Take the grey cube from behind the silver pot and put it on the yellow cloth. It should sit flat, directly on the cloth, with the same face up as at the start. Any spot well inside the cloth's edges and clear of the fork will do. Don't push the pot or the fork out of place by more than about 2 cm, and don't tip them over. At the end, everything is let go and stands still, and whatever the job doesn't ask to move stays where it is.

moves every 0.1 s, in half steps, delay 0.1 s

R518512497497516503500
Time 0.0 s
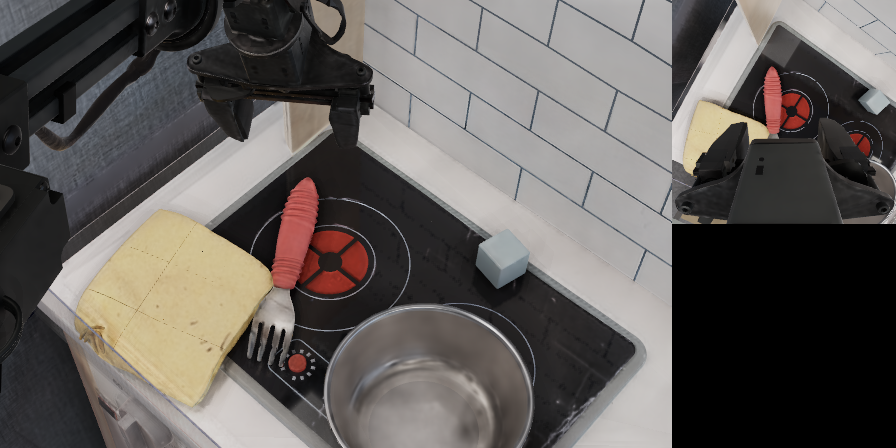C552 R493620360512597519402508519056

R536528494494532508500
R553534490493540511500
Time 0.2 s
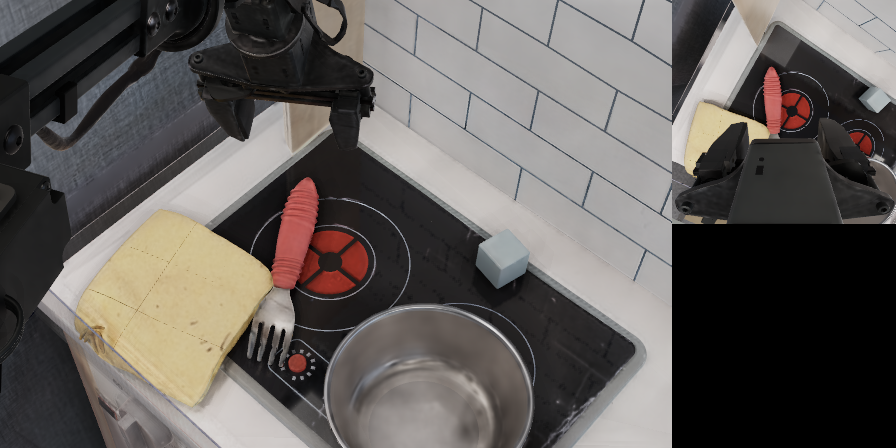C552 R495621360512598518404507526056

R563536487493542511500
R565534487493542511500
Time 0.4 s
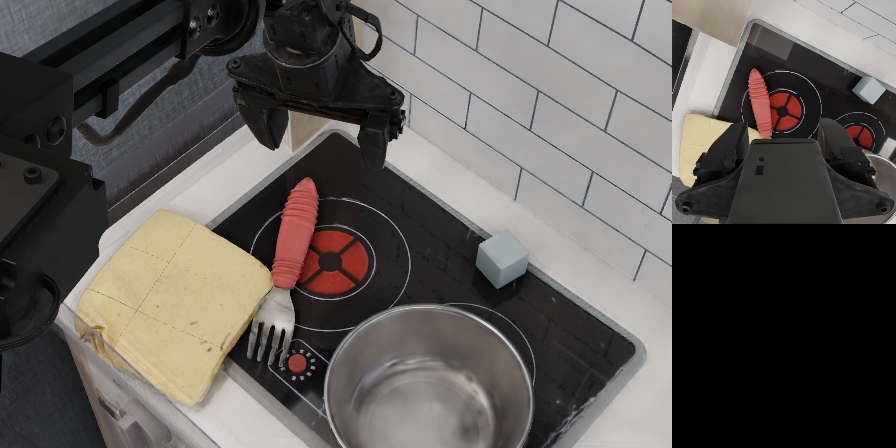C552 R499624359511598515407506536056

R563532487493542511500
R566532489493542511500
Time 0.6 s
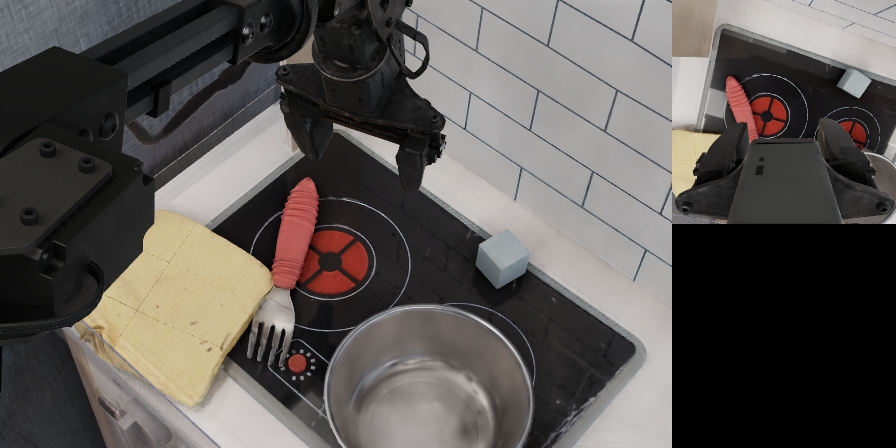C552 R506627358510599510414504550056

R566530489493542511500
R567530486493542511500
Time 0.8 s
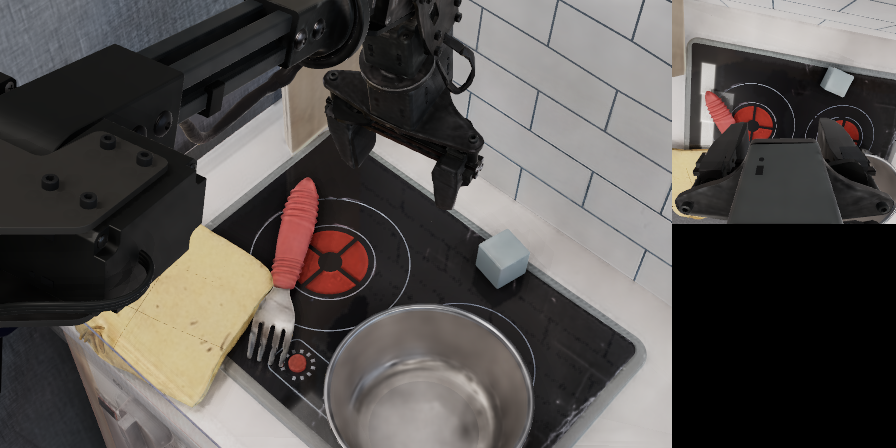C552 R512629357509599507421503561056

R564528485493542511500
R541520490494528508500
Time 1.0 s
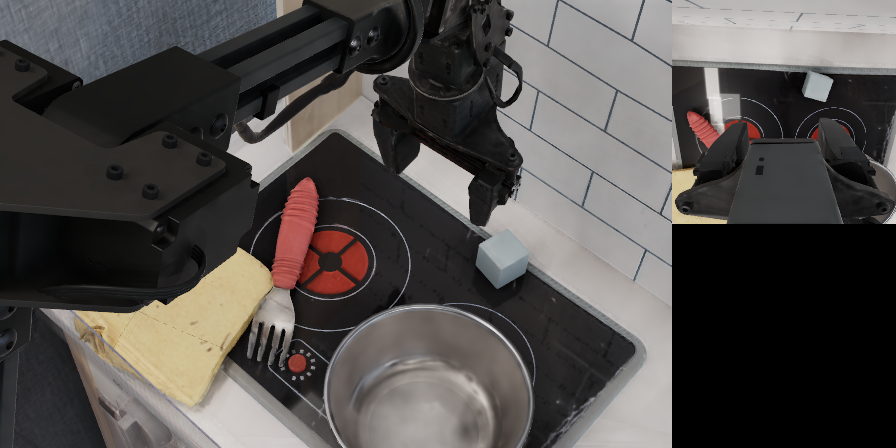C552 R517630357507600504427502569056

R533522492496522507500
R534522494496524507500
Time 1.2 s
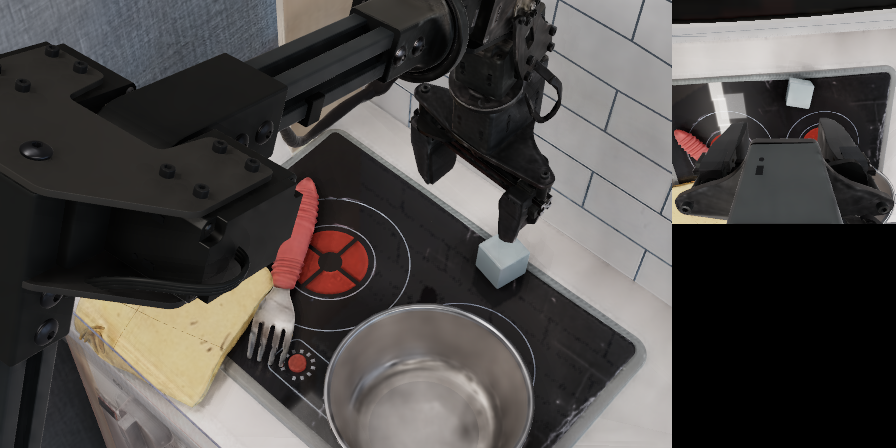C552 R521632356505600502434502575056

R535524492495524506500
R531522491497520505500
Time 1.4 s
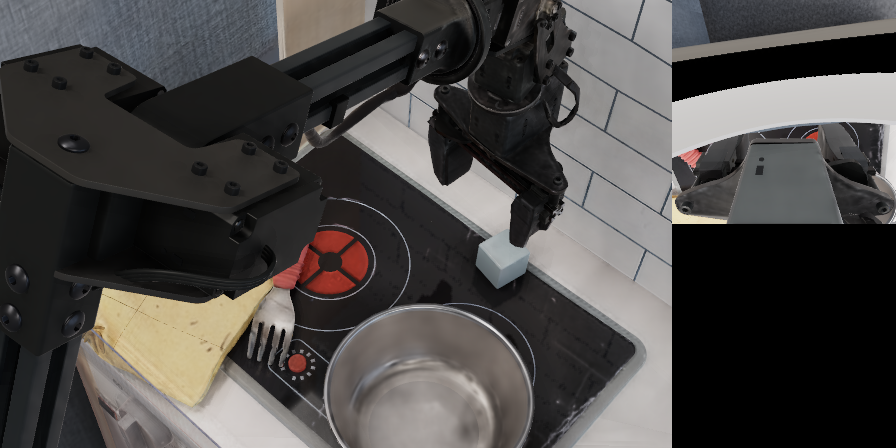C552 R524634356503600501440501580056

R517522493499512504500
R507522496499508502500
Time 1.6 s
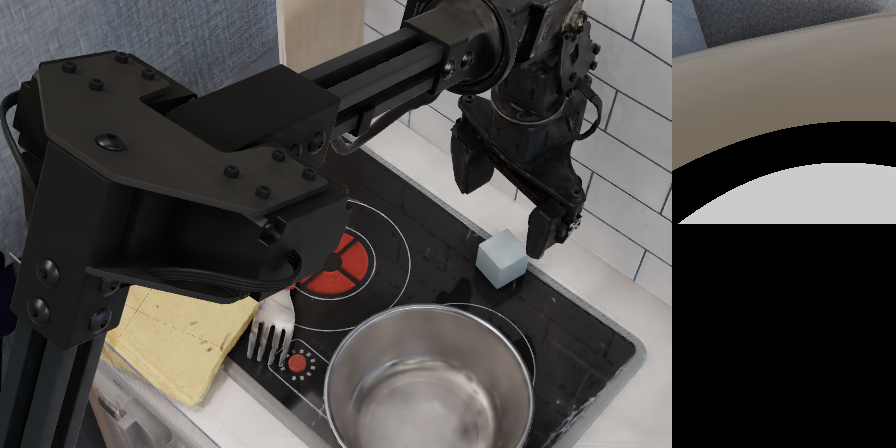C552 R525635355503600500442501581056

R503522497
R501522498
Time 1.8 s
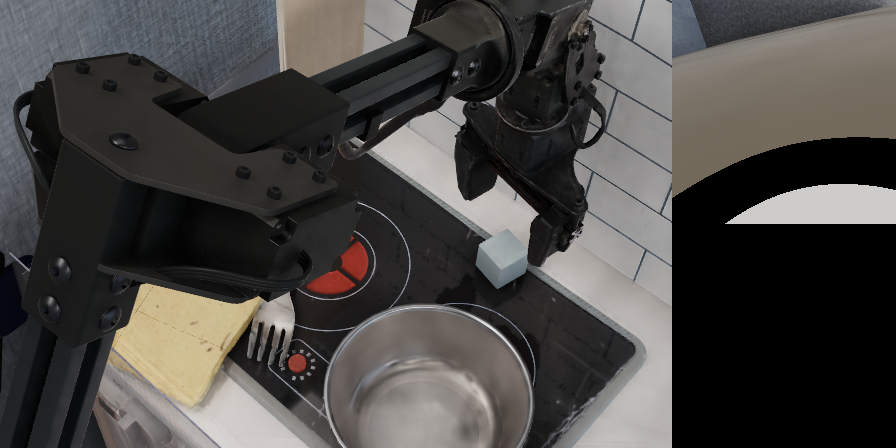C552 R526637355501600499443501582056

R501524498
R501524498
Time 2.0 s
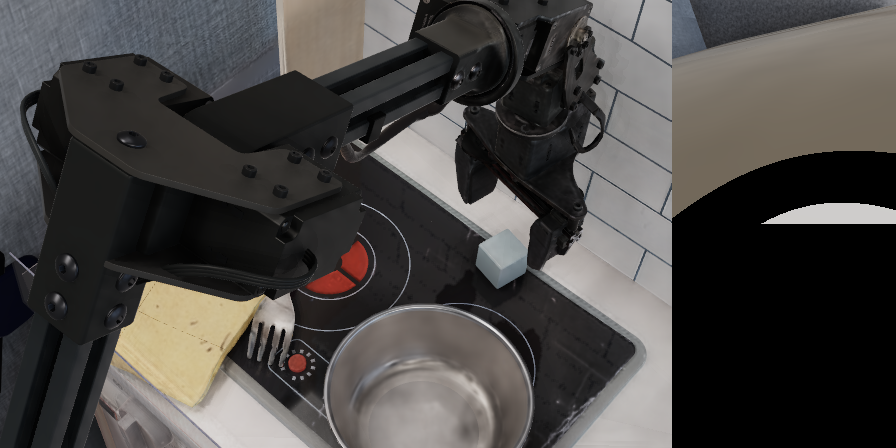C552 R526638355502600500443501582056

R501518496
R501514496
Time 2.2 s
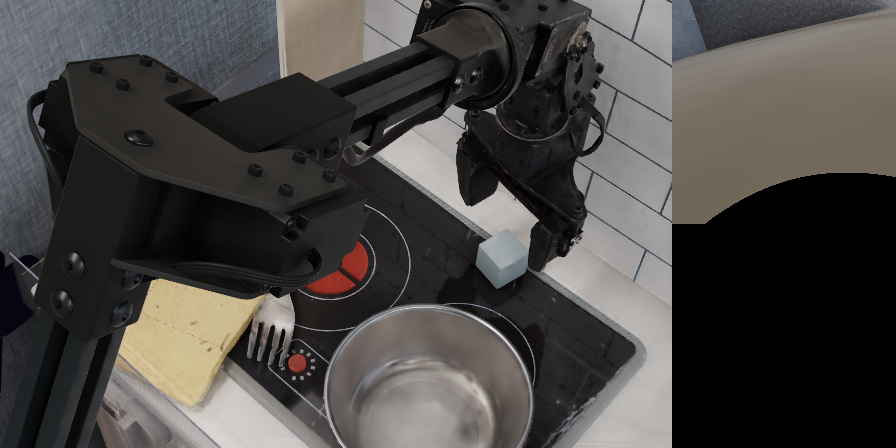C552 R526639356502600500443501582056

R501510496
R501510496
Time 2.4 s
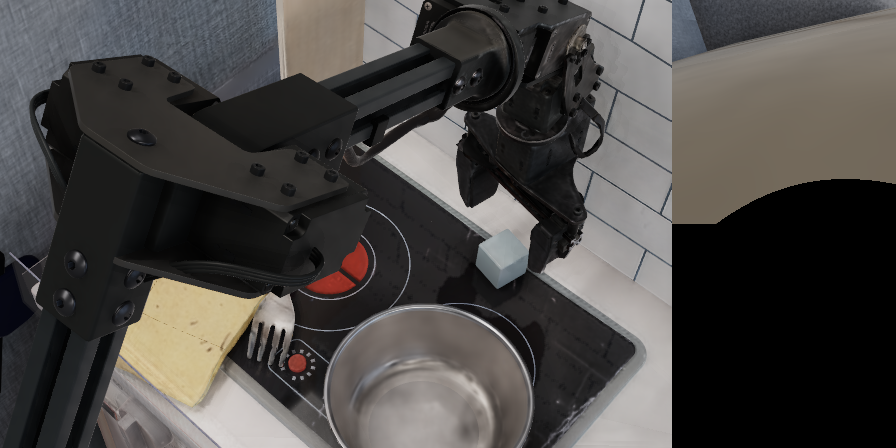C552 R526639356502600500443501582056

R498510494
R498510494
R501506496
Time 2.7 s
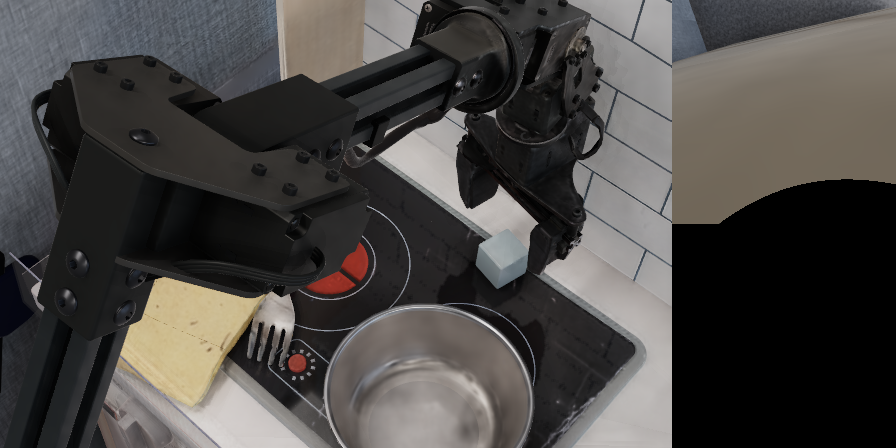C552 R526640356502600500444501583056

R501504498
R499504498
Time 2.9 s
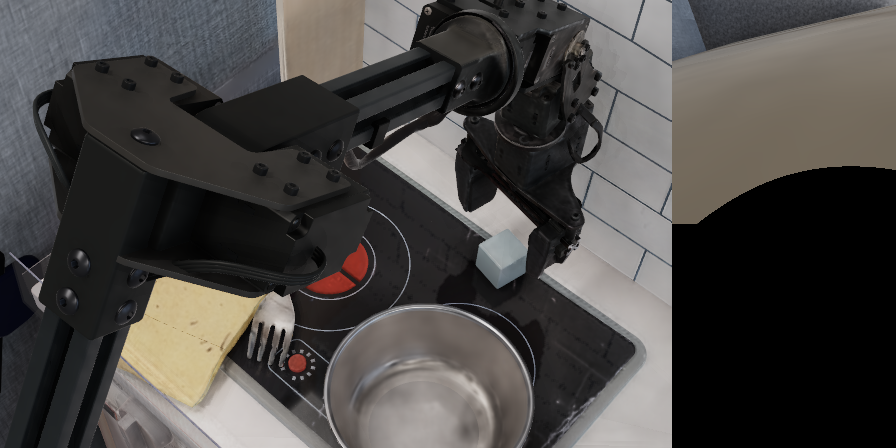C552 R526640355502600500444501583056

hold
hold
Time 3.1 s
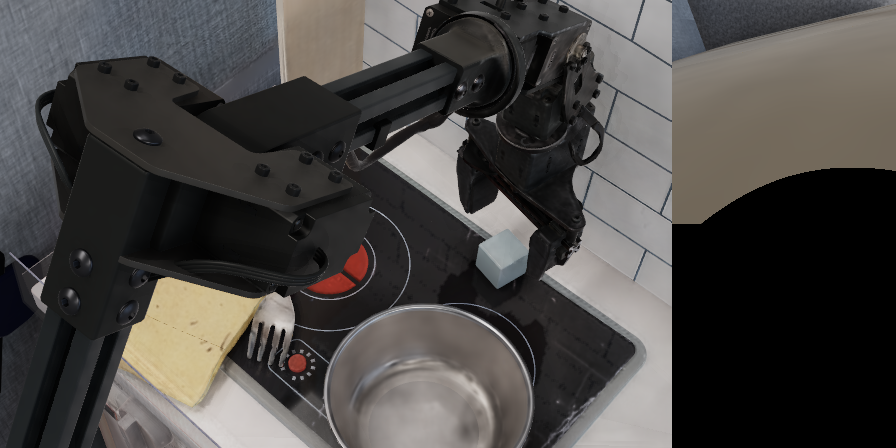C552 R526640355502600500444501583056

hold
R496510501
R493520504500504500500
R491524505498506501500
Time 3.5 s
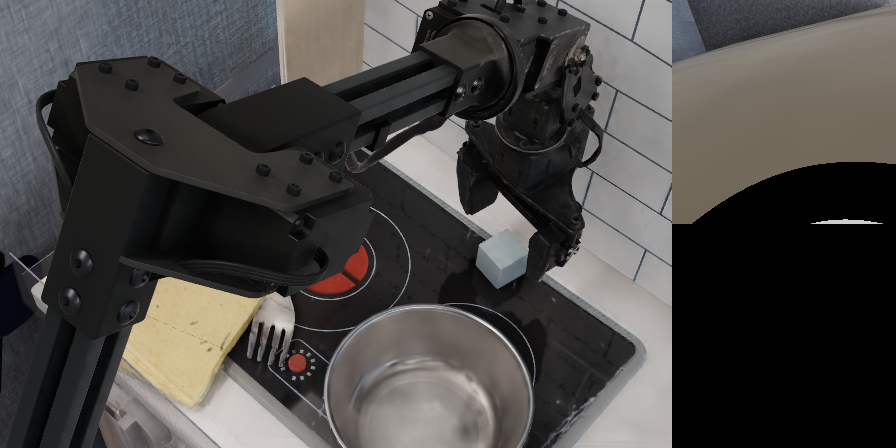C552 R526641355502600500445501584056

R493520504
R495518504
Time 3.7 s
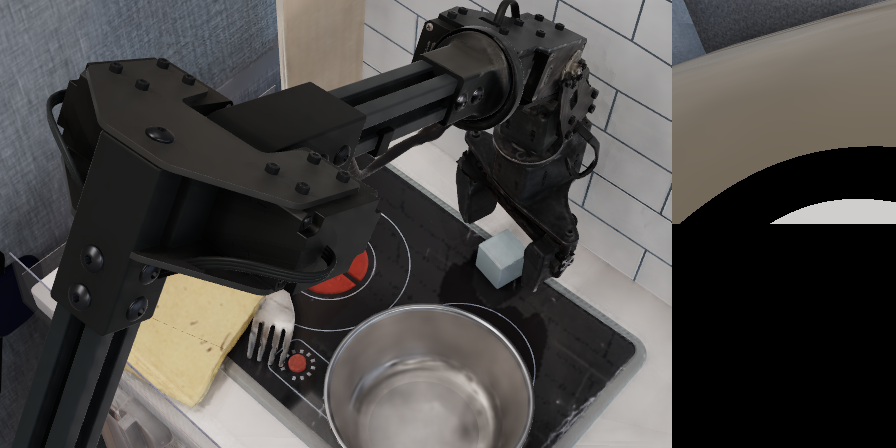C552 R526643355502600500448501585056

R496516501
R496516501
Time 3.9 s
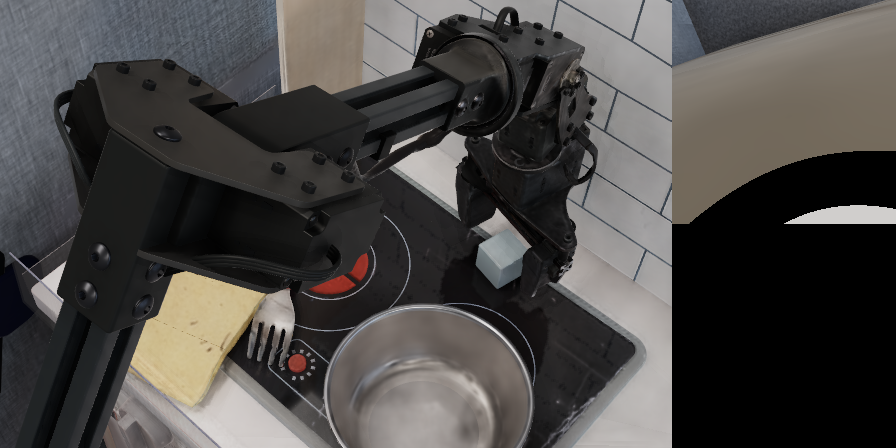C552 R526645355502600500448501585056

R496516501
R497512503
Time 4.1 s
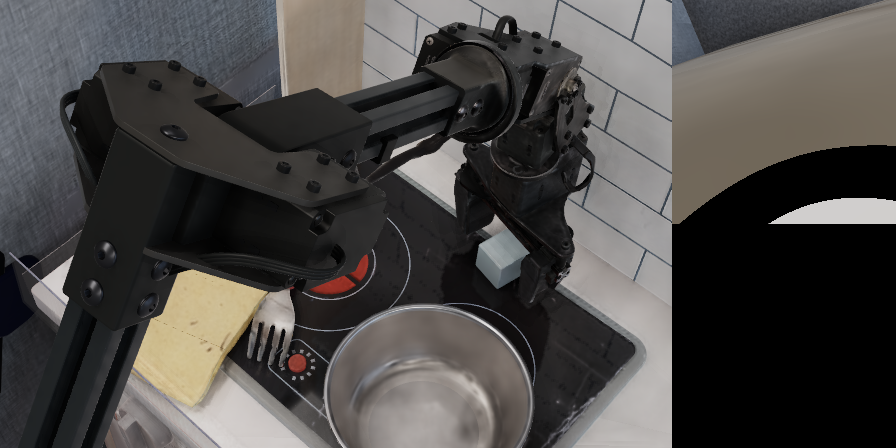C552 R526647355502600500448501585056

R496508501
R497502503
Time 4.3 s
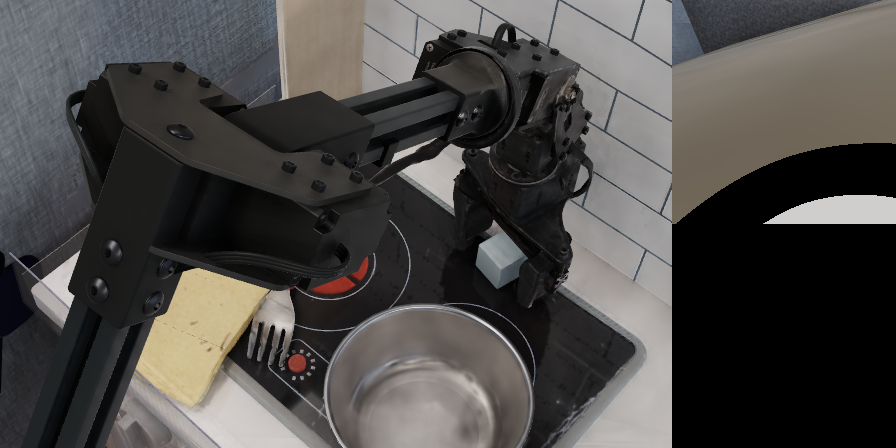C552 R526648355501600499448501585056

R497500503
R497500503
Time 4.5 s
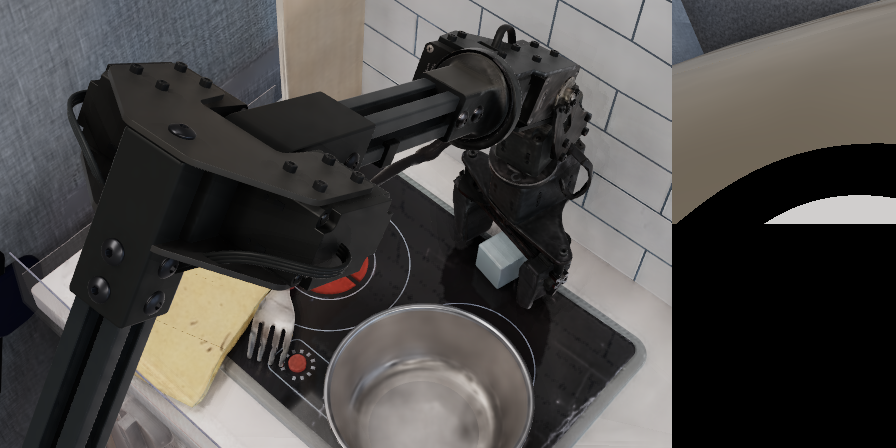C552 R526648355501600499448501585056

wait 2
R498500501500498500460
R498500501500498500460
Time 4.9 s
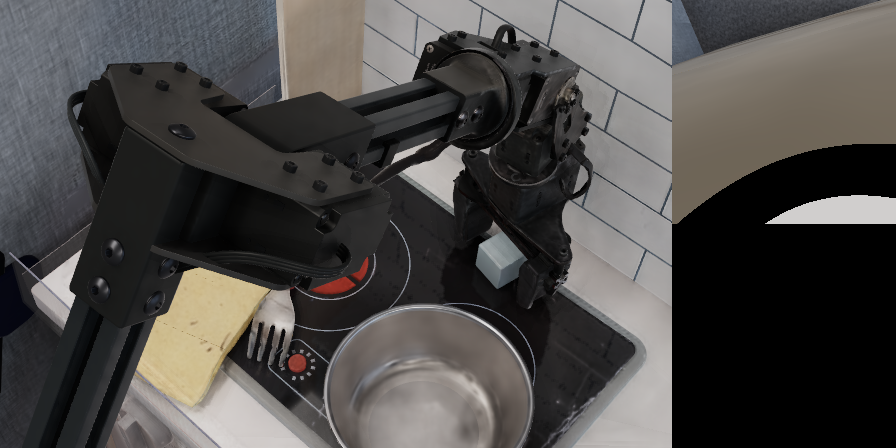C552 R526648355501600499448501585043

R499500502502498499460
R499500502502500499477
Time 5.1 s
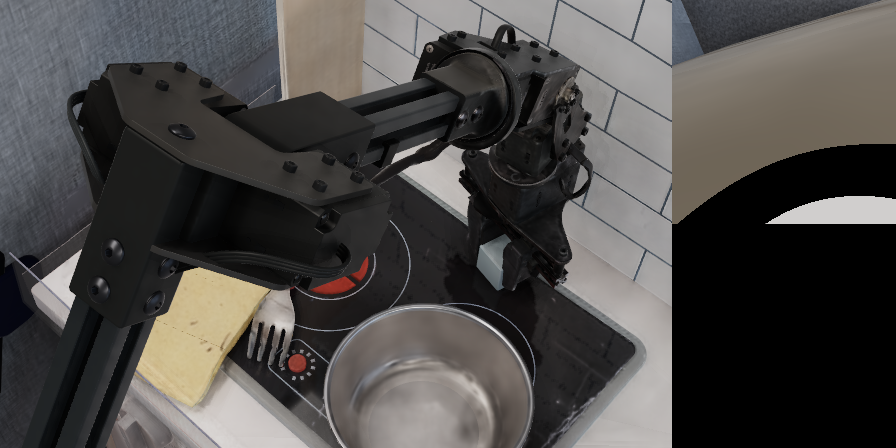C552 R526648355501600500448501585023

R500500500500500500478
R499500498500498500478
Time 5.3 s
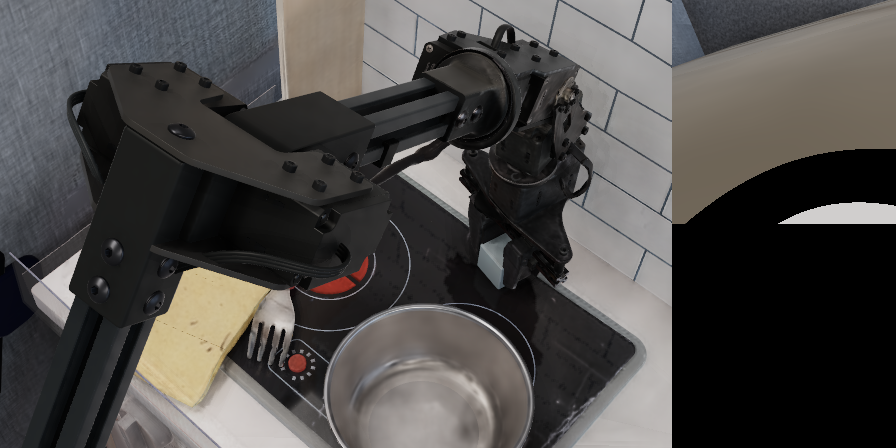C552 R526648355502600500448501585023

R499500498500500500478
R493480498
R487458498
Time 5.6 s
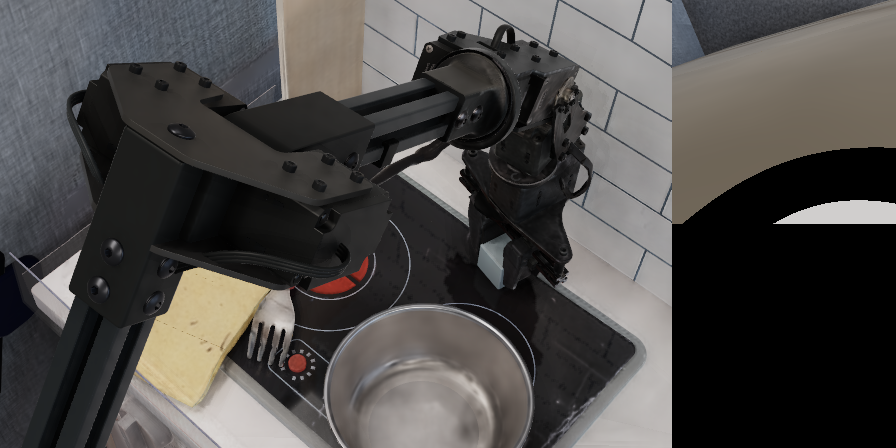C552 R526648355502600500448501585023

R461442495
R438428496
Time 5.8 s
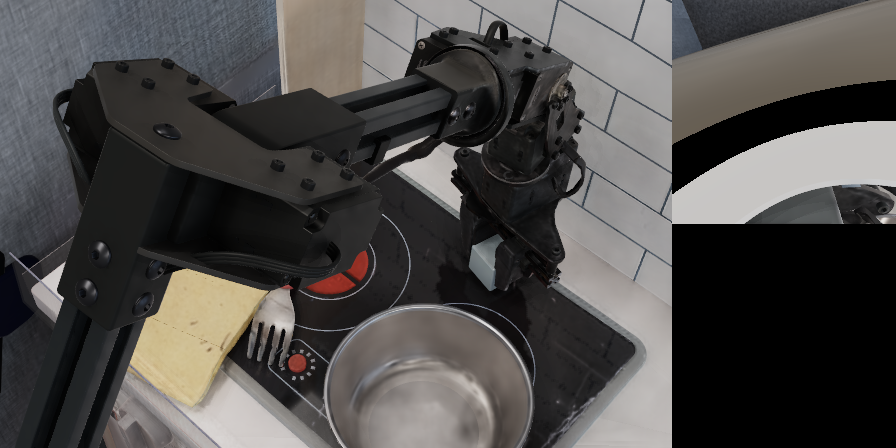C552 R524646354501600499448501585023

R425440495502488499490
R425456495502478499490
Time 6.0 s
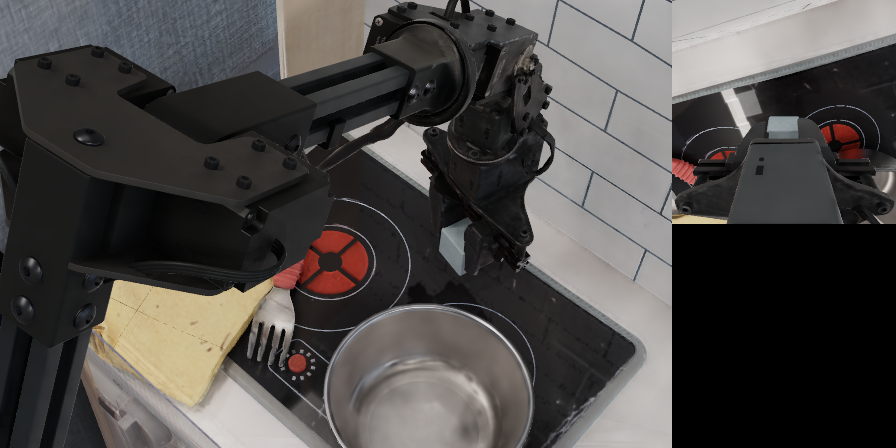C552 R517640354501600499448501585023

R438470496502480499490
R438476494504480499490
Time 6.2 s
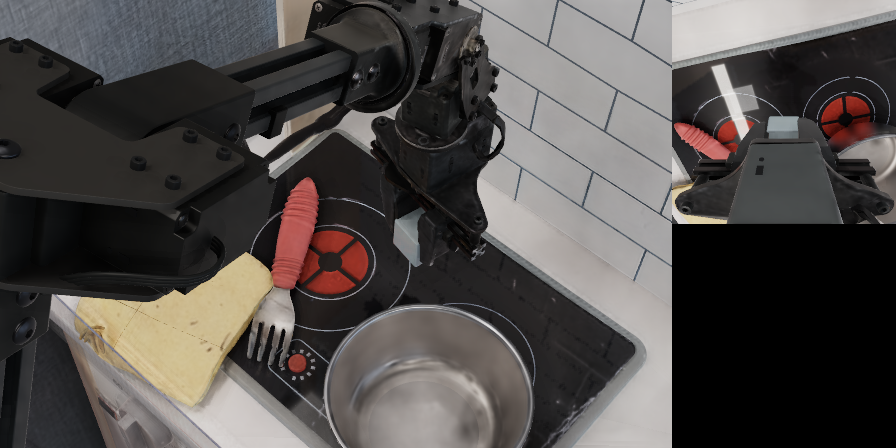C552 R509637352500600498442502581023

R429480494504476499490
R434482497504480499490
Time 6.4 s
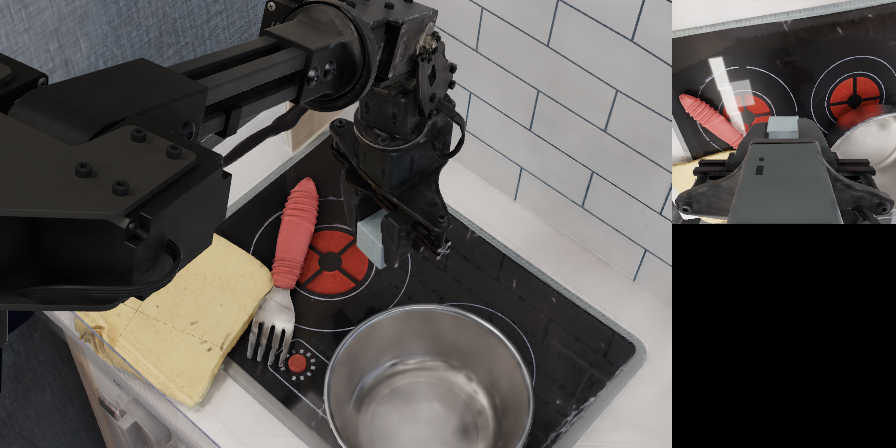C552 R502636351500600498436502577023

R433484499504478499490
R428488496504476499490
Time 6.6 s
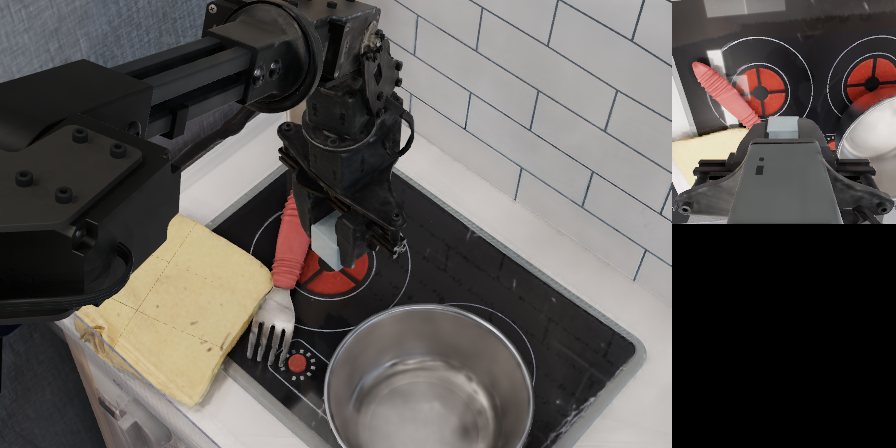C552 R498635350500600498432502574023

R434492497504478499490
R432496497504480499490
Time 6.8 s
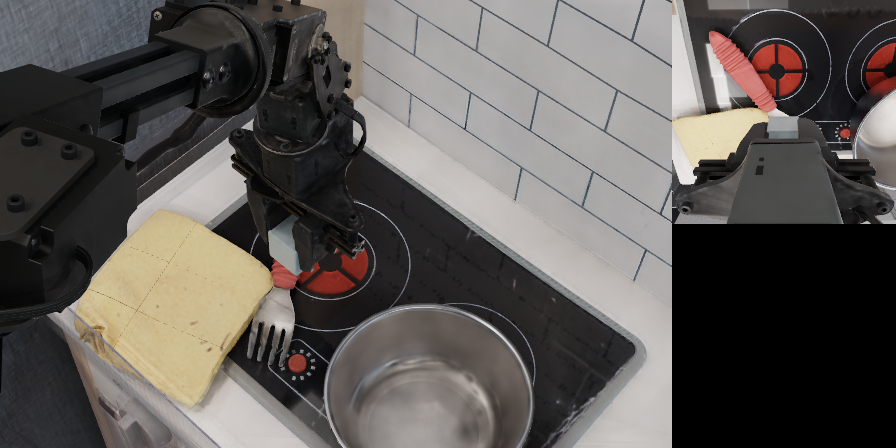C552 R489635349501600498426502567023

R432500495502478499490
R436498496502478499490
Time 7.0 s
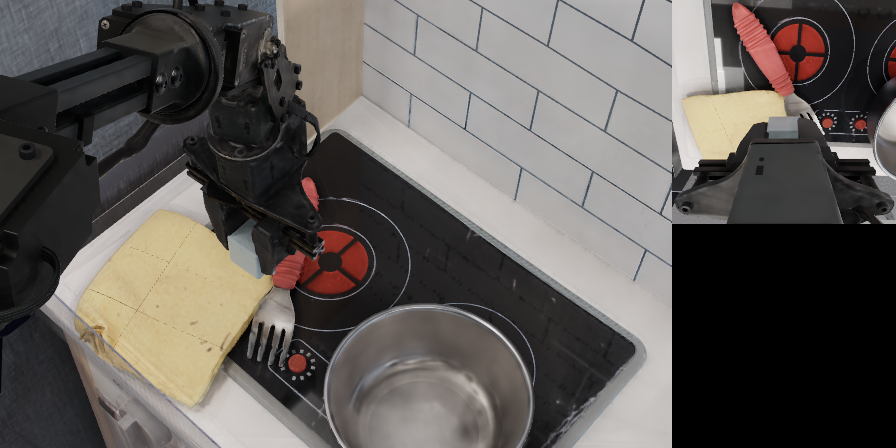C552 R483636349501600498421502561023

R460496499504488499490
R471502500504488499490
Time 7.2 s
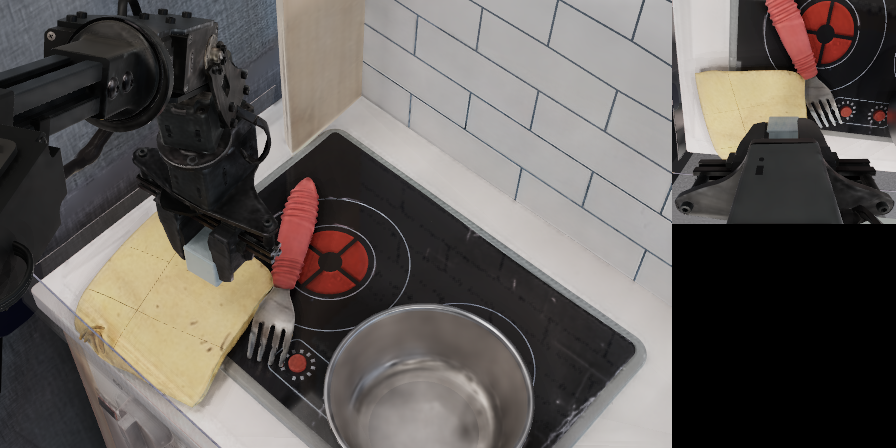C552 R479636348501600498418502557023

R471506500502484501490
R470508498502484501490
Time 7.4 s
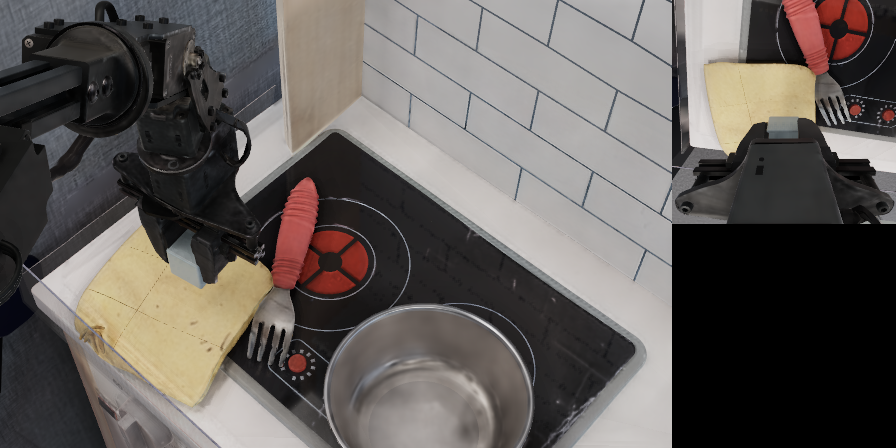C552 R476637348501600498415502553023

R475506501502488499490
R484502501502492499490
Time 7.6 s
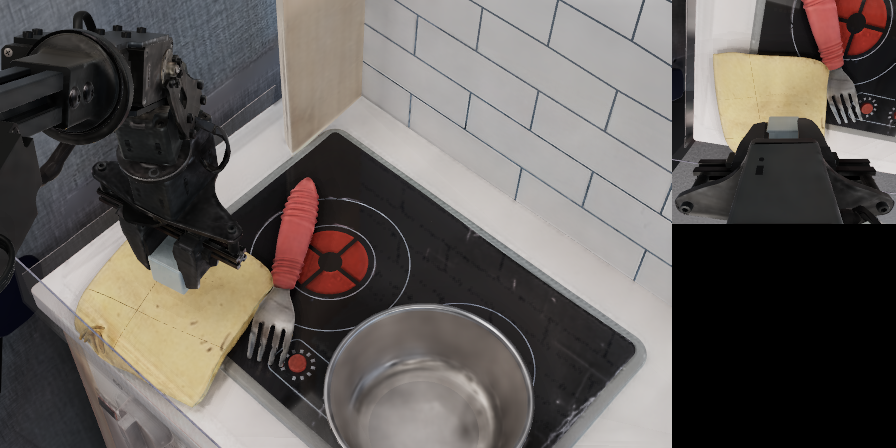C552 R474638348501600499414501551023

R492506502
R498510501
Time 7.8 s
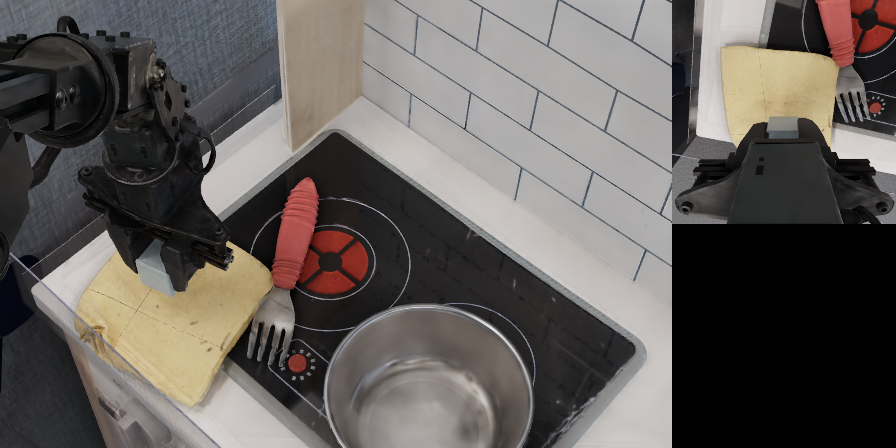C552 R472639348501600500413501549023

R501512502
R499514502
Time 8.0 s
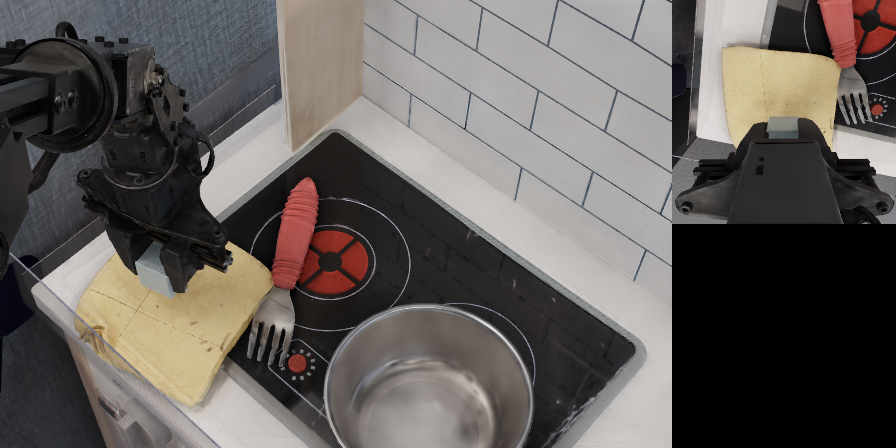C552 R473639348501600501413501549023

R500516500
R500512500
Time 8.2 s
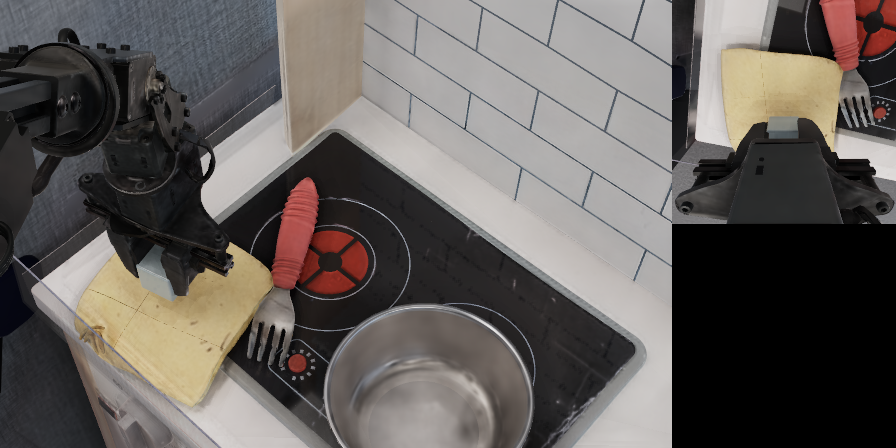C552 R472641348501600501413501549023

R501504502
hold
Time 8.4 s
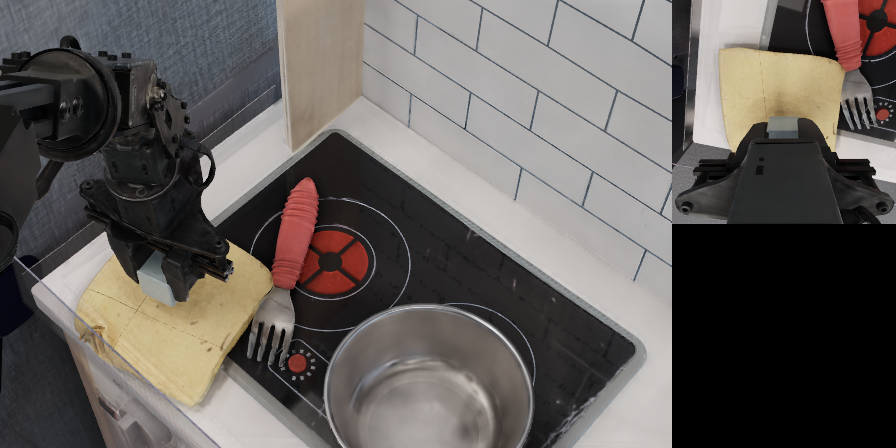C552 R472642348501600500413501549023

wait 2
R501506502
R500512500
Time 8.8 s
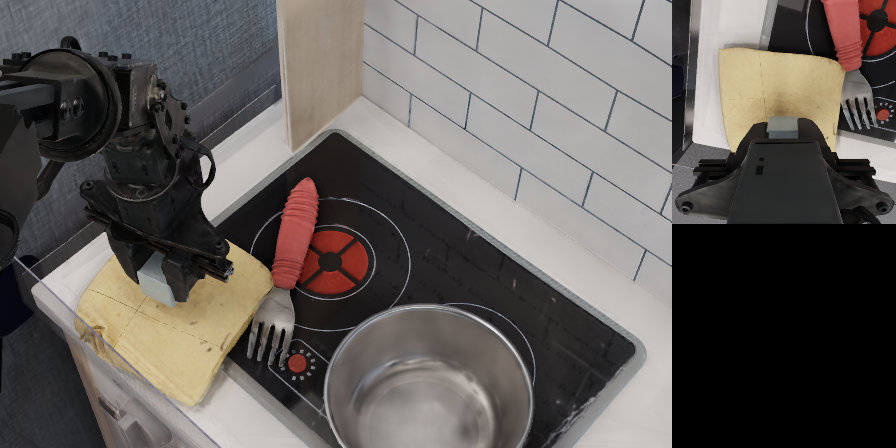C552 R472642348501600501413501548023

R500514500
R500516500
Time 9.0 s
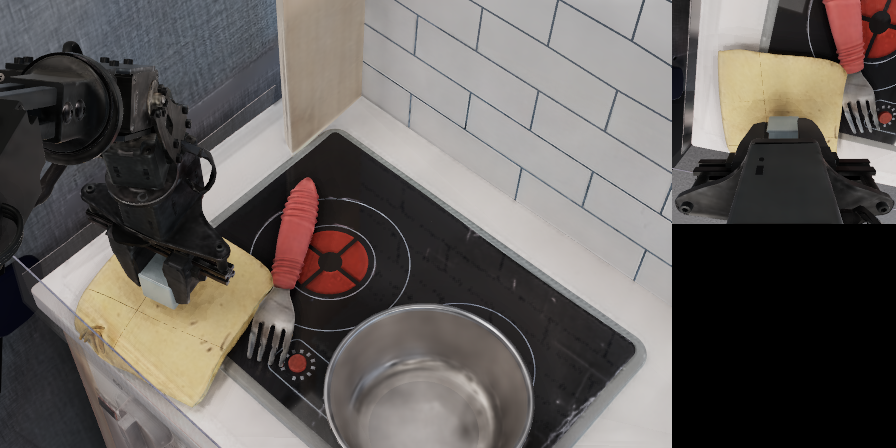C552 R472643348501600501413501548023

R500516500
R499512498
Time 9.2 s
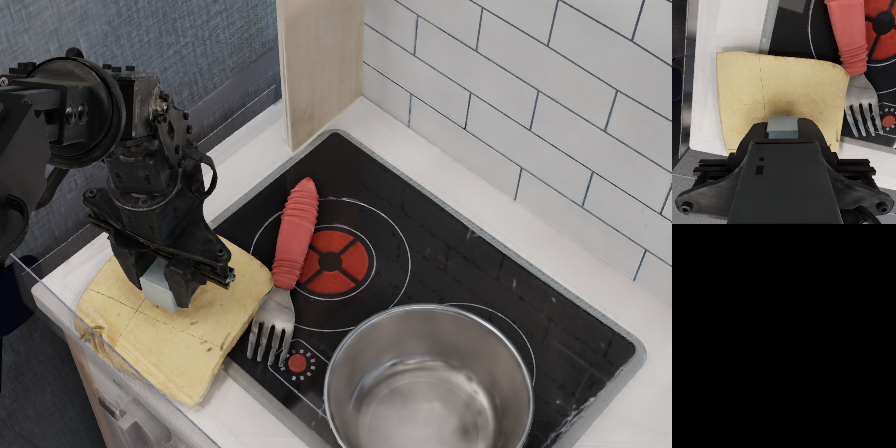C552 R472644349501600501412501548023

R499504498
hold
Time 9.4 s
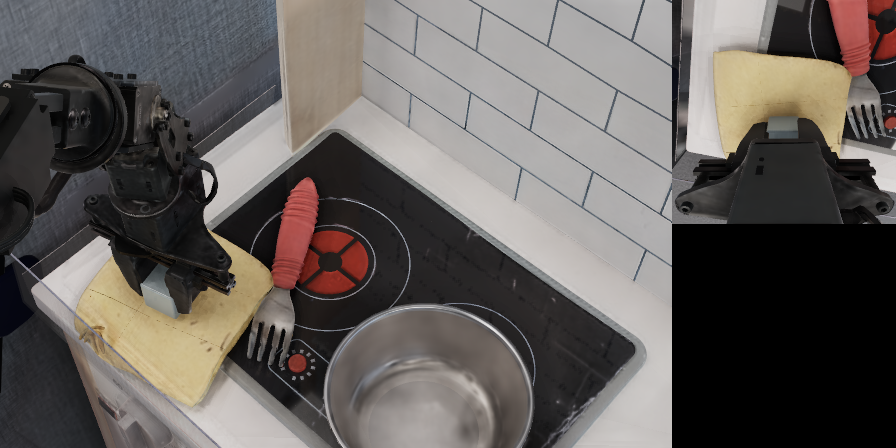C552 R472645348501600501412501548023

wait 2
R500500500500500500524
R501500502500500500524
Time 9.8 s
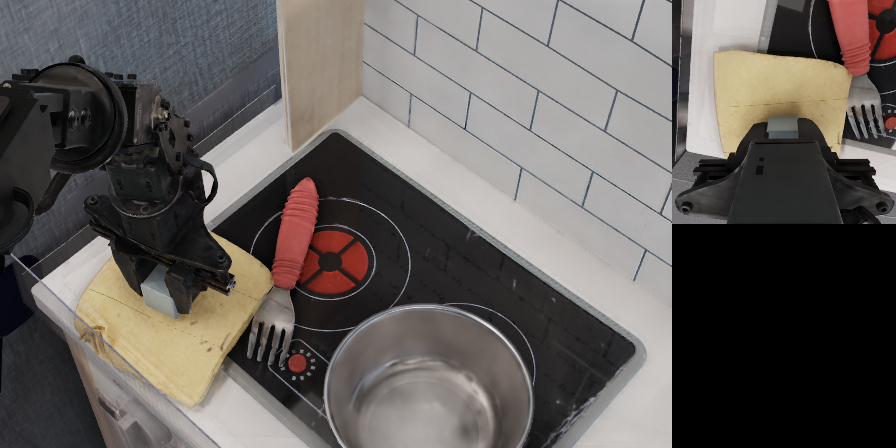C552 R472645348501600501412501548026

R500500500500500500520
hold
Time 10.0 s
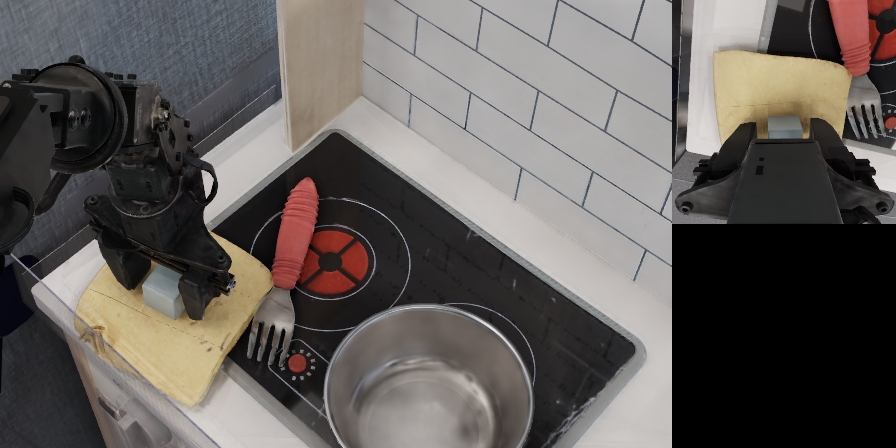C552 R472645348501600500412501548046

hold
hold
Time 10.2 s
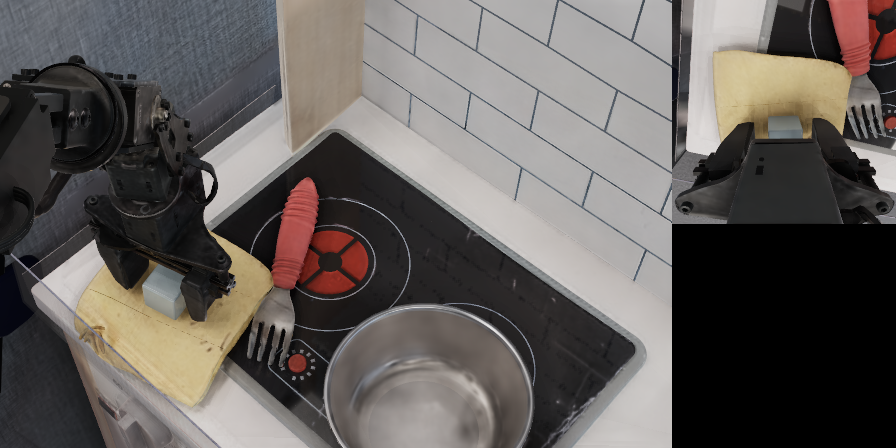C552 R472645348501600500412501548046

hold
R500472500
R500444500
R501412504
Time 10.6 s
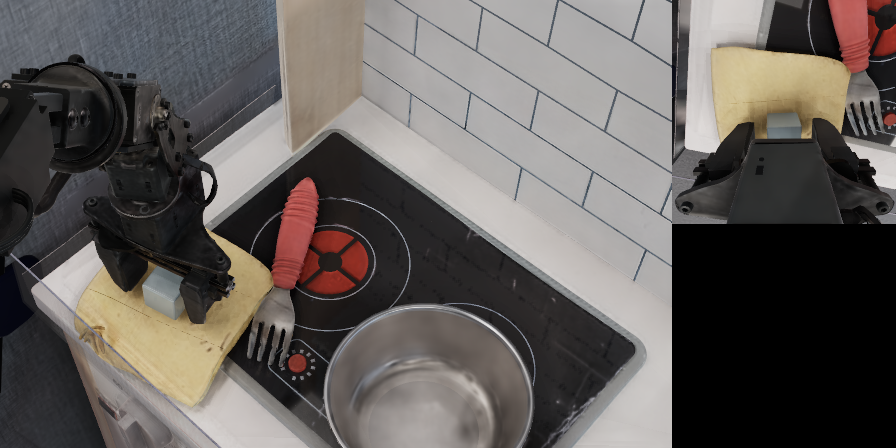C552 R472643346501600497413502548046

R502390512506500500500
R502422514508500500500
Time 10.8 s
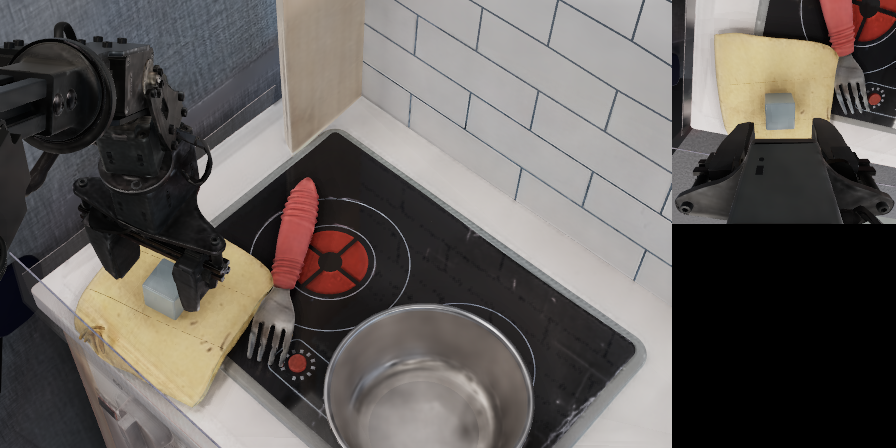C552 R472636346501600496413502548046

R502464512508500500500
R501488504
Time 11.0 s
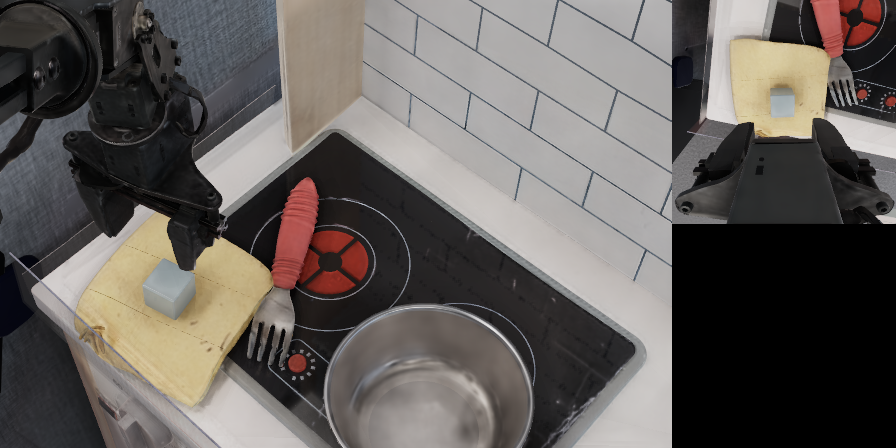C552 R472630347501600499412501548046

R501492504
R501492504
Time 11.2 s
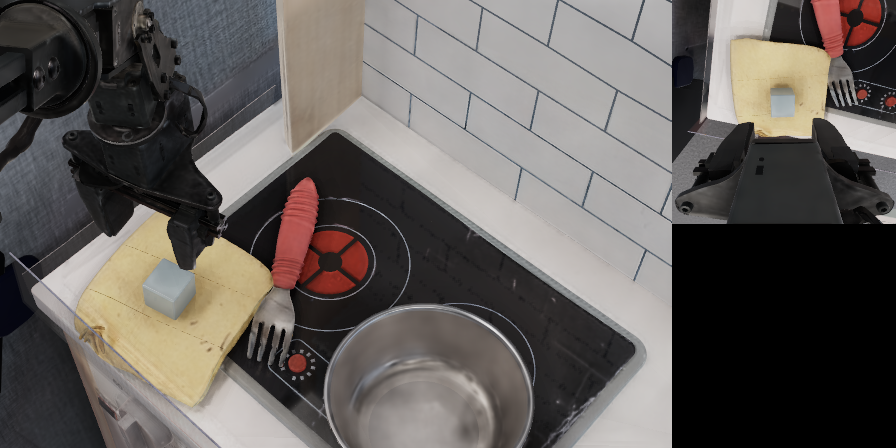C552 R472630347501600499412501548046

R501492504
R501494504
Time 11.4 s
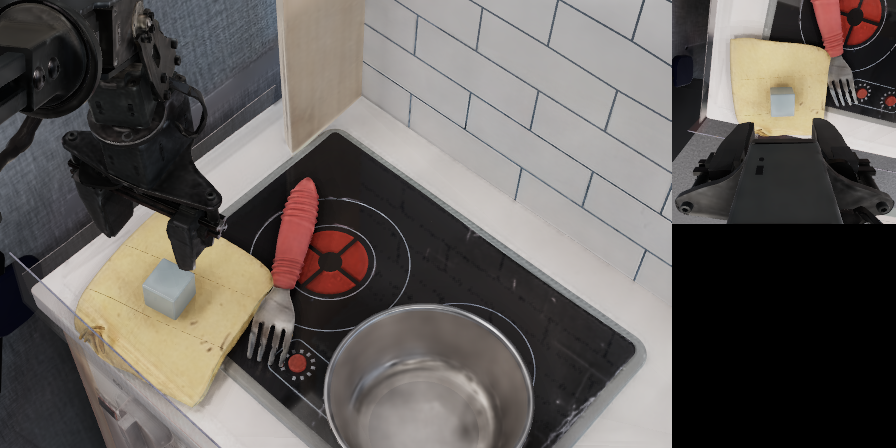C552 R472630347501600499412501548046

R501494504
hold
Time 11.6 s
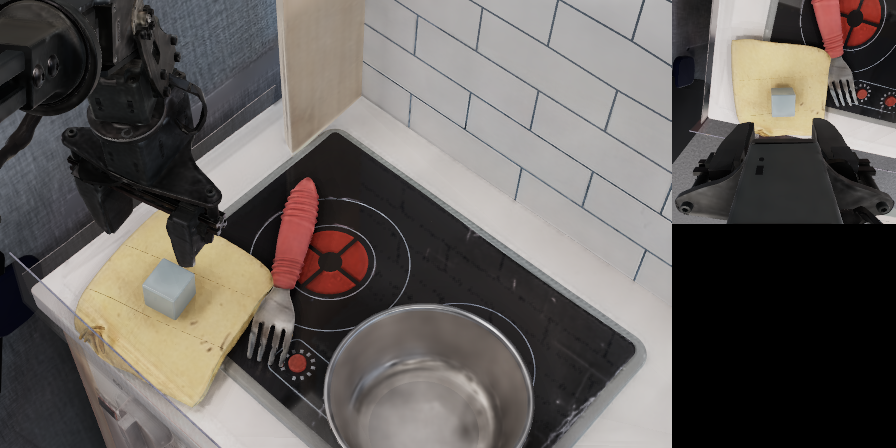C552 R472629348501600499412501548046

hold
hold
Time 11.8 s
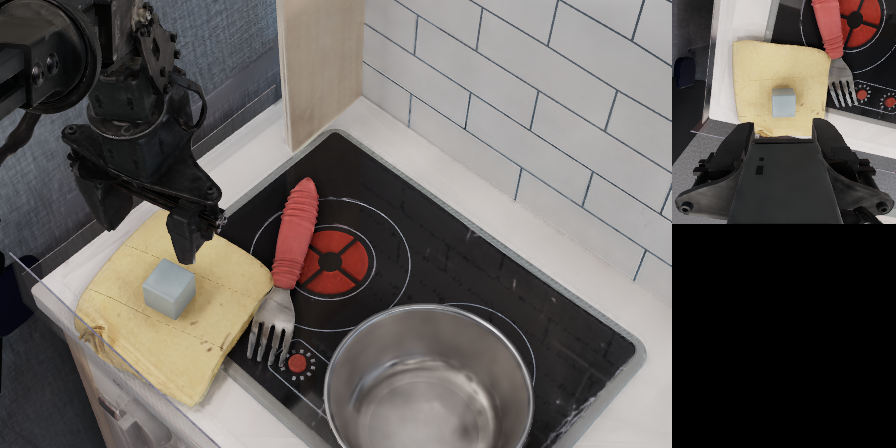C552 R472629348501600499412501548046

hold
hold
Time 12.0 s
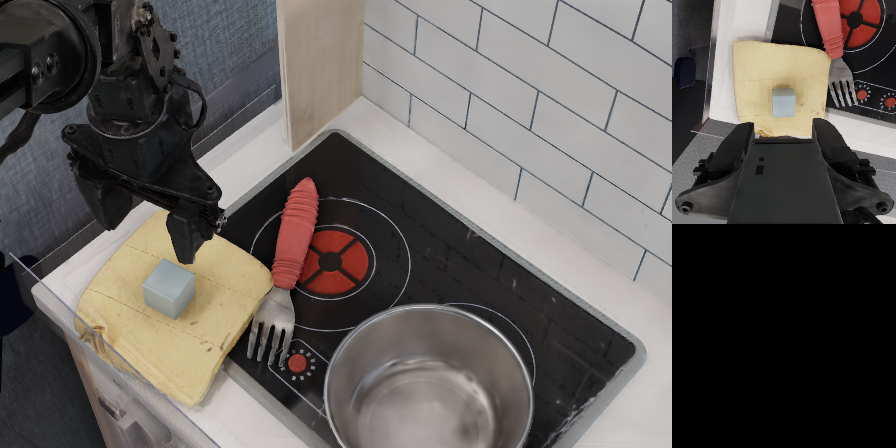C552 R472629348501600499412501548046

hold
hold
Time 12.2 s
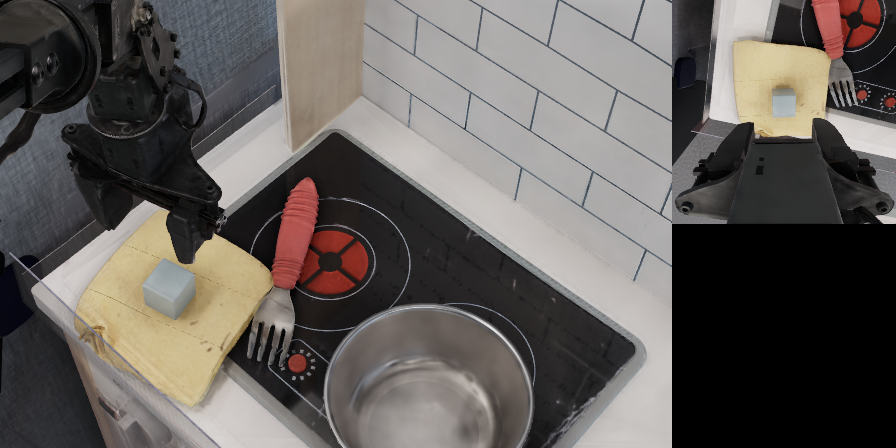C552 R472629348501600499412501548046

hold
hold
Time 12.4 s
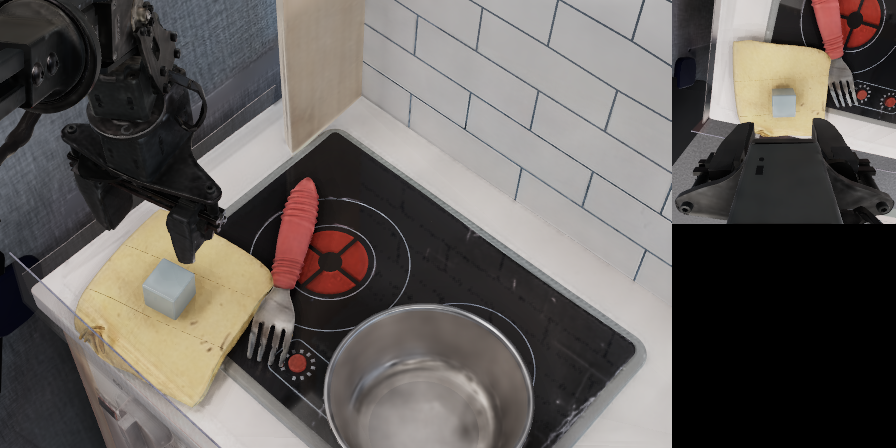C552 R472629348501600499412501548046

hold
hold
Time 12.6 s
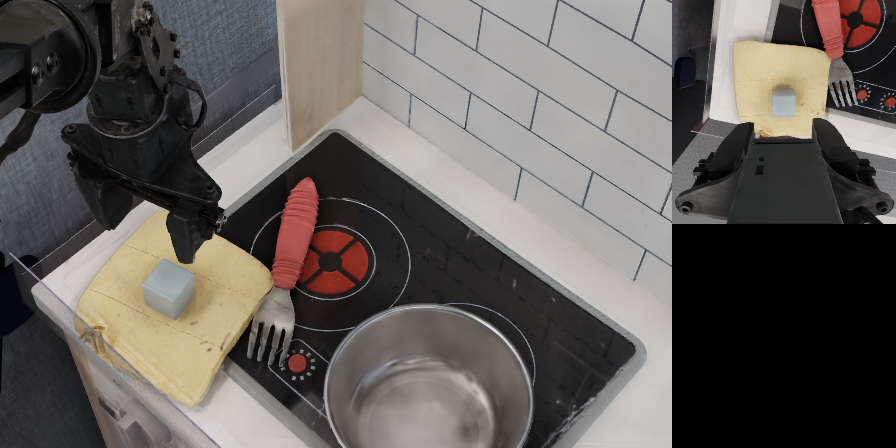C552 R472629348501600499412501548046

hold
hold
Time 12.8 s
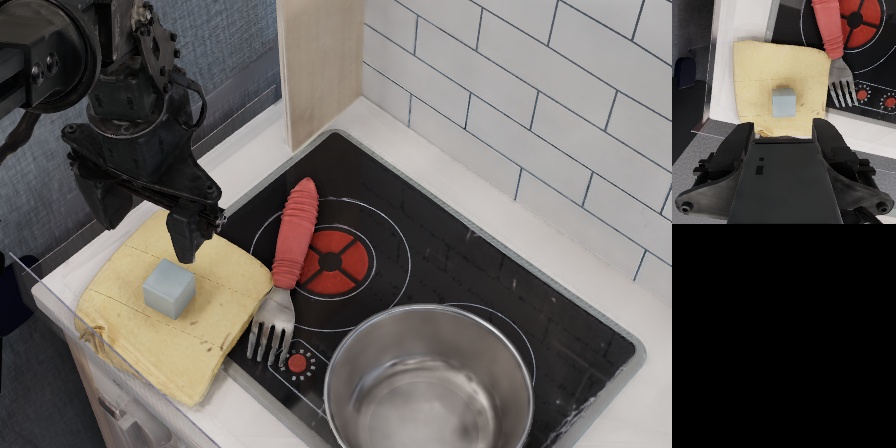C552 R472629348501600499412501548046

hold
hold
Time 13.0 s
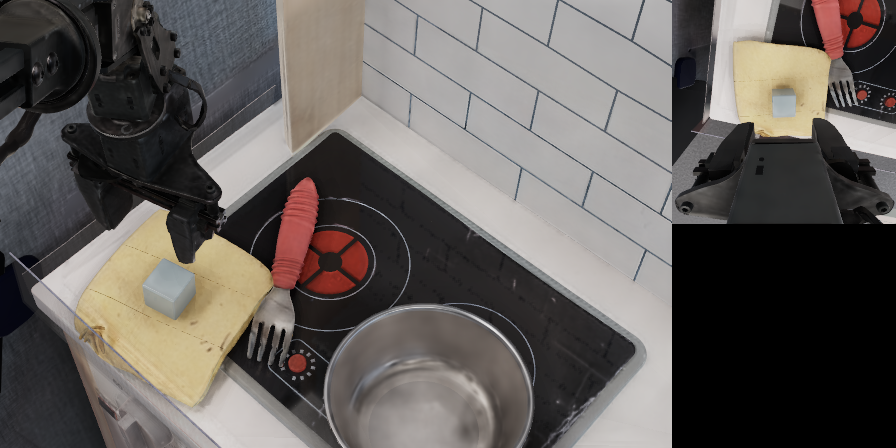C552 R472629348501600499412501548046

done
